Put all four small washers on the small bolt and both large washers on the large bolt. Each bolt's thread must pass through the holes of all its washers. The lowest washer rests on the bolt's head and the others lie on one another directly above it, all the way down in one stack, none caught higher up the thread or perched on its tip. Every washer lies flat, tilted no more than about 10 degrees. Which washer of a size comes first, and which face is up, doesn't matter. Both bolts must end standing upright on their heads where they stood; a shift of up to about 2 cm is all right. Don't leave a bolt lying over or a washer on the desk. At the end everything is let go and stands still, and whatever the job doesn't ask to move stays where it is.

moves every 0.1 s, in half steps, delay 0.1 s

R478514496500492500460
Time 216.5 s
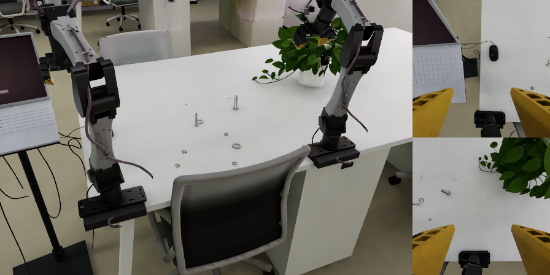C534 R602614587485589543592496539094 L392612504482589543593501536094

R455528492500482500460
R419552482500468500479
R392562468504458502500
R379572450504452502500
R378576442504452502500
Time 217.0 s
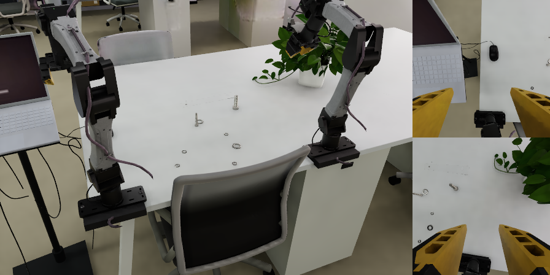C534 R588625585478590538582496557052 L392612504482589543593501536094

R382578429502454503500
R387578423503456505500
R396578412503460505500
R402578405503462505500
R411580398502464506500
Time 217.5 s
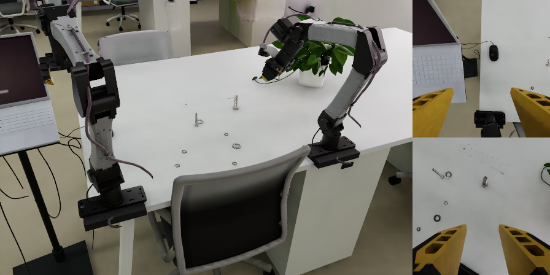C534 R560643571463589528556497583052 L392612504482589543593501536094

R417580397502466506500
R427582390501468504500
R434582385501468504500
R444592383500468503500
R453600381499466498500
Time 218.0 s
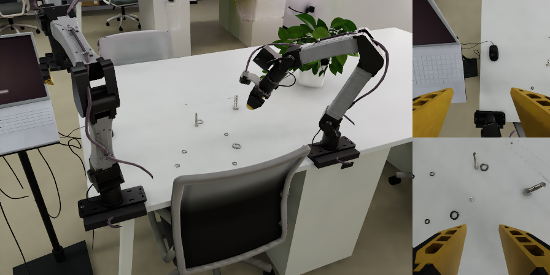C534 R539663545451586516526497597052 L392612504482589543593501536094

R467598394499470496500
R473592406500474497500
R482572439500484497500
R488558462500490497500
R494532485
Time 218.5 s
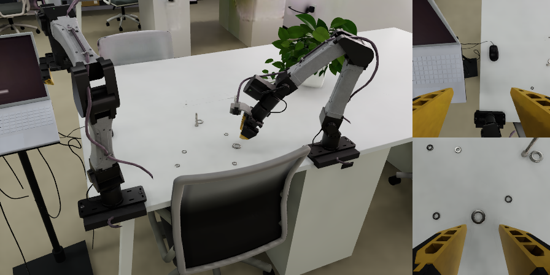C534 R532680527450586505507498600052 L392612504482589543593501536094

R500516493
R500506497
hold
R500504497
R500504497
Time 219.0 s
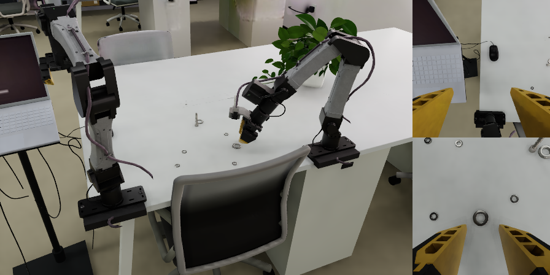C534 R532682526450586505506497600052 L392612504482589543593501536094

hold
hold
hold
hold
R492510499
R486520498
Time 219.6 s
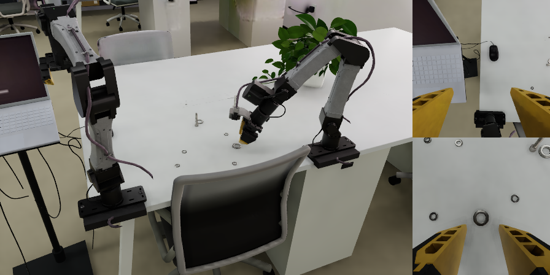C534 R531683526449586506506497600052 L392612504482589543593501536094

R483530497
R483532497499498498500
R489530498
R493526497
R496520498
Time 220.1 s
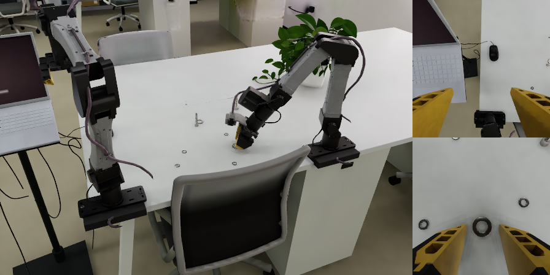C534 R528689526450586506506497600052 L392612504482589543593501536094

R500518497
R500512497
R503506498
R505506497
R505506497
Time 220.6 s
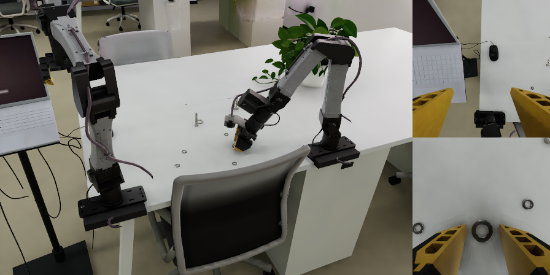C534 R528691526449586506506497600052 L392612504482589543593501536094

R505506497
R506506498
R506506498
R505506497
R505506497
R504506499
R504506499
R504506499
R504506499
R504506499500500497475
R504504499500500497475
R504504499500500497488
R504504499500500497493
R504504499500500497493
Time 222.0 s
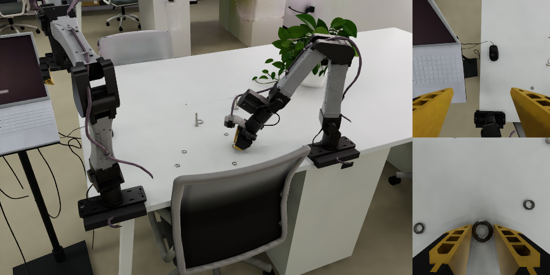C534 R527691526449586505506498600034 L392613504482589543593501536094

R506504501500500497493
R503486505505496497490
R501470509509492496490
R492450530521484492490
R477432551533478494504
R460416579541476496500
R444398605546476499490
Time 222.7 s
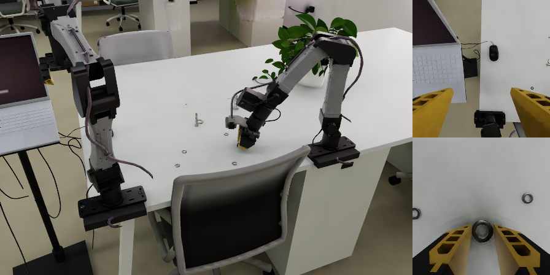C534 R532689529462592508494489599034 L392613504482589543593501536094

R438384634547480501490
R446386653545484498490
R465392669537494494504
R477394675531500493500
R490394681527510496490
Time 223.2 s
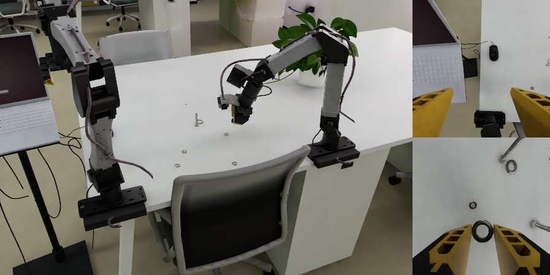C534 R527675553470593523487472595034 L392613504482589543593501536094

R500396681524516500490
R514408666520522503490
R524418652515524504504
R524436618513520505500
R517448591512516506490
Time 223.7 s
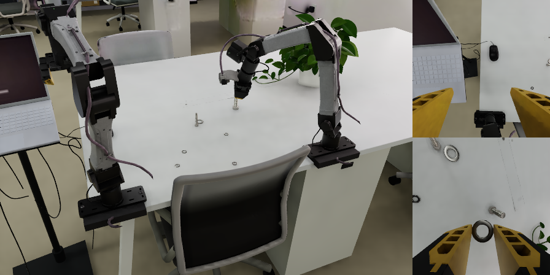C534 R532663584479592533499466594034 L392613504482589543593501536094

R508456556510508508490
R496458537510504508504
R492456527510502508500
R491456526510502508490
R491456526510502508490
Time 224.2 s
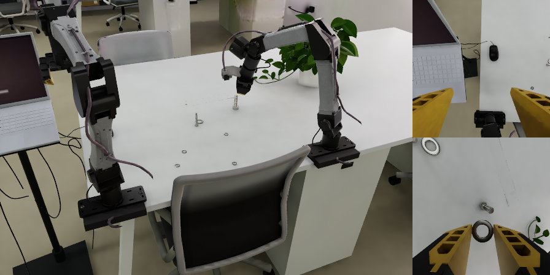C534 R535663590482592534503466594034 L392613504482589543593501536094

R491456526510502508490
R493464522507502507504
R499478513505502504500
R502486506504502502490
R501492502
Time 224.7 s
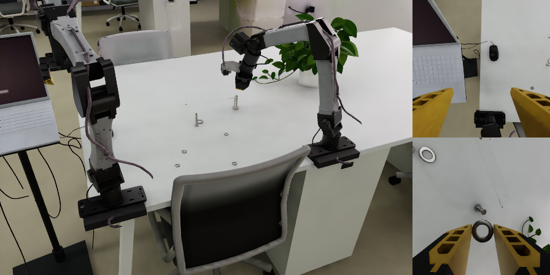C534 R533658593479590537505463593034 L392613504482589543593501536094

R500492500
R499492498501500502504
R500492500
R499492498501500502490
R497492500
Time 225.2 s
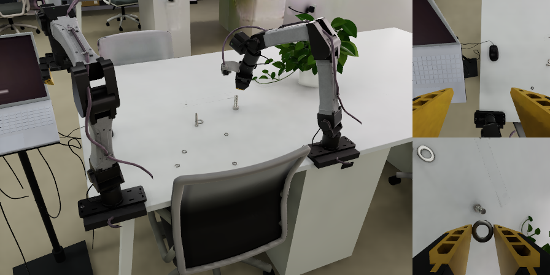C534 R534658593480590538505462593034 L392613504482589543593501536094

R497492500501500502504
R499492498
R499494498501500502490
R500496500
R500498500500500500504
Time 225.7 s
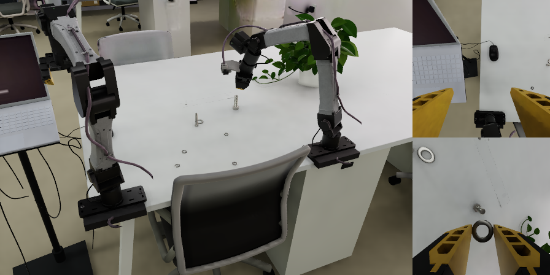C534 R533658593479590538505462592034 L392613504482589543593501536094

hold
R500500500500500500490
hold
R491510509
R484518516500502500504
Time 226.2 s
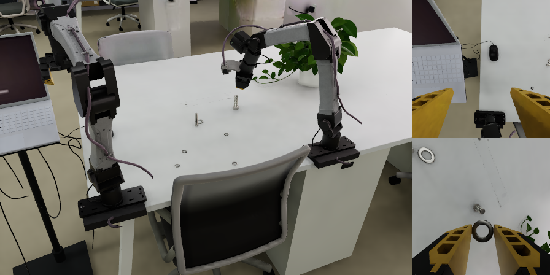C534 R533657593479590538505462592034 L392613504482589543593501536094

R477534523
R473558531499500498490
R481582525495500496490
R491588519493500493490
R500582510493500493504
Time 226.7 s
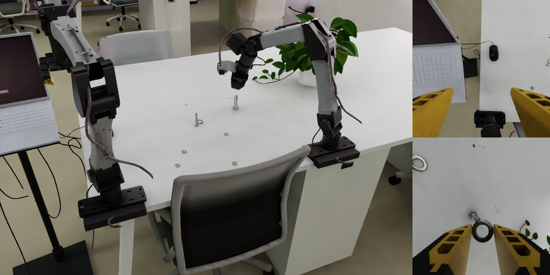C534 R528660598476588541507459591034 L392613504482589543593501536094

R507584500491500491500
R513584494490500490490
R516582491490500490490
R516574491490500490490
R516568491490500490504
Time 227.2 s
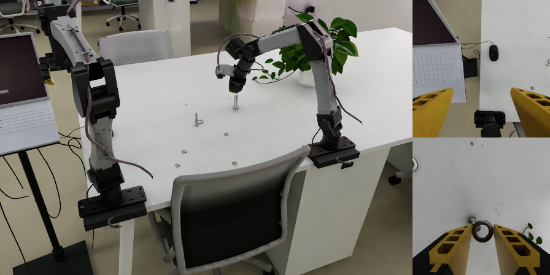C534 R527665599475587542508458591034 L392613504482589543593501536094

R516564491490500490500
R516562491490500490490
R516560491490500490490
R516560491490500490504
R516560491490500490500
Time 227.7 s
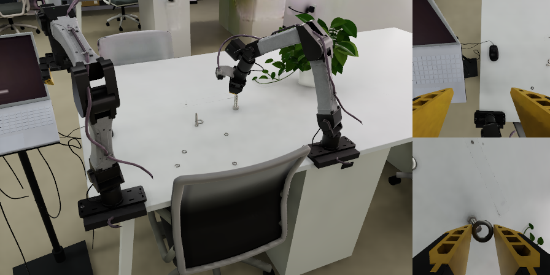C534 R527666599475587542508458591034 L392613504482589543593501536094

R514550492491500491490
R507526495495498496490
R502506499
R497498500500498500504
hold
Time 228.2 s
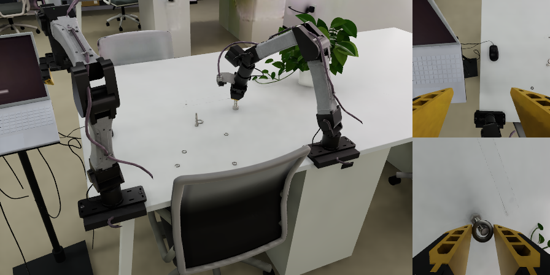C534 R529673599479590539506461592034 L392613504482589543593501536094

R501500502500502500490
R506498505
R509498509500504500504
R514500512
R514500512500504500490
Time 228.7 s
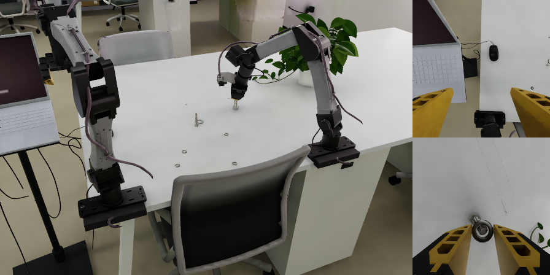C534 R531673600480590539507461592034 L392613504482589543593501536094

R512500511498504501490
R507504507
R504510502497502500504
R504514499498502497500
R503518498497502495490
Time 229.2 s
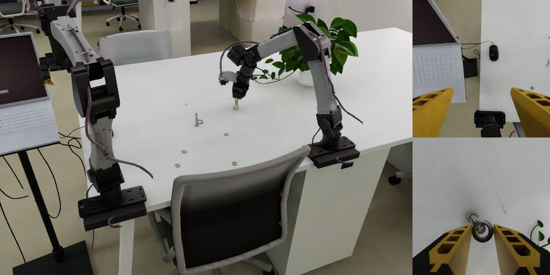C534 R532673601480590539508462592034 L392613504482589543593501536094

R502514499496506498490
R502508499495510503504
R501500502492530513500
R501496502488548521490
R502494503484568529490
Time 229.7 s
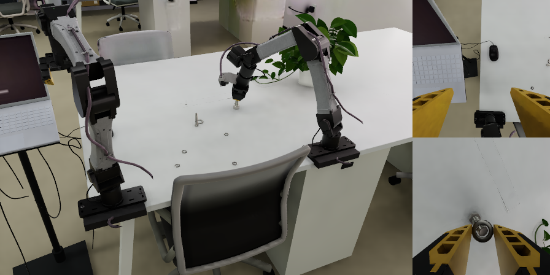C534 R532675601481591538518465592034 L392613504482589543593501536094

R503492505481580535504
R503492505479584537500
R502494503479586537490
R501498502479584537490
R500502500478582535490
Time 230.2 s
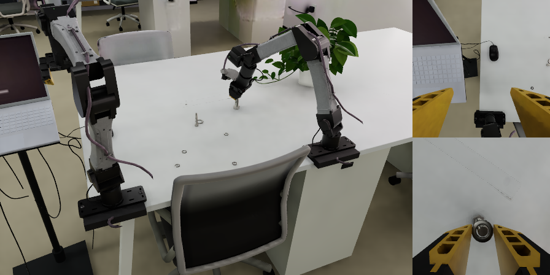C534 R534676601481591537559481578034 L392613504482589543593501536094

R500508497481564525504
R499514496485546518500
R499514496490528510490
R498516497492516506490
R496518498496510505504
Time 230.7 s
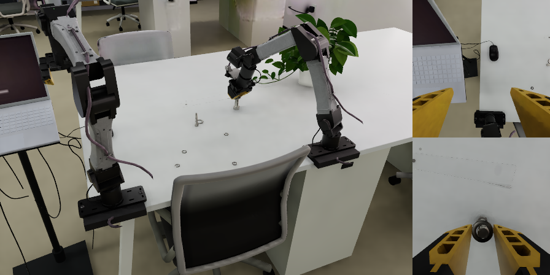C534 R535677600481592535582495557034 L392613504482589543593501536094

R496518498498506504500
R498518497498504501490
R498520497498502501490
R496518498
R498520497498500501504
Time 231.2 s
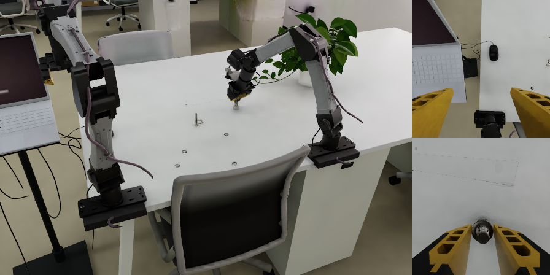C534 R534681600481591535583496555034 L392613504482589543593501536094

R497520495
R497518495500500503490
R498520497
R498520497500498503504
R498518497
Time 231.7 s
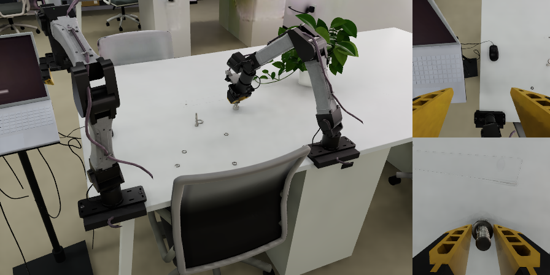C534 R534683600479591536583497555034 L392613504482589542593501536094

R499520496500498500490
R500520497
R500518497
R500514497499498498504
R500508497
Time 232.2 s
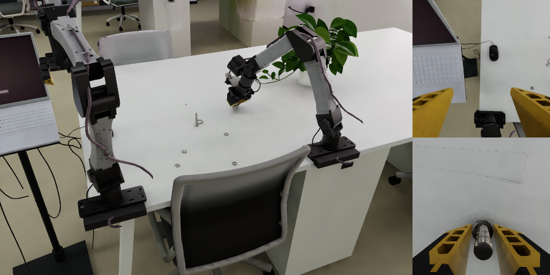C534 R534687600478591536583498556034 L392613504482589542593501536094

R499504498500498500490
R499504498
R500504497
R500504497498500501504
hold
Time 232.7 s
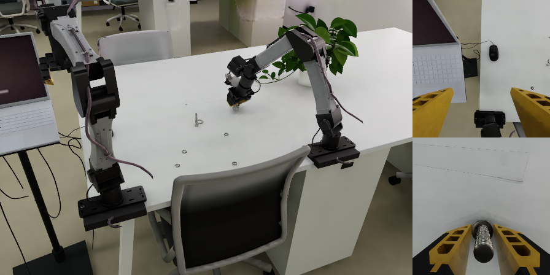C534 R534687600478591536583498556034 L392613504482589542593501536094

R500502500500500500490
hold
R500472500500500500518
R500444500500498500518
R492394499501478502512
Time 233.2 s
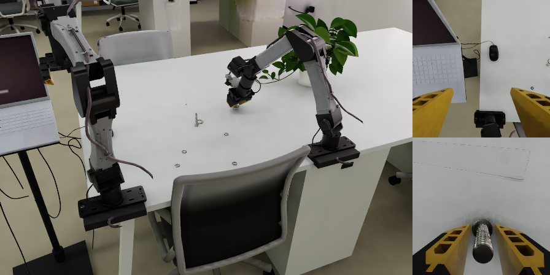C534 R535688599480592534582497556044 L392613504482589542593501536094

R471336511510458510500
R455328517518440519500
R452350515521430522500
R460400499513430515500
R466432490510432510500
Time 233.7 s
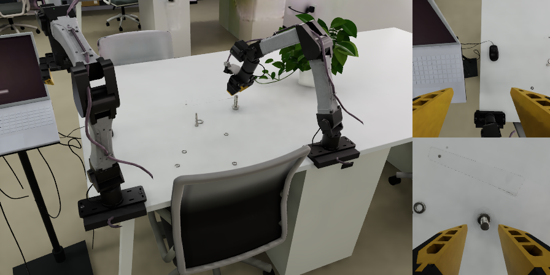C534 R532671599471592527564498576050 L392613504482589542593501536094

R461438490510434510500
R460442492511434512500
R456452489509432513500
R457468484507428510500
R449482477504418509500
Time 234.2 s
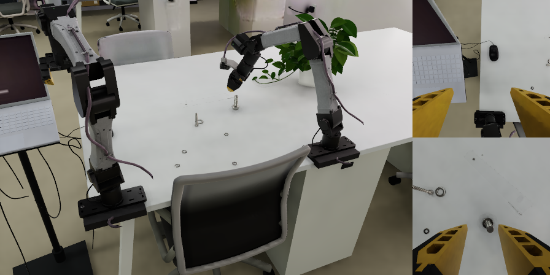C534 R527665597459590514530498596050 L392613504482589542593501536094

R440486471505408511500
R425496463506398515500
R413504453507392517500
R394526433505392518500
R378546410504392519500
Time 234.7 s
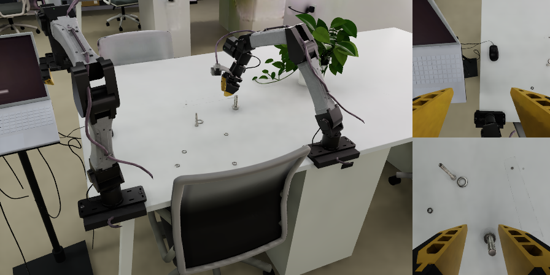C534 R516670592459590487474502597050 L392613504482589542593501536094

R379558402504410519500
R393564407503430518500
R424546431502456513500
R446530455501474512500
R465504478502486510500
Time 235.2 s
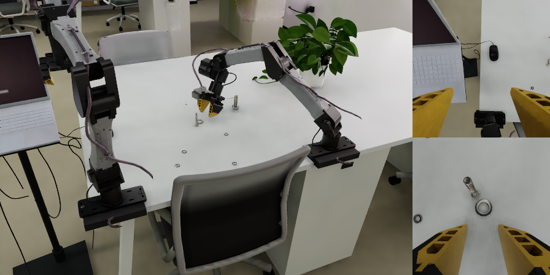C534 R496687574466588467432501573050 L392613504482589542593501536094

R474488491502492510500
R478480496502496510500
R479480495501496509500
R483480493500496507500
R484480492500496507500
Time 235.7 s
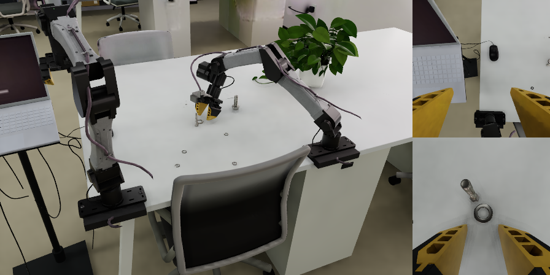C534 R494688574465588467430498571050 L392613504482589542593501536094

R486484490499498506500
R490488490
R492490496
R496492501
R500494503
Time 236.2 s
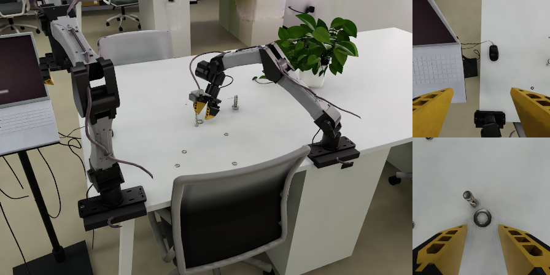C534 R492686572463587466429497570050 L392613504482589542593501536094

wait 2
R494506492500500500500
R486514483
R483524480
R488534479
R500540486497500495500
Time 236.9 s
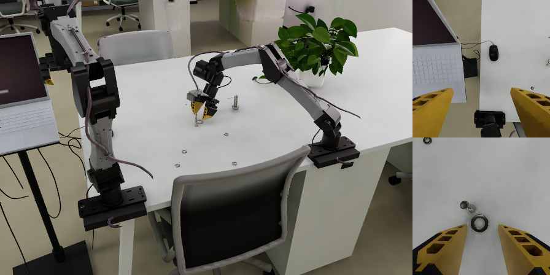C534 R489686571461586467428494569050 L392613504482589542593501536094

R509546491496500491500
R514546492495502489500
R513540494496502491500
R511532495497502492500
R511530495497500492500
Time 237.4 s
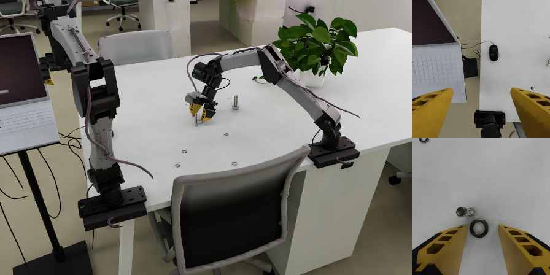C534 R488688570461586467428494569050 L392613504482589542593501536094

R511530495497500492500
R511528495497500492500
R511526495498500494500
R509518496
R506510498
R500504500
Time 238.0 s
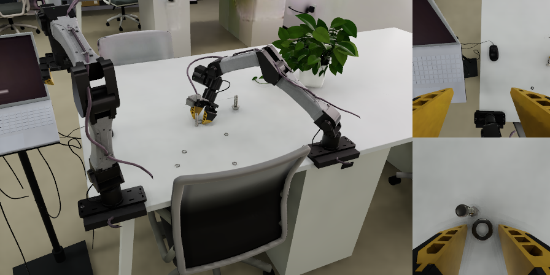C534 R489691569463586466428497569050 L392613504482589542593501536094

R501504502
R501504502
R500504500
R500504500
R501504502
R501504502
R500504500
R500504500500500500476
R501504502500500500476
R503504500500500500488
R503504500499500498493
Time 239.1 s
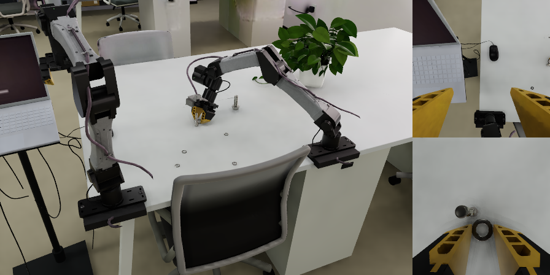C534 R489691569463586466428497569034 L392613504482589542593501536094

R503504500499500498493
R503504500499500498493
R504490502503504500490
R505476504504508502490
R512468506510516503504
R515460511513522505500
R522450517520530503490
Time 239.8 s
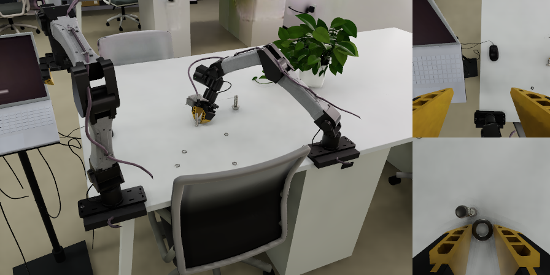C534 R489691569459586469431493572034 L392613504482589542593501536094

R525442522522536504490
R528434529527540503504
R529424534527544503500
R529414538528546505500
R529406541528546505490
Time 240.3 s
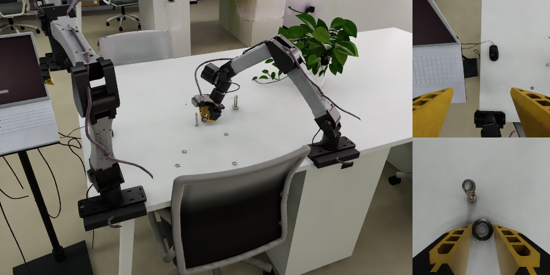C534 R496689573457590491447483583034 L392613504482589542593501536094

R533400543530546504490
R535398546528546502504
R546396551527548500500
R555396554526550499500
R580390558522554497490
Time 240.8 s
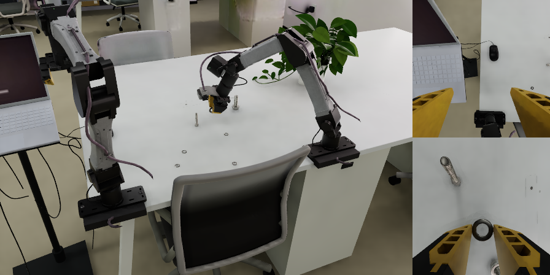C534 R507679580466592518471471591034 L392613504482589542593501536094

R597382569522556497490
R609382572520554501504
R616384578518550505500
R597408561512540506500
R572430547510528508500
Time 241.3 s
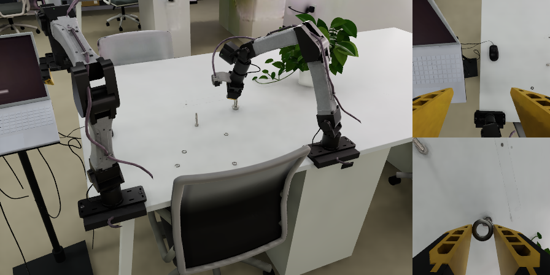C534 R526667590479592532495466594034 L392613504482589542593501536094

R540448526509516509490
R522456511506508508490
R510452508507506510504
R507448507507504510500
R507448507507504510500
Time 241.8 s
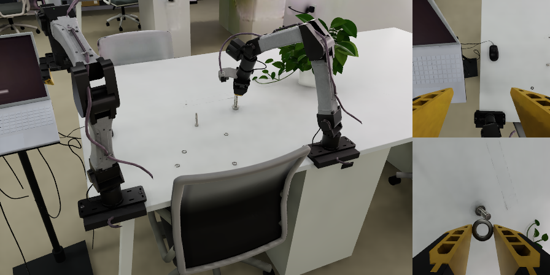C534 R532666593483592535501465594034 L392613504482589542593501536094

R507448507507504510500
R506454508507504510500
R503470508505504507500
R501488504
hold
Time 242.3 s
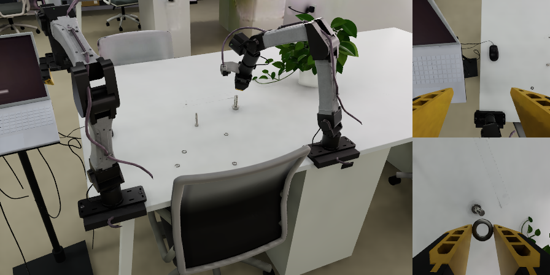C534 R533659594480590538505462592034 L392613504482589542593501536094

hold
R497498502
R497498502
R497498502
R497498502
R497498502
R497498502
R497498502
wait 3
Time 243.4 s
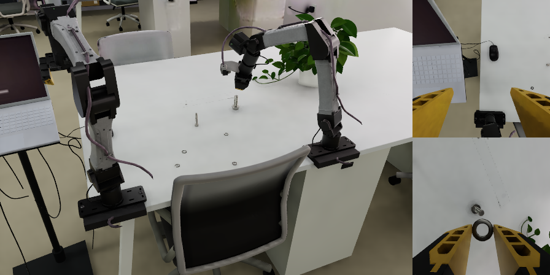C534 R533659594480590538505462592034 L392613504482589542593501536094

R500502500500500500490
R493510505
R488516511500498500504
R483532517
R479546522
R485558518498498497490
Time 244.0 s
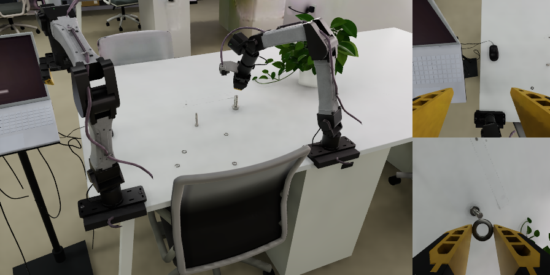C534 R531661596479590539506461592034 L392613504482589542593501536094

R489558512
R495552506499498498504
R502554499
R510556493494498495500
R515560490491498491490
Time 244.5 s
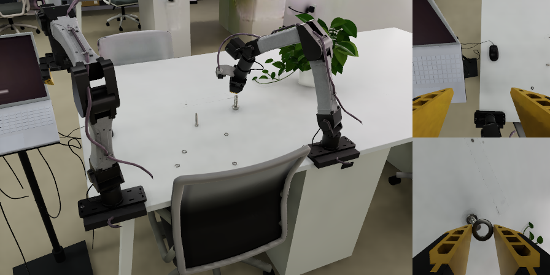C534 R528665599477588541507459591034 L392613504482589542593501536094

R513554491493498493490
R512548489494498495504
R511544488494498495500
R511542488493498493500
R511538488493496493490
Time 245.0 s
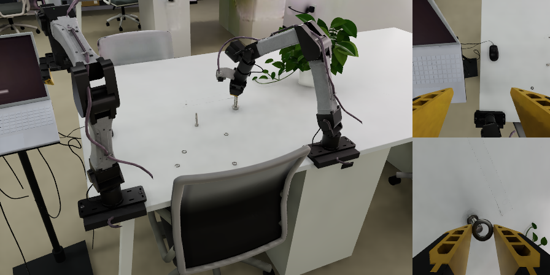C534 R528668599477588541507460591034 L392613504482589542593501536094

R511538488493496493490
R511536488494496495504
R511536488494498495500
R509532491495498493500
R505520494
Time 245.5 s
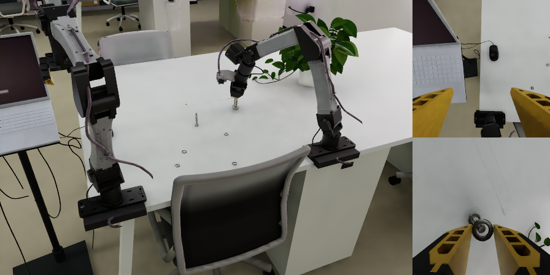C534 R529671599479589539507461592034 L392613504482589542593501536094

R502508496
R500500497500498500490
R499498498500498500504
hold
hold
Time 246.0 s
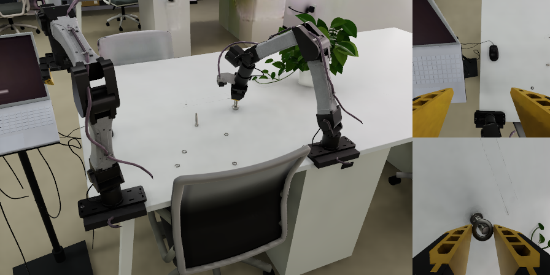C534 R530673598480590538505462592034 L392613504482589542593501536094

hold
hold
R498496501
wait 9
R502496506501502502500
R506496508
R509498513501504502500
R511498512501506502500
R511498512501504502490
R511498512501504502504
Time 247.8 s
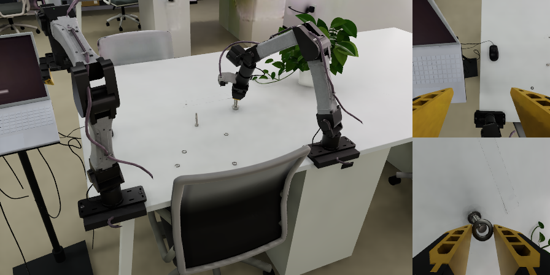C534 R531673600481590538506462592034 L392613504482589542593501536094

R509502509
R506508505499504498500
R504512502
R503516500498502497500
R503516500497506500500
R503514500496512501500
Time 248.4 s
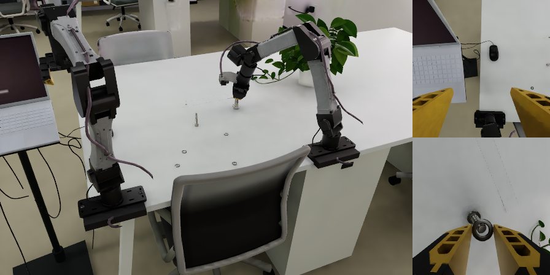C534 R532674601481590538507463592034 L392613504482589542593501536094

R504508502492532510500
R502504503488550518500
R503502505484568529500
R503500505481580533500
R503502505478584535500
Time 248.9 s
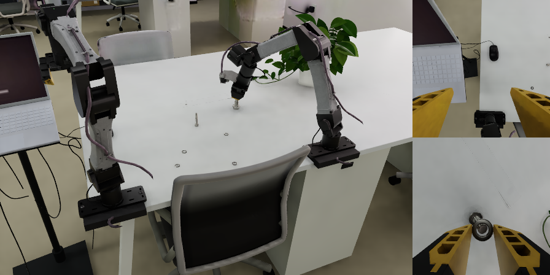C534 R533674601481591537531469590034 L392613504482589542593501536094

R503502505479586537500
R501506502478584535500
R500510500477584533500
R500516497483564524500
R500522497486546515500
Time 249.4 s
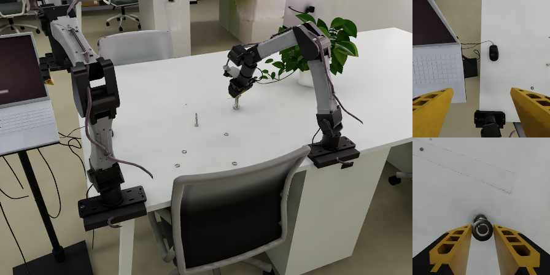C534 R535675600481591536577491563034 L392613504482589542593501536094

R499524496489530508500
R498526497493518505500
R496526498497510502500
R496522498498506501490
R497528495498502501504
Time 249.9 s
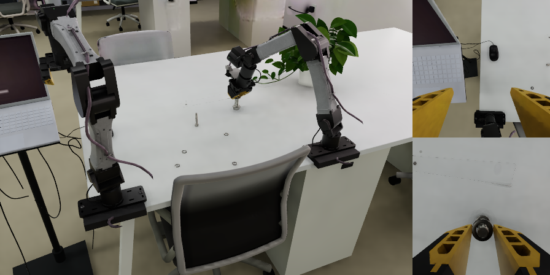C534 R534677600481592535584497555034 L392613504482589542593501536094

R498532494
R501532492
R505538489
R505538489499500498500
R505536489
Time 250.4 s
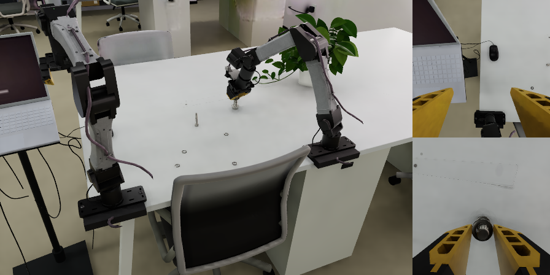C534 R533679601479591536584498555034 L392613504482589542593501536094

R506538488
R505536489
R505536489
R506538488498498497500
R506538488
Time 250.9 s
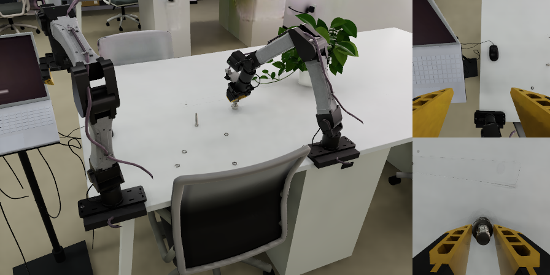C534 R533682601478590537584498555034 L392613504482589542593501536094

R508536487
R508530490
R508526490
R506524491
R506522491
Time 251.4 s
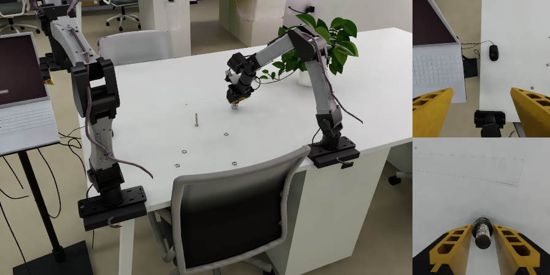C534 R533683600477590537583499555034 L392613504482589542593501536094

R508524490
R506520491
R505512494
R502506496
R502502499
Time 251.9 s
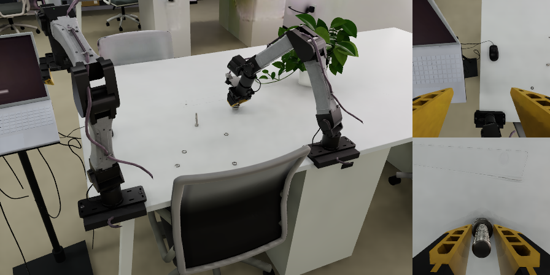C534 R534686599479591535583498555034 L392613504482589542593501536094

hold
hold
hold
R500472500500500500518
R500446500500500500518
R496392501504498502511
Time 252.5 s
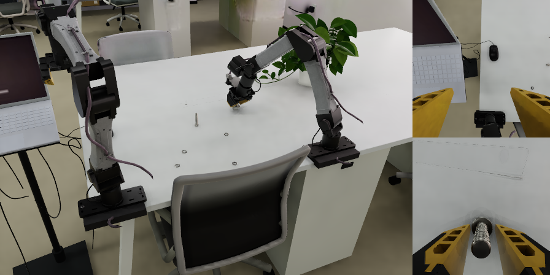C534 R536687598481592533583497556045 L392613504482589542593501536094

R481332511511496512500
R466288507522488521500
R458276493527480528500
R454326456527468528500
R451376427526458526500
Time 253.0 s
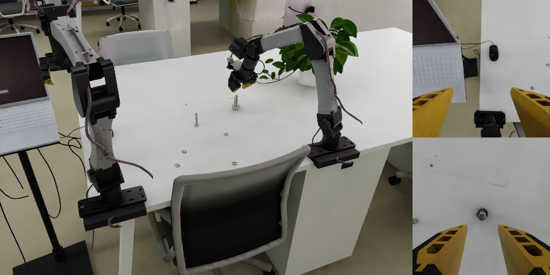C534 R534660595476590537579496561050 L392613504482589542593501536094

R453446389522446524500
R460498360519440521500
R471542347513440515500
R479562348508444511500
R489576359504450509500
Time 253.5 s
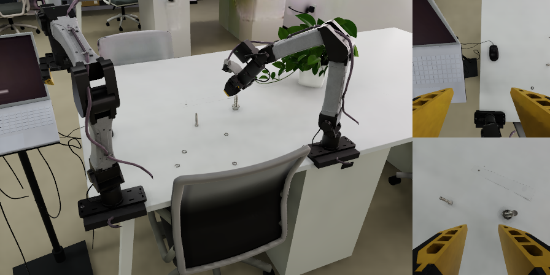C534 R525661573452580535555496583050 L392613504482589542593501536094

R493582365503454508500
R497580385502462506500
R499576401501468504500
R496562435500480503500
R498560455496486498500
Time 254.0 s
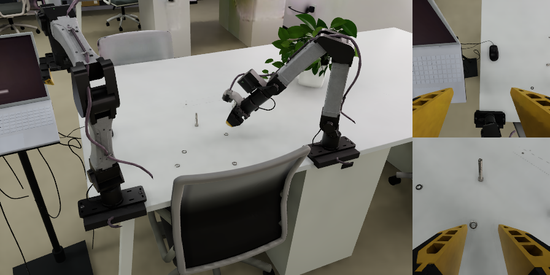C534 R523680550440577523531496595050 L392613504482589542593501536094

R498532477497492500500
R495510486
R493496490
R493494490
R493494490
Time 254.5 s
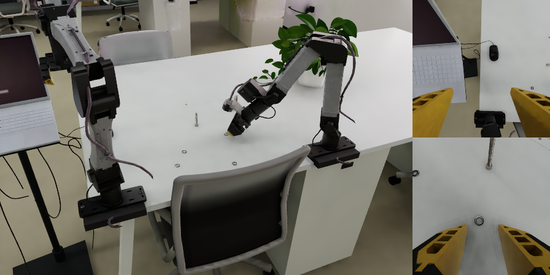C534 R523686547440578520528496596050 L392613504482589542593501536094

R493494490
R495494493
R495494496
R496494498
R497494500
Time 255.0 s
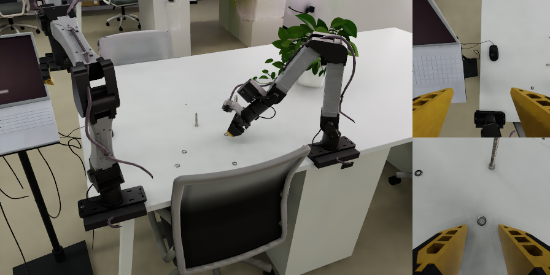C534 R523686546440578519526497596050 L392613504482589542593501536094

R498496501
R497494502
R498496501
R498496501
R498496501
R498496501
R498496501
R498496501
R498496501
R498496501
R498496501
R498496501
R498496501
R498496501
R498496501
R490506502500500500483
R479514505500500500483
R479524505500500500491
R483536504
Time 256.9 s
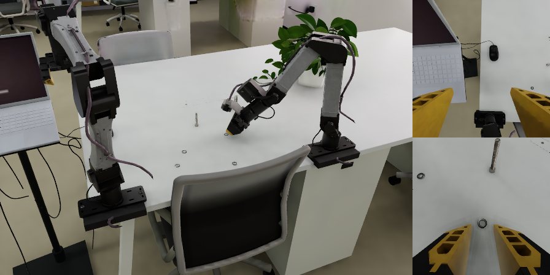C534 R521686546438576519526497596034 L392613504482589542593501536094

R491536501
R496532501
R497524500
R499520498
R499520498
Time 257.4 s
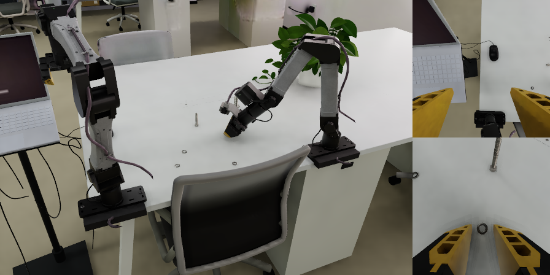C534 R520689547438576519526497596034 L392613504482589542593501536094

R500520497
R502518499
R500512500
R498506501
R498506501
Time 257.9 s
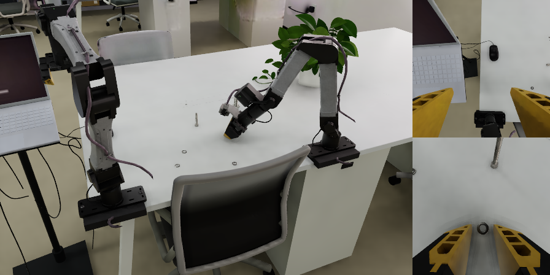C534 R520691546439577519526497597034 L392613504482589542593501536094

R502506499
R504506499
R504506499
R504506499
R504506499
R503504498
R503506498
R504504499
R503504498
R503504498
R503504498
R503504498
R502504499
R502504499
R502504499500500497477
R502504499500500497477
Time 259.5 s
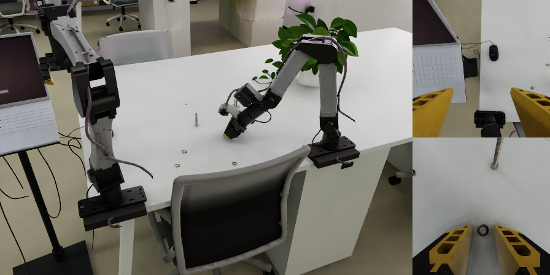C534 R519691546438577519526497597028 L392613504482589542593501536094

R504504502499500498489
R504504502499502498493
R504504502499502498493
R504504502500502497493
R501486502505498497490
R500470503510494493490
R490456507525484490504
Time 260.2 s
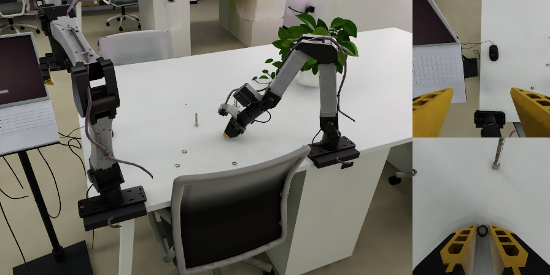C534 R519691546441579518525496597018 L392613504482589542593501536094

R481442508538474488490
R463428516551464486493
R449414521558456486494
R426398530562452488493
R418394533563450485490
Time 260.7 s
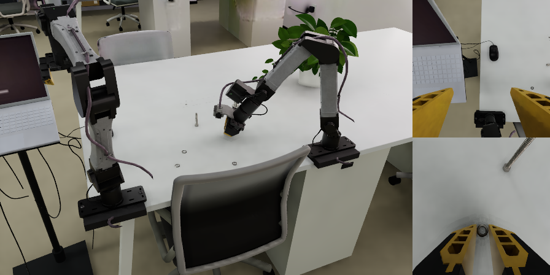C534 R516684546453585525499472596018 L392613504482589542593501536094

R403390539559450480490
R393388543557450477504
R384386550546460485490
R385388552535470495493
R414414551523484501494
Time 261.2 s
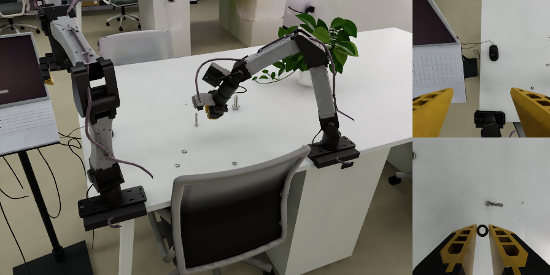C534 R495667552460585534465451580018 L392613504482589542593501536094

R440438550516494506493
R468458537512498506490
R483466532507502507490
R491466526507502507490
R491464521506502508504
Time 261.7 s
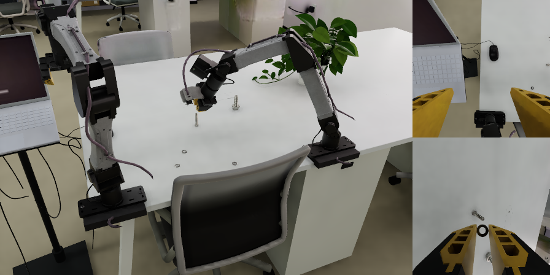C534 R489664555460584536461448576018 L392613504482589542593501536094

R491464521506502508500
R491464521504502509490
R493470517504502509490
R496480512503502505504
R495482503
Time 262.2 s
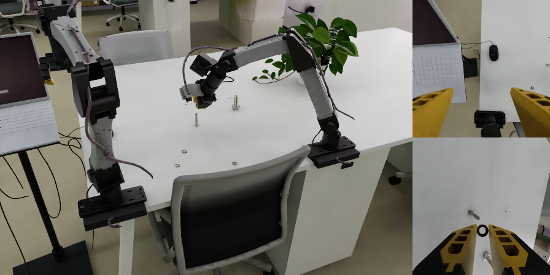C534 R488662557459583538462447576018 L392613504482589542593501536094

R496482501502500506490
R497488500
R499490498500500503504
R503492498
R502492499500500503490
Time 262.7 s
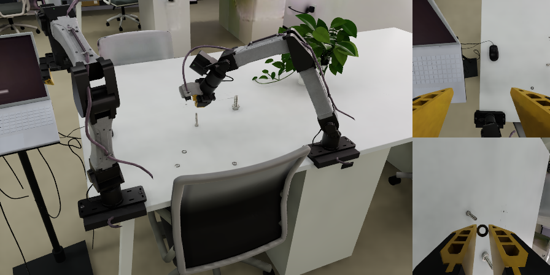C534 R487661558458582539463446575018 L392613504482589542593501536094

R502492499
R502492499
R502494499
hold
R502504499
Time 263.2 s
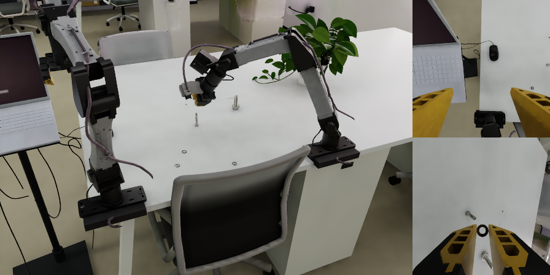C534 R487659558457581539464445575018 L392613504482589542593501536094

R503506498
R503506498
R503508498
R503508498
R503506498
R502504499
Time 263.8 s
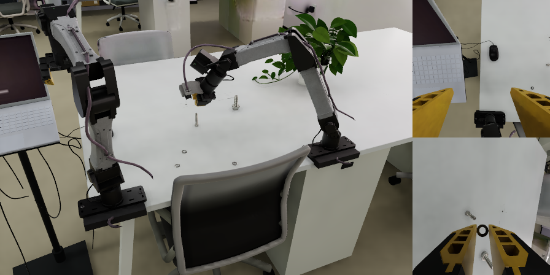C534 R488660558457582539464445575018 L392613504482589542593501536094

hold
hold
R496508501
R492514503
R492530506
R493548507
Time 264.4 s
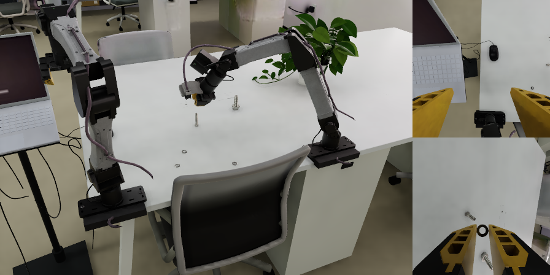C534 R487659558456580539465444575018 L392613504482589542593501536094

R496566508500502493490
R500578507498502490490
R502584506498502490490
R505588504498500487490
R507578503498500487490
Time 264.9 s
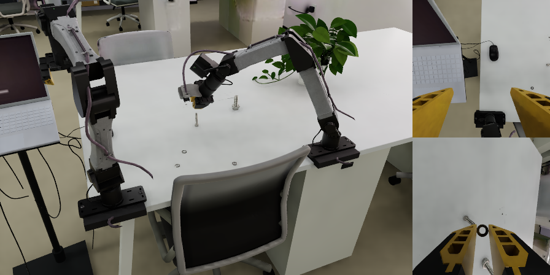C534 R485664559453579540467442575018 L392613504482589542593501536094

R507570503496500488490
R504562502498500490490
R504558502498500490490
R506554501498500490490
R506552501498500490490
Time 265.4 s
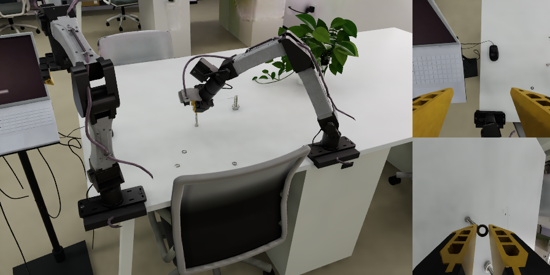C534 R485667559454579540467443575018 L392613504482589542593501536094

R506550501498500490490
R504548502498500490490
R504548502498500490490
R504540502499500491490
R503522500
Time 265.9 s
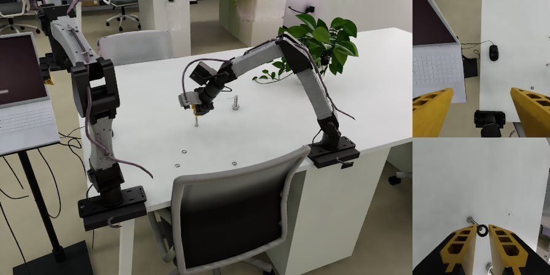C534 R486673560457581540465445576018 L392613504482589542593501536094

R500506500
hold
R501500504
R503500508500502500490
R504500512
R505500514500504500490
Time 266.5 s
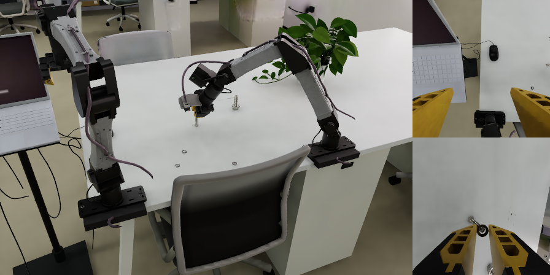C534 R486674561458581540465445576018 L392613504482589542593501536094

R505502514
R505500514
R504506509499502498490
R503514505
R502512499
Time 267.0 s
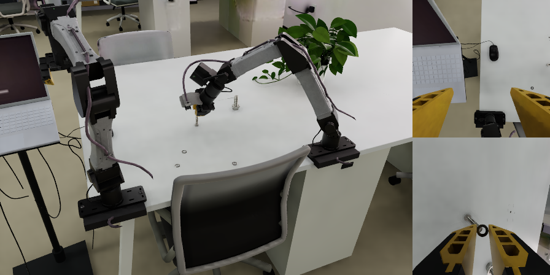C534 R487674563458581541466445576018 L392613504482589542593501536094

R503516498499500496490
R503518498
R502516499
R503512498496506498490
R503512498493512500490
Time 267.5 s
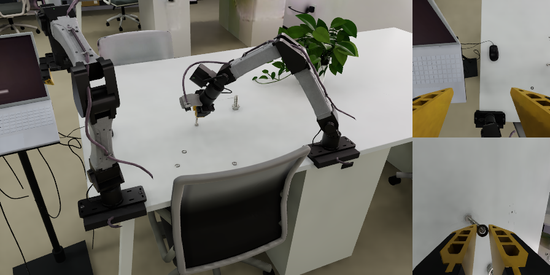C534 R487675563459582540466445576018 L392613504482589542593501536094

R502506499482532513490
R502500499470552524490
R503498500458572534504
R502494503451586542500
R500500500500500500490
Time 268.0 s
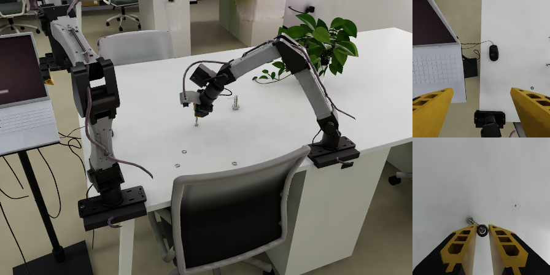C534 R488675564459582540497455589018 L392613504482589542593501536094

R500500500500500500490
R502500499505492497490
hold
hold
hold
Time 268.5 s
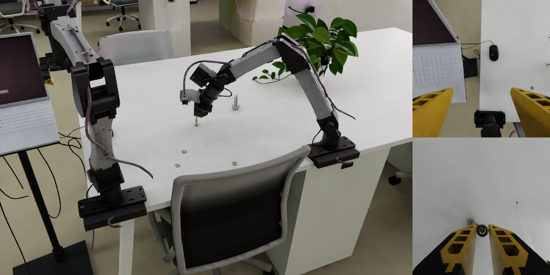C534 R488675564458582540496454589018 L392613504482589542593501536094

hold
R502500496482526513490
R501500494466548524490
R502498496454570535490
R503498498447582540490
R506498501447586540504
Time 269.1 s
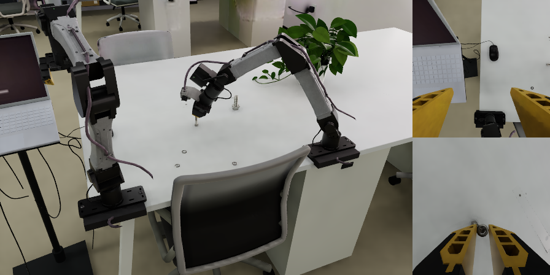C534 R488676564458582538521468592018 L392613504482589542593501536094

R505496504447586540490
R503496500464562528493
R502500496478538518493
R504502495489520508493
R502504496495510503490
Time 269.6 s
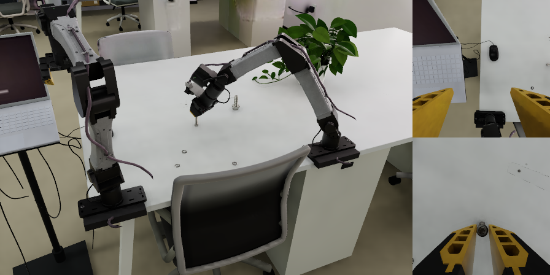C534 R490678563458584535560496580018 L392613504482589542593501536094

R497504495
R497508495
R495508496
R495512496
R495516496
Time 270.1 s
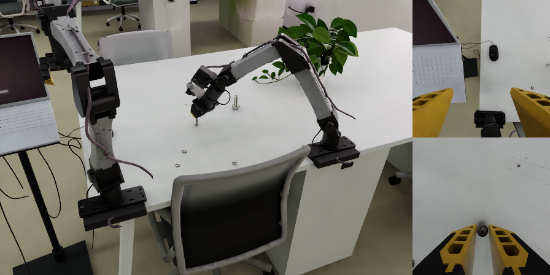C534 R490679563458584535563499578018 L392613504482589542593501536094

R497518495
R499518496
R498518497
R498516497
R498518497
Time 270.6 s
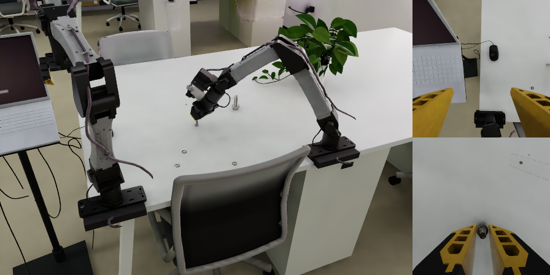C534 R490682563458584535563499578018 L392613504482589542593501536094

R498518497
R496516498
R496518498
R498518497
R498516497
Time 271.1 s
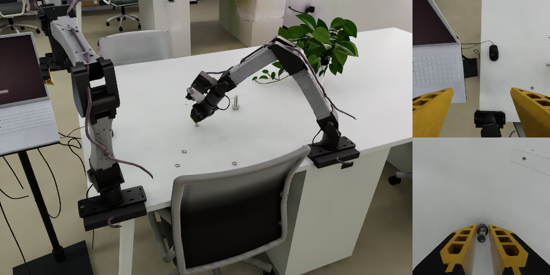C534 R490685563458584535563499578018 L392613504482589542593501536094

R498516497
R496518498
R496516498
R498512497
R498506497
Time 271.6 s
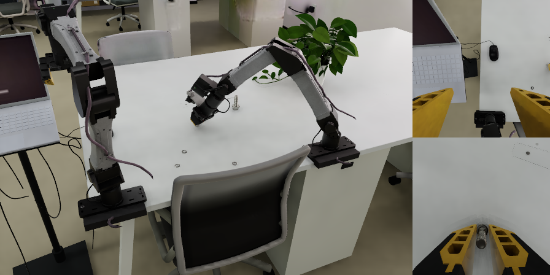C534 R490688563458584535563499578018 L392613504482589542593501536094

R496502498
R496502498
R498500497
hold
R496498498
R496498498
hold
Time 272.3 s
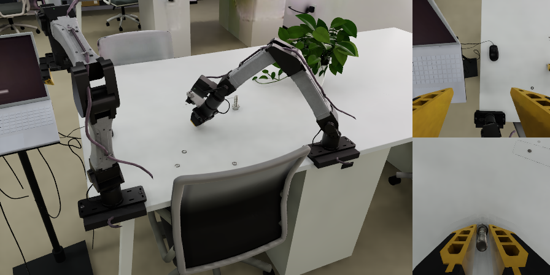C534 R490689563458584535563499578018 L392613504482589542593501536094

hold
R498496501
R498496501
hold
R498496501
R498496501
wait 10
R498468501501498502516
R498438501501498502516
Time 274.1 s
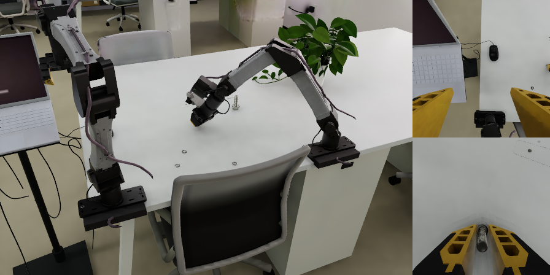C534 R490689563459584536563498578021 L392613504482589542593501536094

R496380498501496504511
R488320496502494510500
R475282481507480520500
R467280464508466526500
R472348432508448521500
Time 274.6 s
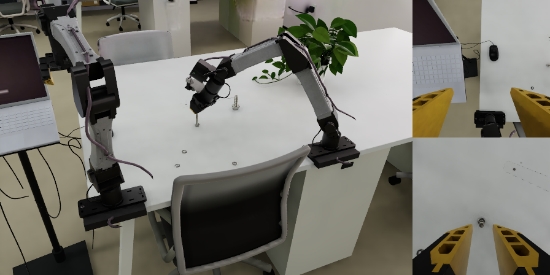C534 R490664561457584535559497581032 L392613504482589542593501536094

R476414407506438515500
R479496373504428509500
R487554346502424503500
R498598337502430499500
R505614340499438498500
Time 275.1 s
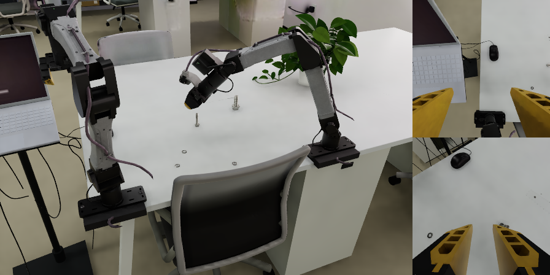C534 R482662539438577517523497597032 L392613504482589542593501536094

R509618367499450496500
R511630387499460491500
R514624422499472488500
R518608449498482487500
R516564474499488491500
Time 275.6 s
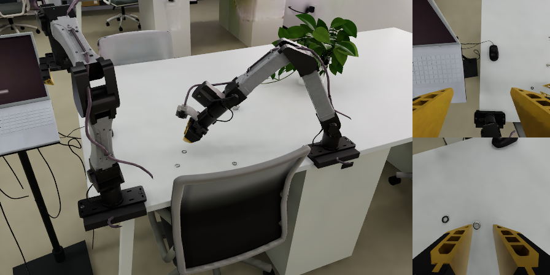C534 R480680519434575503502497600032 L392613504482589542593501536094

R514534488498492494500
R513522491498494494500
R513522491498494494500
R515522490498494494500
R513522491498494494500
R513520491498494494500
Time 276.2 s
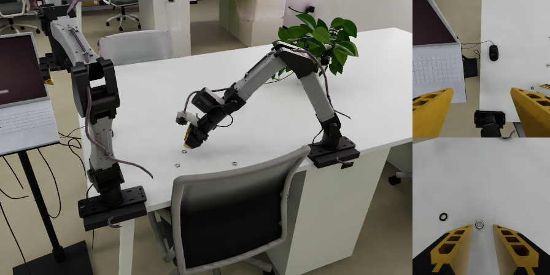C534 R480683517435576502500497600032 L392613504482589542593501536094

R510516493498496497500
R507508495
R503504498
hold
hold
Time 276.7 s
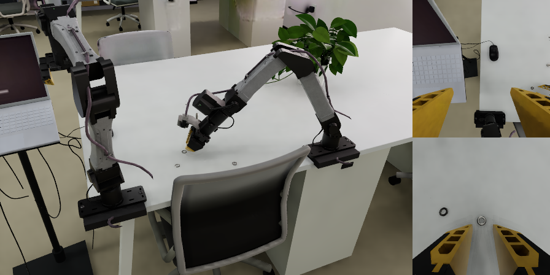C534 R481686516437578500498498600032 L392613504482589542593501536094

R500500503503498500500
R498498504
hold
hold
hold
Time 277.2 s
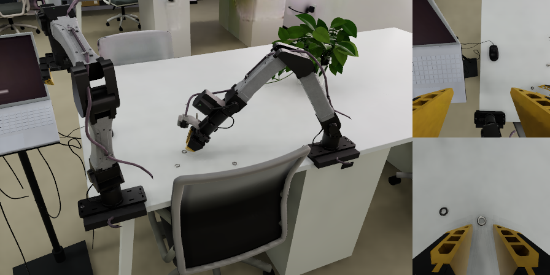C534 R481686516437577500496497600032 L392613504482589542593501536094

hold
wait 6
R489506498
R480516497
R476520497
R476514497
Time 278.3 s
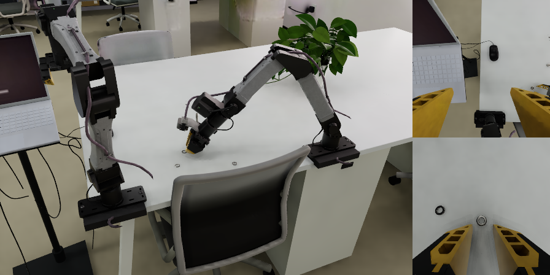C534 R481691516439579500496497600032 L392613504482589542593501536094

R479502498500500507500
R486504498
R492504499
R493504497
R496504498
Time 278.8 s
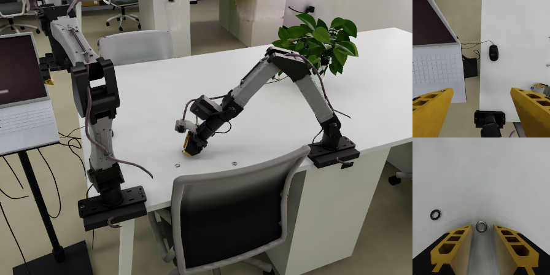C534 R479691516437577500496497600032 L392613504482589542593501536094

R496504498
R494504499
R496504498
R496504498
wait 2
R502504499
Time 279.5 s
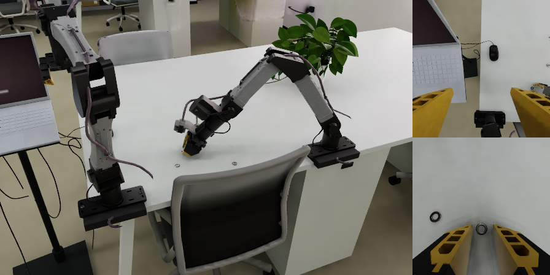C534 R478691516436577500496497600032 L392613504482589542593501536094

R502502499500500497478
R503502498500500497478
R503502500500500500489
R503502500500500500493
R506502501500500497493
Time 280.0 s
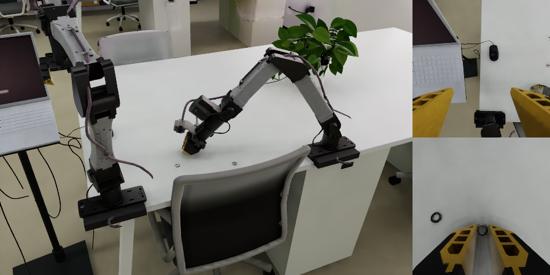C534 R478691516436577499496497600018 L392613504482589542593501536094

R506502501500500497493
R504486502506498498490
R503472505510494498490
R505460514522488497490
R503450522535484497490
R501438536547478497490
R495426548555474498490
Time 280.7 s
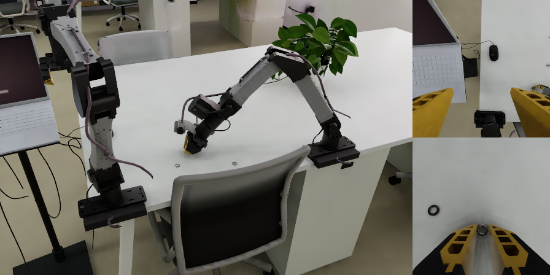C534 R480690517442581503489488599018 L392613504482589542593501536094

R492412562558470499490
R487400572559470497490
R487382590558472499490
R483368608554476501490
R493356632549484500490
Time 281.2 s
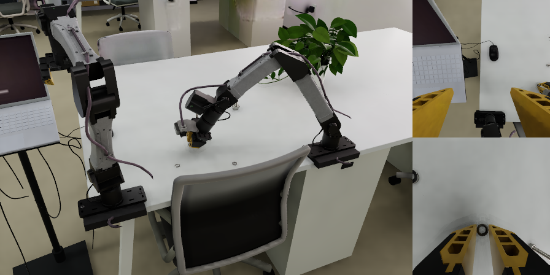C534 R483686526454587518464463586018 L392613504482589542593501536094

R502348648544492501490
R508356646535502505490
R513366637526508509490
R512392604516510513490
R509412579513510515490
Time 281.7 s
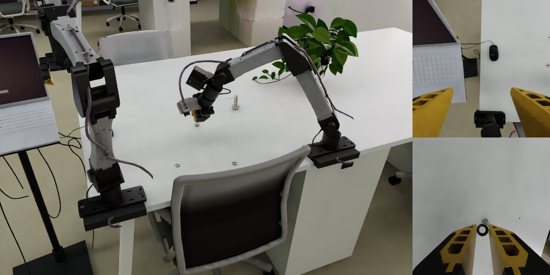C534 R487672551462586534458451577018 L392613504482589542593501536094

R501424546509506516490
R495428528507504517490
R491428519507502517490
R493430517506504515490
R493430517504504517490
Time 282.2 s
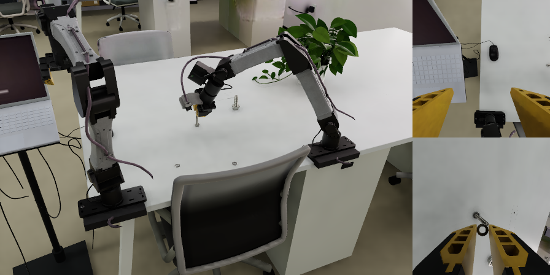C534 R488671556463586536459450576018 L392613504482589542593501536094

R491428519505504518490
R492434516504504517490
R492452513504502512490
R495478506502502506490
hold
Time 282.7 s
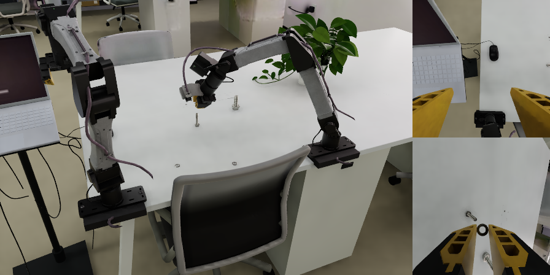C534 R488662558458582539464446576018 L392613504482589542593501536094

R500508500
R500508500
R500508500
R500508500
R500508500
R500508500
R500508500
R500508500
R500508500
R500508500
R500506500
R500506500
R500506500
R500506500
R500506500
R500512500
R498518501
R497530502
R498540501
R504552499
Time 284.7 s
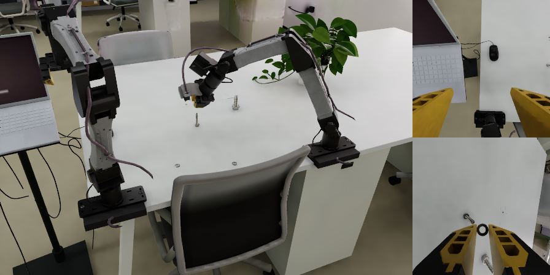C534 R486662559456580540466444575018 L392613504482589542593501536094

R510560498500498493490
R517562496499498491490
R518560497498498490490
R518550497499500491490
R515542497497500492490
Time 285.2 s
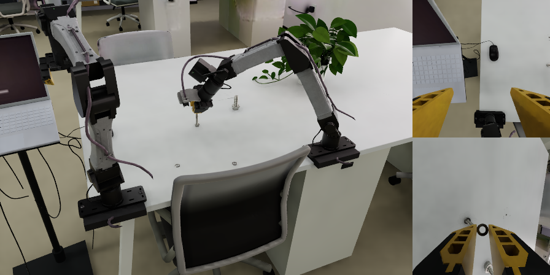C534 R485668560455580540466443575018 L392613504482589542593501536094

R517536496497498492490
R517534496497498492490
R515530494498498494490
R515530494497498492490
R516528491497498492490
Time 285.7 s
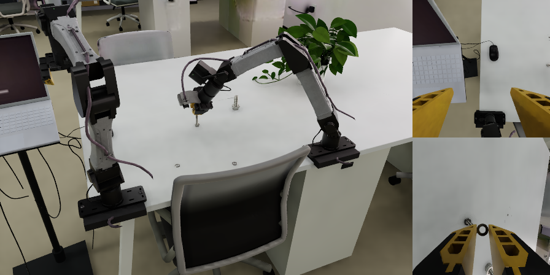C534 R485670560455580540466443575018 L392613504482589542593501536094

R516526491497498492490
R516526491497498492490
R514526492497498492490
R513522494498498494490
R508514494
R504508495
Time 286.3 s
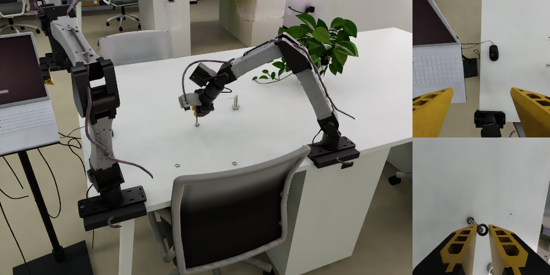C534 R486673560457581540465445575018 L392613504482589542593501536094

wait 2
R501500502
R503500508500502500490
R504500512500504500504
R506500515500504500490
R505500518500504500493
R507500520500504500493
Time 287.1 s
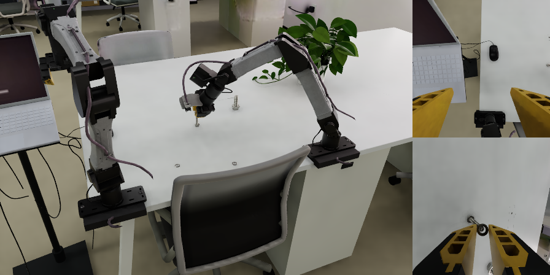C534 R487674561458582540465445576018 L392613504482589542593501536094

R505506514499504498493
R504512509
R502516503499502496490
R504516502
R502512503496506501490
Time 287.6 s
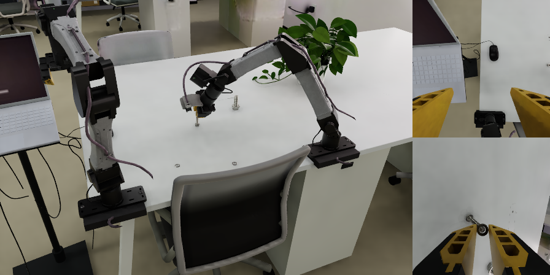C534 R488675562459582540465446576018 L392613504482589542593501536094

R502512503492512503490
R502508503482534513490
R502502506471554525490
R503498508459574536490
R503496508453588541490
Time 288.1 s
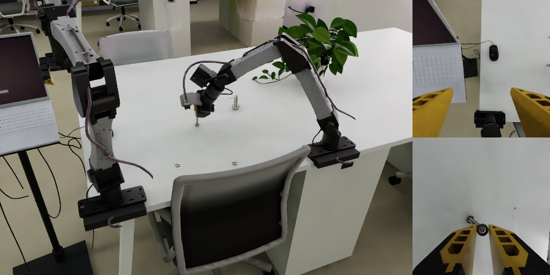C534 R488675563459582540480449584018 L392613504482589542593501536094

R505498507449592543490
R503498505448594544490
R502502503448592544490
R502506503448592541490
R504512502460572530490
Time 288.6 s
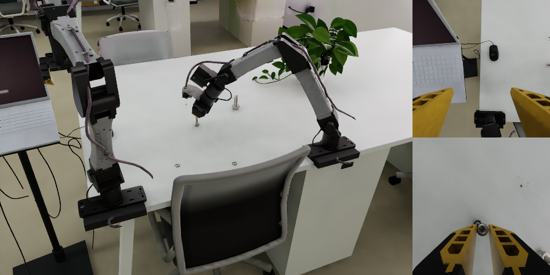C534 R490676563459583538537478590018 L392613504482589542593501536094

R504516499472552520490
R503514500481532511490
R503514500490520507490
R500514500493512505490
R501512502498508504490
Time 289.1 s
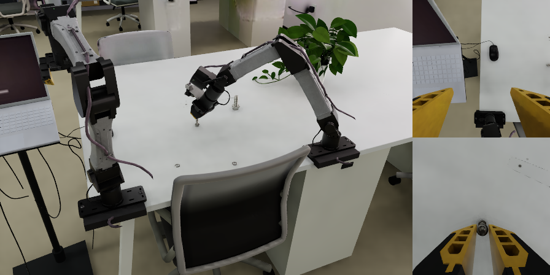C534 R491679562461585536561495579018 L392613504482589542593501536094

R498514501498504504490
R498514501
R498512501
R498514501
R497514502501502504490
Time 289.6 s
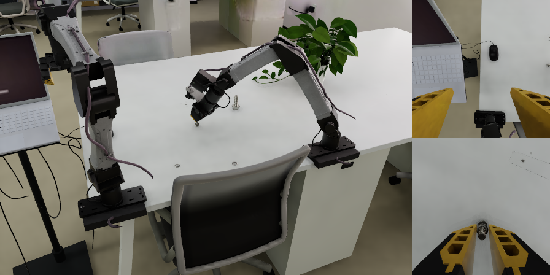C534 R491682562460585536562496579018 L392613504482589542593501536094

R497512502
R501516502
R501516502
R500512503
R500514503500500503490
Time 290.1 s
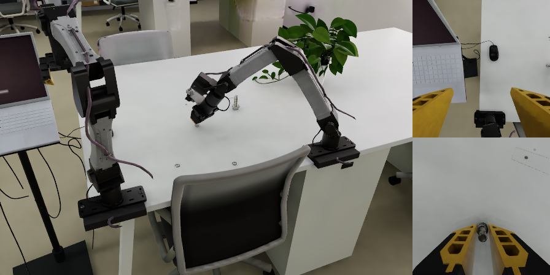C534 R490685562459584536562497579018 L392613504482589542593501536094

R498514501
R501512502
R501508504
R501502504
R499498506
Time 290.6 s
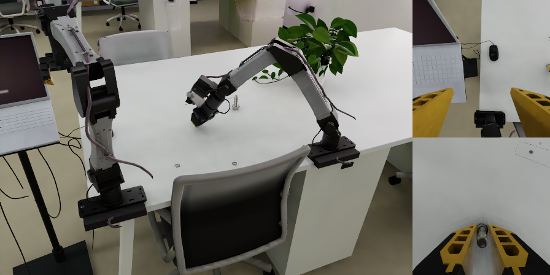C534 R490688561458584535561498579018 L392613504482589542593501536094

R499498506
R499498506
R499498506
R501500504
hold
hold
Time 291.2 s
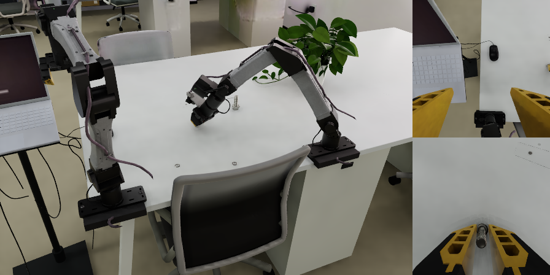C534 R490688562458583535562498579018 L392613504482589542593501536094

hold
R500472500500500500516
R500442500500500500516
R497386500501498502511
R481320501504498512500
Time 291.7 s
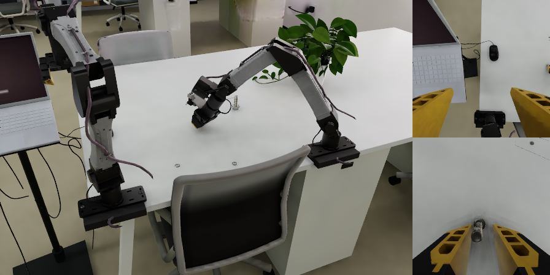C534 R494689561464587534561495579032 L392613504482589542593501536094

R462264495507490524500
R455238488509482530500
R453274457511466529500
R454320432508454526500
R457394386507440520500
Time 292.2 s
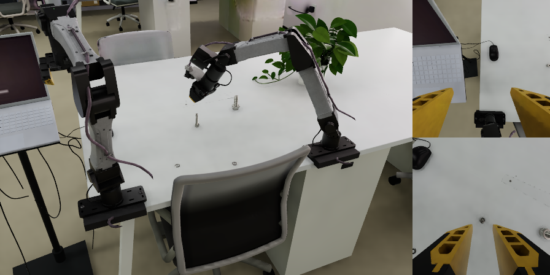C534 R489655559456584532553496584032 L392613504482589542593501536094

R452440353505430518500
R456484333504428517500
R471522327502430510500
R482550332503438508500
R488562337502444506500
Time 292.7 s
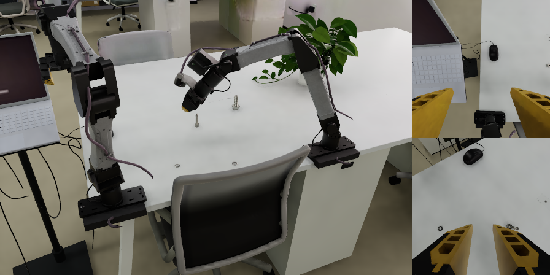C534 R479659531440579512515497599032 L392613504482589542593501536094

R494576345501452504500
R496594351498456501500
R503610368499464496500
R508614382500470493500
R506584415499478496500
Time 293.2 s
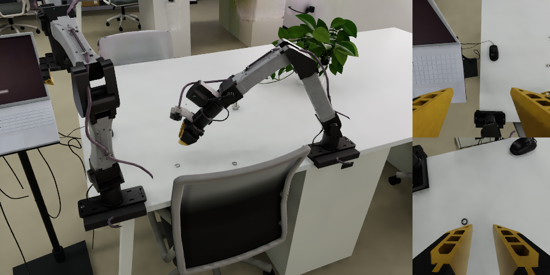C534 R476678504436577496489496599032 L392613504482589542593501536094

R501558438499484498500
R499526464500490500500
R500508476500492500500
R501498480500494500500
R501496480498494501500
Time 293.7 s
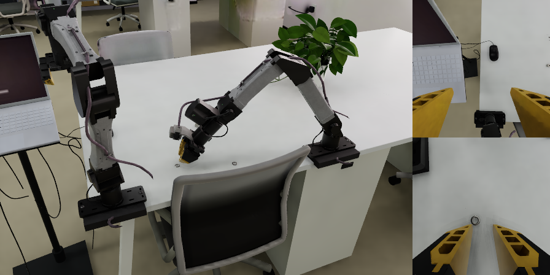C534 R476686499438578493485496599032 L392613504482589542593501536094

R501496480498494501500
R501496480498494501500
R500496483
R501496487
R498496494
R499496498
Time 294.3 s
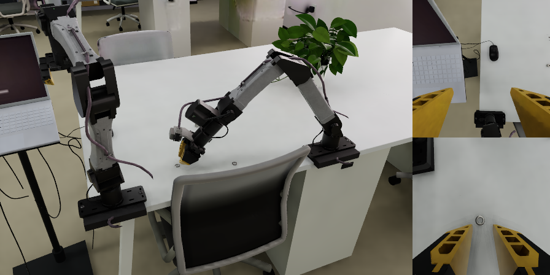C534 R476686496438578491482497598032 L392613504482589542593501536094

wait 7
R489506495
R480514489
R478522489
R479526491
R482516495
R483508500
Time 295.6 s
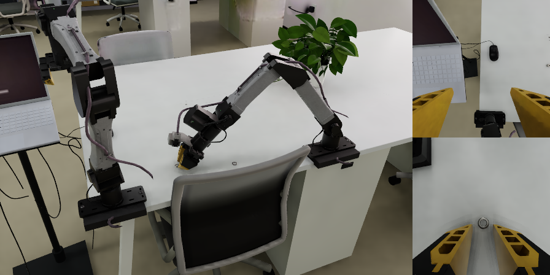C534 R474691495438578490481497598032 L392613504482589542593501536094

R487504502
R490504502
R491504501
R491504501
R491504501
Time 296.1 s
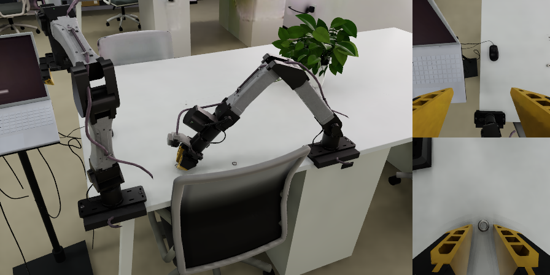C534 R474691495437577490481497598032 L392613504482589542593501536094

R494504502
R497504502
R500504503
R501504502
R503504500
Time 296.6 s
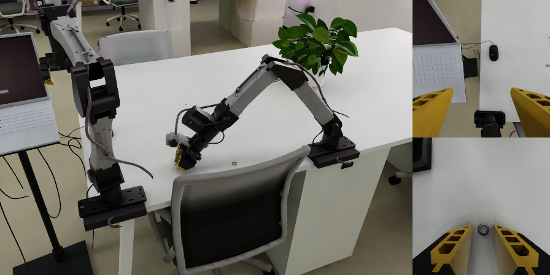C534 R473691494437577490481497598032 L392613504482589542593501536094

R501504502
R501504502
R501504502
R503504500
R503504500
R503504500
R501504502
R503504500
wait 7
R501502502502498499478
R501502502502498499478
R503502500502498499489
R503502500502498499493
R503502500502498499493
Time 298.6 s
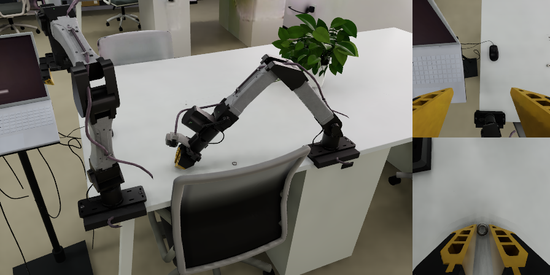C534 R472691494437577490481497598018 L392613504482589542593501536094

R503502500500500500493
R502486506507496500490
R502470510512494499490
R501456526529486499504
R498444543541482503500
R496430567554476504500
R493418583561474503490
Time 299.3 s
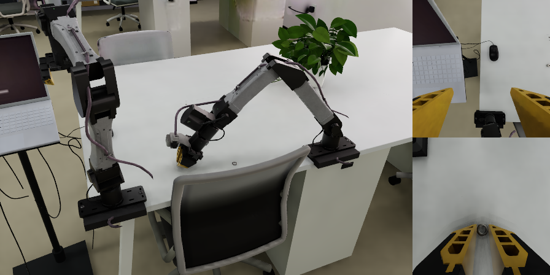C534 R475690496443582495473487595018 L392613504482589542593501536094

R491404612564476504490
R487390631562478505504
R491370653558482503500
R493354664554486504500
R499342672543496509500
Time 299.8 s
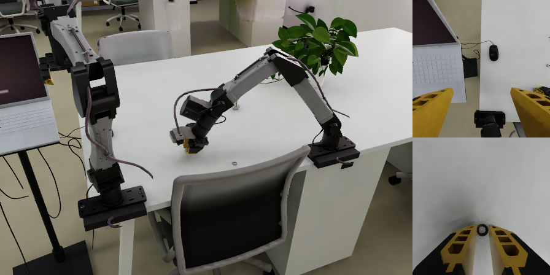C534 R480687518456588517454462580018 L392613504482589542593501536094

R507342676537504511500
R519356665526512513500
R525370651520516515500
R522390614514514517500
R514406583510512518500
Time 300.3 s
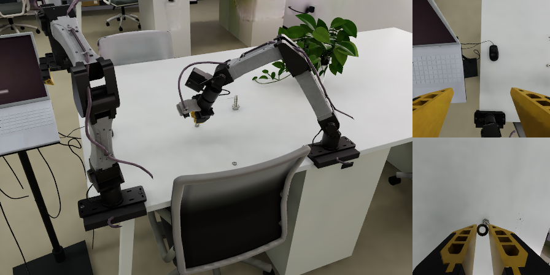C534 R487673550463586534457451576018 L392613504482589542593501536094

R503420547507506517500
R496428522506502515500
R492430513504500517490
R492428513504500517490
R491428511505502518504
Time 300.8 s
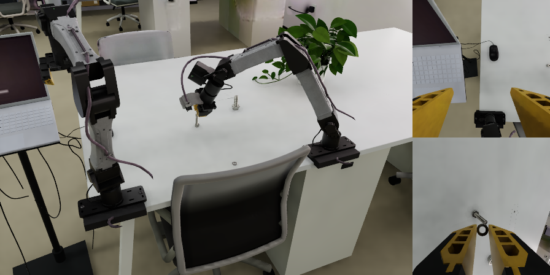C534 R489671557464586537459450576018 L392613504482589542593501536094

R491428511505502518500
R491434511504502517500
R492452510504502512500
R493476507502500506500
R495492503
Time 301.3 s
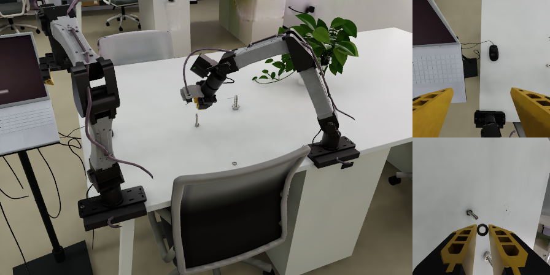C534 R489663558459583539463446576018 L392613504482589542593501536094

R496496501
R496496501
R496498501
hold
hold
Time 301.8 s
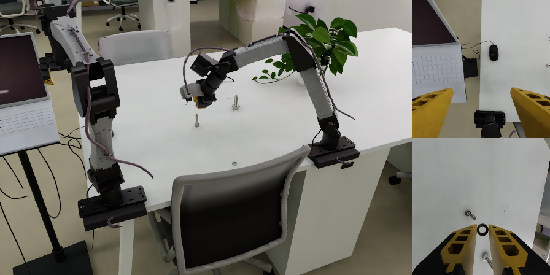C534 R488662558458582539463446575018 L392613504482589542593501536094

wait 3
R498508501
R496514501
R494528502
R496542501
R499558498
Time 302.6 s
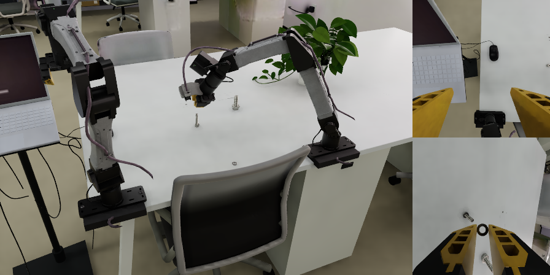C534 R486660559455580540466443575018 L392613504482589542593501536094

R506578498498500490500
R514592495497500485500
R521600492495500482500
R524592493495500482500
R521582492496500483500
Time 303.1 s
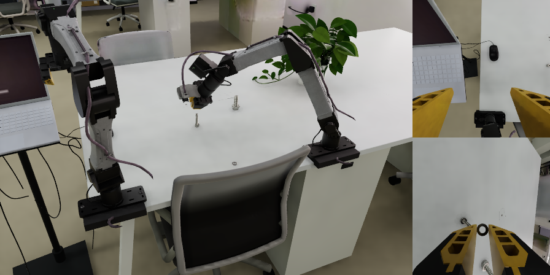C534 R484664559453578540467442574018 L392613504482589542593501536094

R520574493497500485500
R521572492496500483500
R524572493496500483500
R524568493496500483500
R523566494496500483500
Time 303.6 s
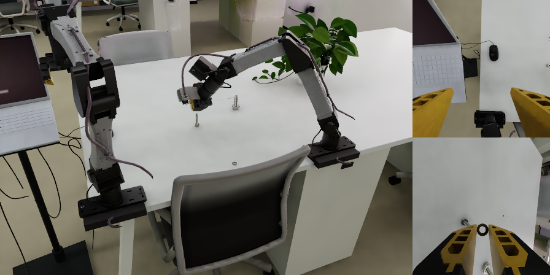C534 R484666559452578540467442574018 L392613504482589542593501536094

R521564492496500483500
R521564492496500483500
R520556493497500485500
R514534495499500491500
R505512497
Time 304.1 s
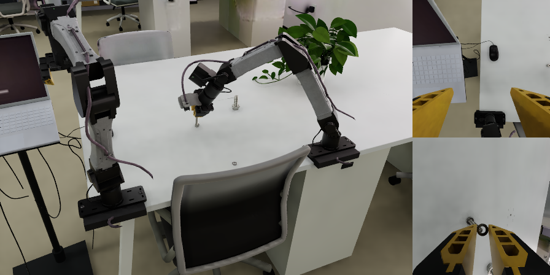C534 R486673559457582539464445575018 L392613504482589542593501536094

R502500499
hold
R502498503
R503498508
R504496512500502500500
R504496517
R504494519500504503500
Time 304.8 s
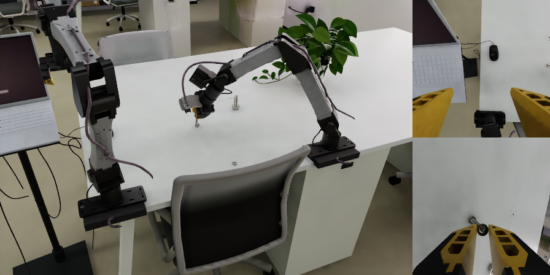C534 R487674559459582539463446575018 L392613504482589542593501536094

R504496519
R504500512500502500500
R502506506
R501512504499500498500
R502518503
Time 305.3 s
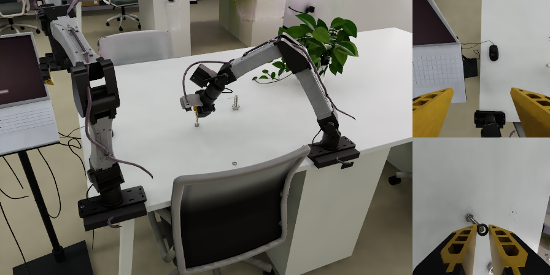C534 R488675561460582540465446576018 L392613504482589542593501536094

R500514503496506501500
R502512503492512503500
R501508504480532514500
R501502504470552524500
R501500504458574534500
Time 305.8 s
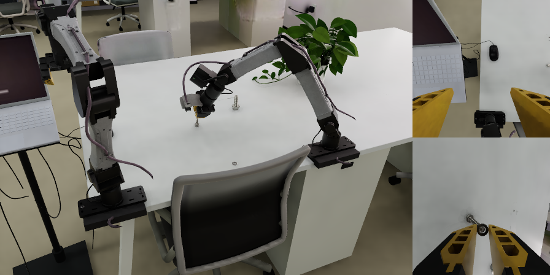C534 R488675562460582540472447580018 L392613504482589542593501536094

R499496506451586542500
R498496504449592546500
R500498503446592545500
R497502500446590545500
R498506497446590545500
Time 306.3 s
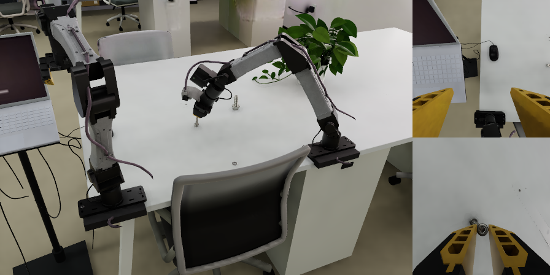C534 R490676563461583540527469591018 L392613504482589542593501536094

R499512496457568533500
R499518496469548522500
R499518496479530512500
R498520497487518506500
R495520496492510506500
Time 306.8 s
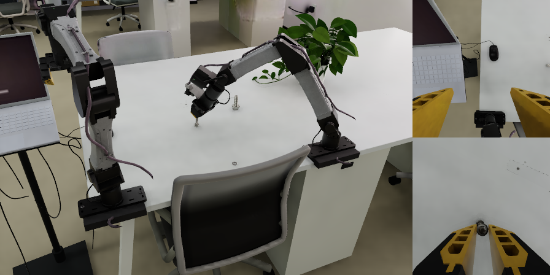C534 R491678562461584537561494579018 L392613504482589542593501536094

R496516498495504503500
R496516498
R495518496
R495516496
R498518497498500504500
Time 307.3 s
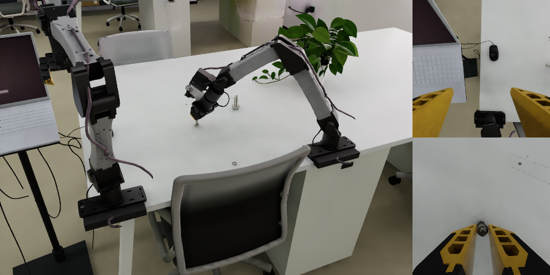C534 R490681562461584537562495578018 L392613504482589542593501536094

R495518496
R497516495
R498516497
R498518497498498504500
R497516495
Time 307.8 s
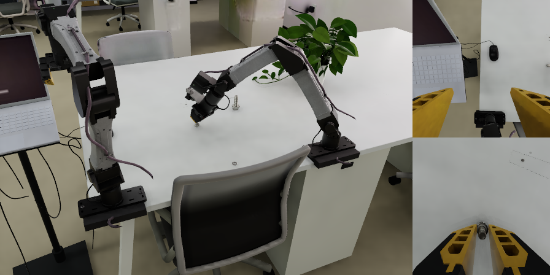C534 R490684562459583537562496578018 L392613504482589542593501536094

R498518497
R496518498
R496516498
R498512497
R498506497
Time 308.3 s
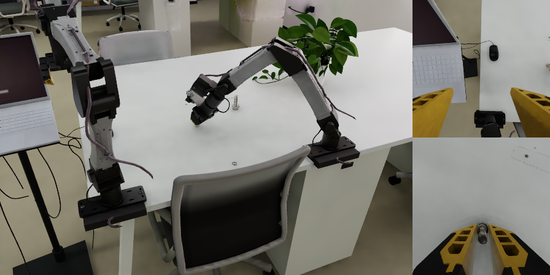C534 R491687562459584537562496578018 L392613504482589542593501536094

R496502498
R496502498
R496502498
R497502500
R499504498
hold
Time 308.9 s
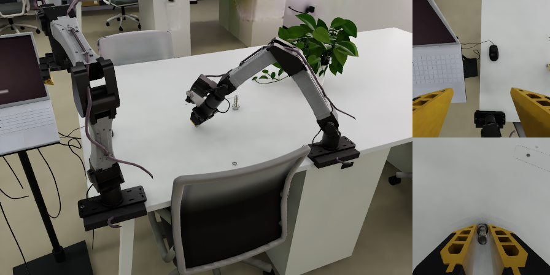C534 R490687561458583536562497578018 L392613504482589542593501536094

hold
hold
hold
hold
R501472502500498500516
R500444500500498500516
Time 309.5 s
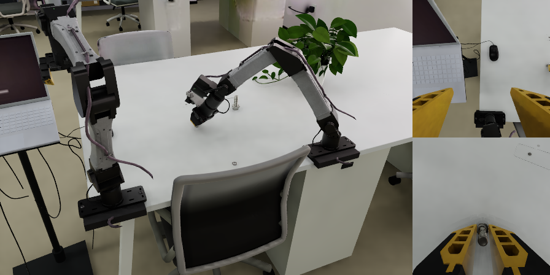C534 R490687561459584536562497579020 L392613504482589542593501536094

R501390494501494504510
R489326491504490512500
R480292465507474524500
R480288441510462532500
R508346394510444528500
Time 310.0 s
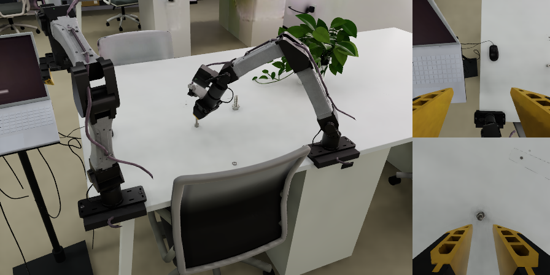C534 R494673558460586532557496582032 L392613504482589542593501536094

R534410351508430519500
R561476330507426510500
R571506330506428508500
R582520342504434509500
R587526353504438509500
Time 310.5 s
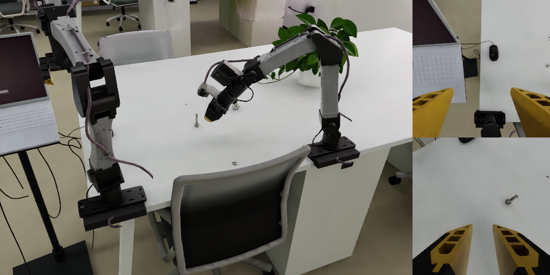C534 R503665531442580514521498598032 L392613504482589542593501536094

R594538366503444508500
R597548373501448509500
R592556394500456507500
R585558409501462504500
R557546438501472504500
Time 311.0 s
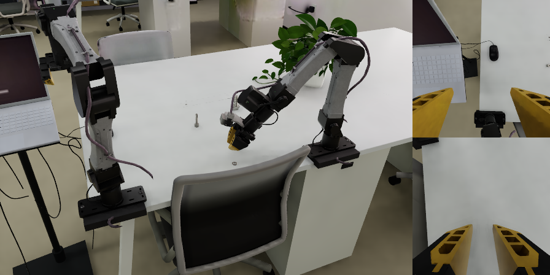C534 R523682504439579493485497599032 L392613504482589542593501536094

R533532457501480504500
R510510476501488504500
R506504484501492502500
R502496486501494502500
R501492487500494503500
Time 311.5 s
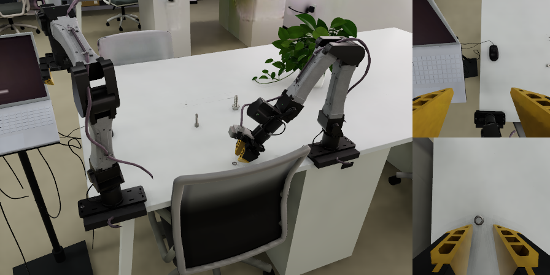C534 R527686500438578489478497598032 L392613504482589542593501536094

R499492488
R500492490
R499492491
R498492494
R498492497
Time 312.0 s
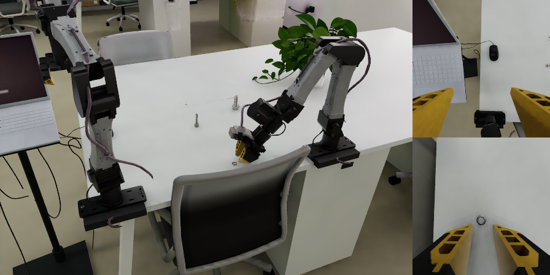C534 R527686499439578488477497597032 L392613504482589542593501536094

R498494497
R497494500
R497494500
R497494500
R498494501
R498496501
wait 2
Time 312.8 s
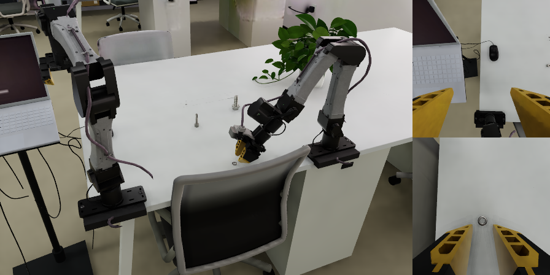C534 R527686499438577487476497597032 L392613504482589542593501536094

hold
R489510498
R479518495
R482530495
R488538496
R488526496
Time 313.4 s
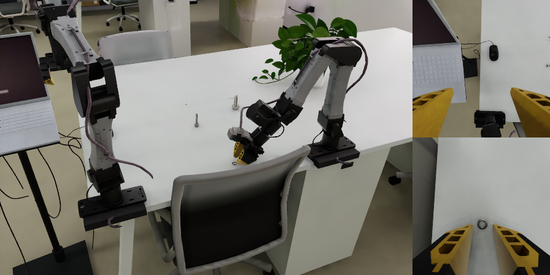C534 R526688498437577487476497597032 L392613504482589542593501536094

R492524499
R494518499
R497514500
R497512500
R497512500
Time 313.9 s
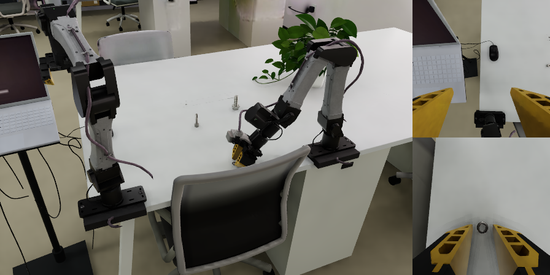C534 R525690498437576487476497597032 L392613504482589542593501536094

R497512500
R497512500
R497506500
R497506500
R500506500
R500506500
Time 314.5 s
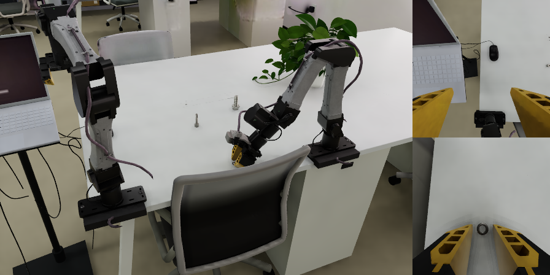C534 R524690498437577487476497597032 L392613504482589542593501536094

R503506500
R503504500500500497478
R506506501500500497478
R504504502500500497489
R504504502500500497493
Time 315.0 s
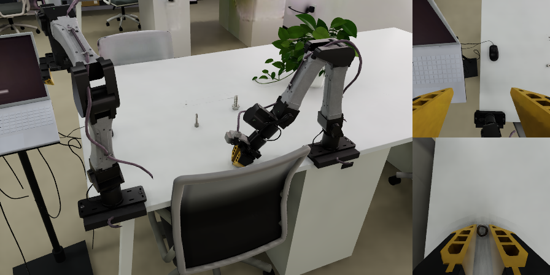C534 R523690498437577486475497597018 L392613504482589542593501536094

R504504502502500499493
R504504502502500499493
R501488504506498498490
R499474506512496499490
R485460513524490503504
R473450521535484507500
R448436534547480511500
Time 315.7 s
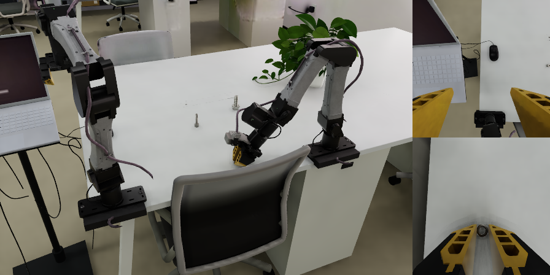C534 R525690499443582490472493596018 L392613504482589542593501536094

R431424544554478514490
R411412558556478517490
R406416571557478511504
R403424598556484502500
R397424614555488498500
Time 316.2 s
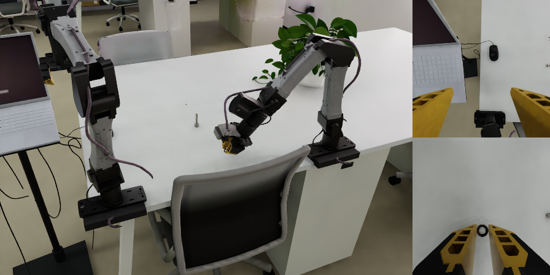C534 R514680507446584507457466584018 L392613504482589542593501536094

R394418634548496498500
R396416644542500500490
R407420653532508500490
R418426658526514502504
R434434649518518505500
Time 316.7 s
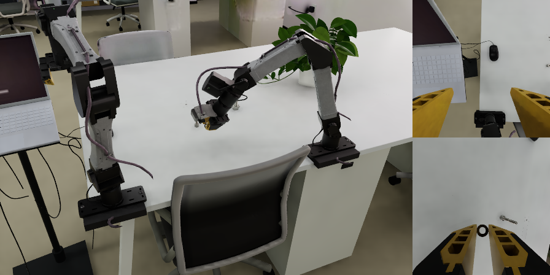C534 R494669536455584529455450574018 L392613504482589542593501536094

R446442638513518505500
R466456607509516506490
R475468583507512507490
R486474549506508508504
R488474528506504508500
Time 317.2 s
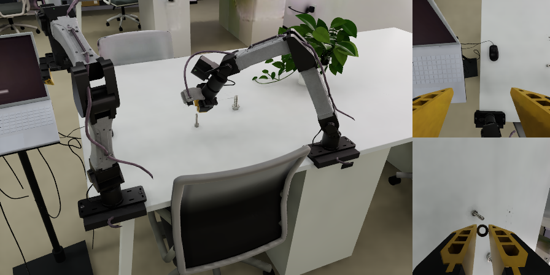C534 R489665555459584537461448576018 L392613504482589542593501536094

R488474518504502509500
R487472516504502509490
R487472516504502509504
R487472516504502509500
R489474515503502508500
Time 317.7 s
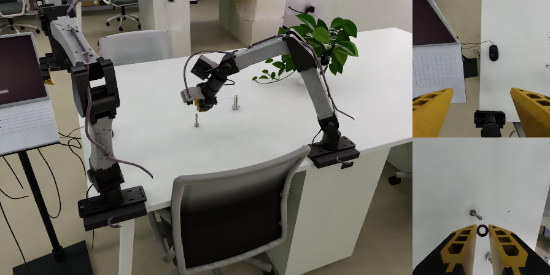C534 R489665556459583537461447576018 L392613504482589542593501536094

R492480513503502505490
R495486506
R498492501501502502504
R500496500
hold
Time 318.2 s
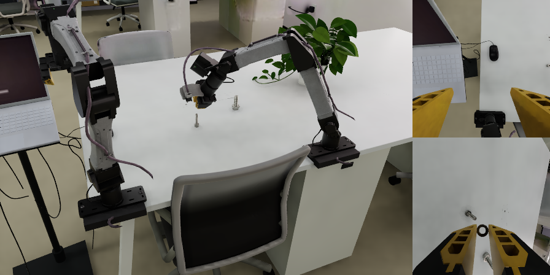C534 R488662558458582539463445575018 L392613504482589542593501536094

hold
R497504500501500502490
R493510500
R493526500500498500504
R496542501
R499558498498498494500
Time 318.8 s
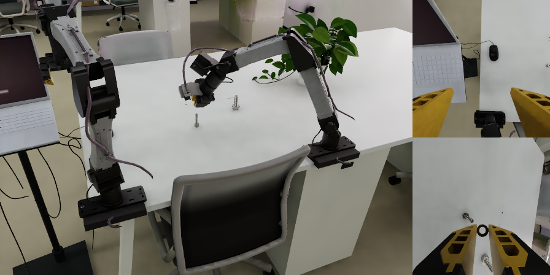C534 R485661558454579540466443575018 L392613504482589542593501536094

R508572497496498491490
R514574495496498488504
R520576493496500488500
R520568493496500488500
R521562492496500488490
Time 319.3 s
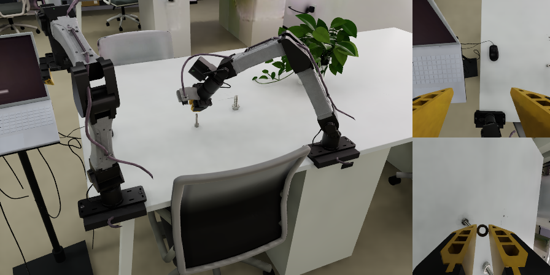C534 R483667559453579540467442574018 L392613504482589542593501536094

R520554493496498488490
R520550493498498490504
R520546493498498490500
R521546492496500488500
R520544493496500488500
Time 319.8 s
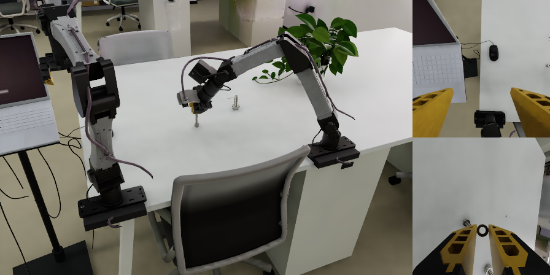C534 R483668559453579540467442574018 L392613504482589542593501536094

R520542493496500488500
R518538495496498491490
R512524496498498494490
R505508497498500497504
hold
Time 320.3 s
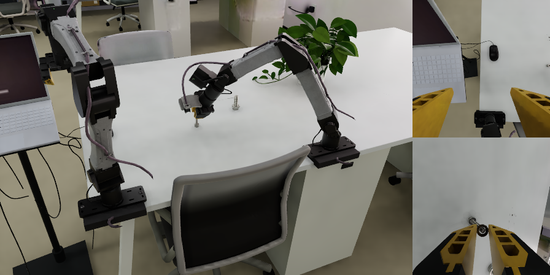C534 R486674558457581539464445575018 L392613504482589542593501536094

hold
R497496500
R497496500
R497496500
R497496500
R496496501
R496494501
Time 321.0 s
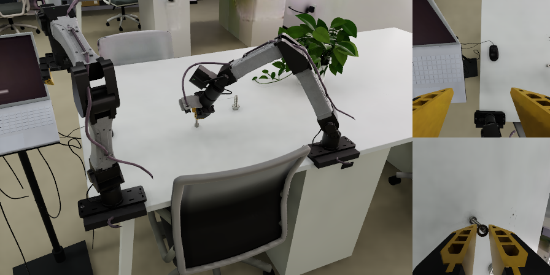C534 R487674558458582539463445575018 L392613504482589542593501536094

R496494501500500503490
R496494501500500503504
R496494501
R496494501
R496494501501500502490
R497494502
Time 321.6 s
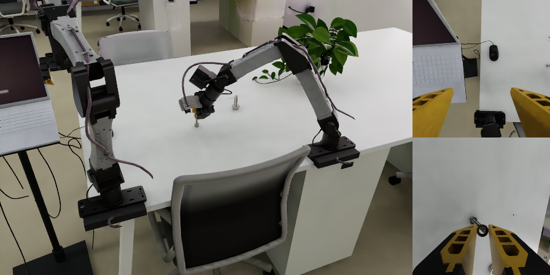C534 R486674558458582539463445575018 L392613504482589542593501536094

R498496501501500502504
hold
hold
R502500506
R502500510500502500500
R505500514
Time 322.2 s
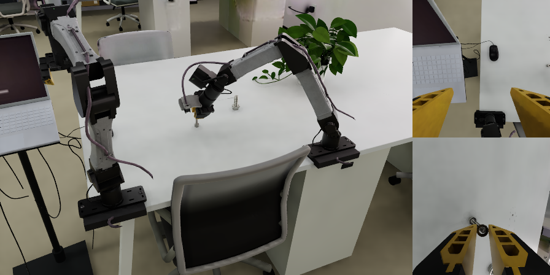C534 R486674558457582539463445575018 L392613504482589542593501536094

R506500515500504500500
R505500514
R505500514500502500490
R504506509500502500504
R503512505
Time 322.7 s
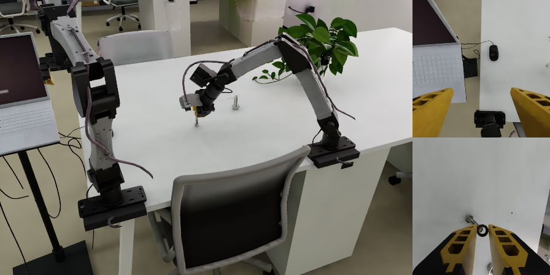C534 R487674561458582540465445576018 L392613504482589542593501536094

R503518500499500496500
R506526498498500494490
R506524498498500494490
R506518498496506498504
R507518500493510500500
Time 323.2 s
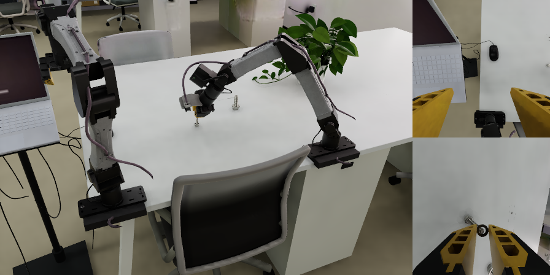C534 R487674562458581540466445576018 L392613504482589542593501536094

R507512500481532511500
R507508500471550521500
R507504503460570530500
R508502504453584538500
R508502504450590540500
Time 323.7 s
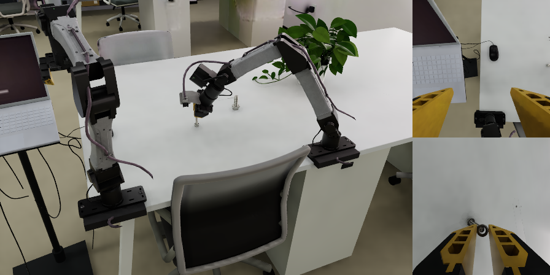C534 R487675562458582539492453588018 L392613504482589542593501536094

R508502504448590541500
R507506503450588540500
R507512500449588538500
R508516497461568528500
R507522495471548518490
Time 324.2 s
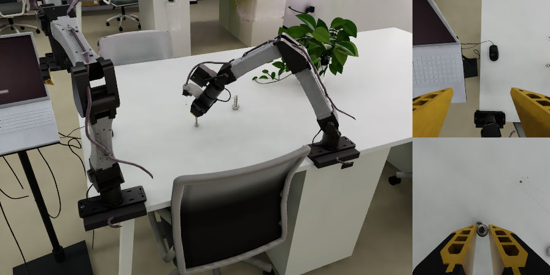C534 R489676562458583537552488585018 L392613504482589542593501536094

R507524495481530508490
R507528495490516502504
R505528497496508501500
R505526497
R508532497
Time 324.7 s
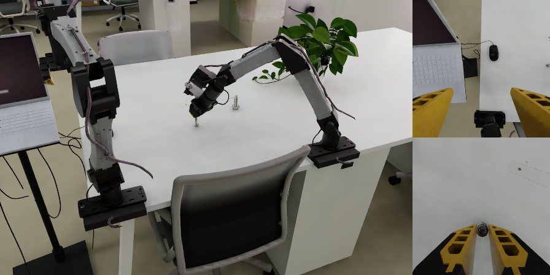C534 R489678562458583537562497579018 L392613504482589542593501536094

R511538495498498497500
R514540495498498494490
R517544493498498494504
R517546496498498494500
R519544496500498493500
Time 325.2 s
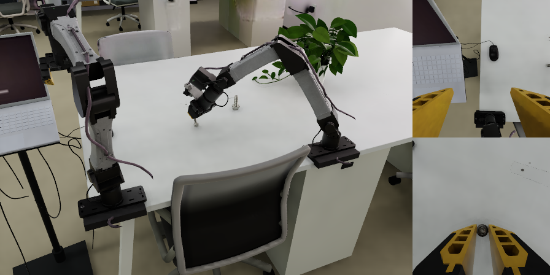C534 R487679562455582536562499579018 L392613504482589542593501536094

R519546496499498491500
R519546496500498493490
R519542496500496493490
R522538497499498491504
R520532498500498490500
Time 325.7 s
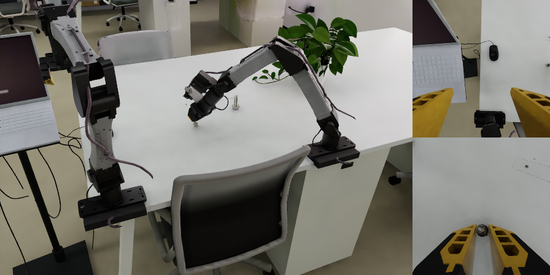C534 R487683562454581536562500579018 L392613504482589542593501536094

R519530496501498492500
R519528496501498492500
R519528496501498492500
R515522497500498493500
R509512499
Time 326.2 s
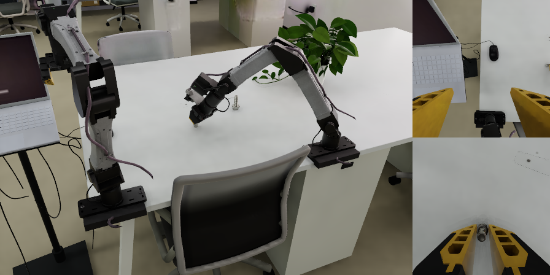C534 R489685561456582536561499579018 L392613504482589542593501536094

R504506499
hold
hold
hold
hold
R501480502500498500516
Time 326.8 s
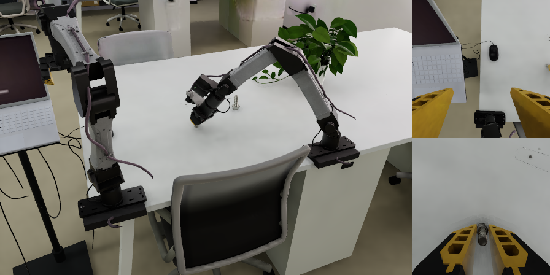C534 R490686561457583535560498580018 L392613504482589542593501536094

R503458500500496500516
R514424495501474502510
R516384491502450506500
R530358484502442510500
R540352474502442513500
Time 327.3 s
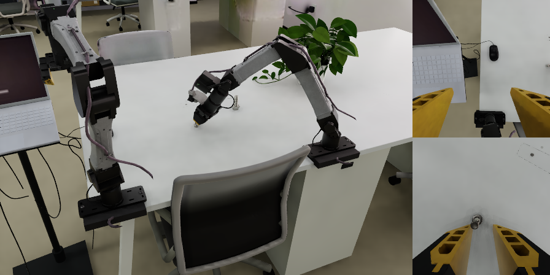C534 R494682561457586529550496586032 L392613504482589542593501536094

R539386468502456510500
R531420468501470509500
R517452476500482507500
R511466485499490506500
R503468490499494506500
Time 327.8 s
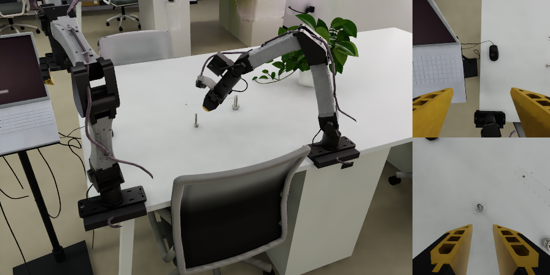C534 R500668558450584520531496595032 L392613504482589542593501536094

R501464494499496506500
R501462494500498507500
R498460497500498507500
R496462498501498509500
R496474498500500507500
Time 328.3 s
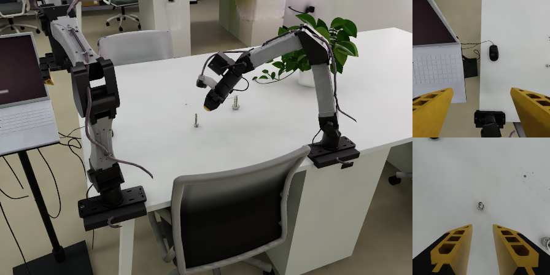C534 R501666558449584519530496595032 L392613504482589542593501536094

R496486501
R497496500
R497498502
hold
hold
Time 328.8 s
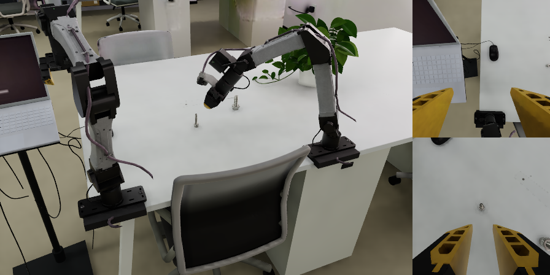C534 R501664558448583519530497595032 L392613504482589542593501536094

hold
hold
hold
hold
hold
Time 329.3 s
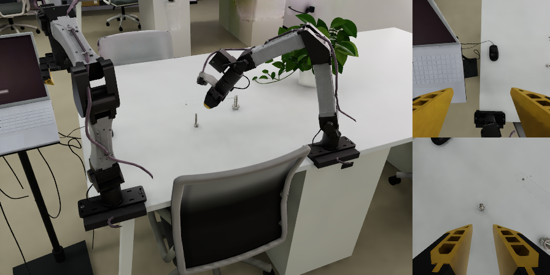C534 R501664558448583519530497595032 L392613504482589542593501536094

hold
hold
hold
hold
hold
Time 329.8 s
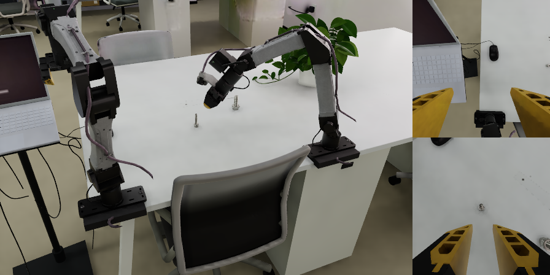C534 R501664558448583519530497595032 L392613504482589542593501536094

done
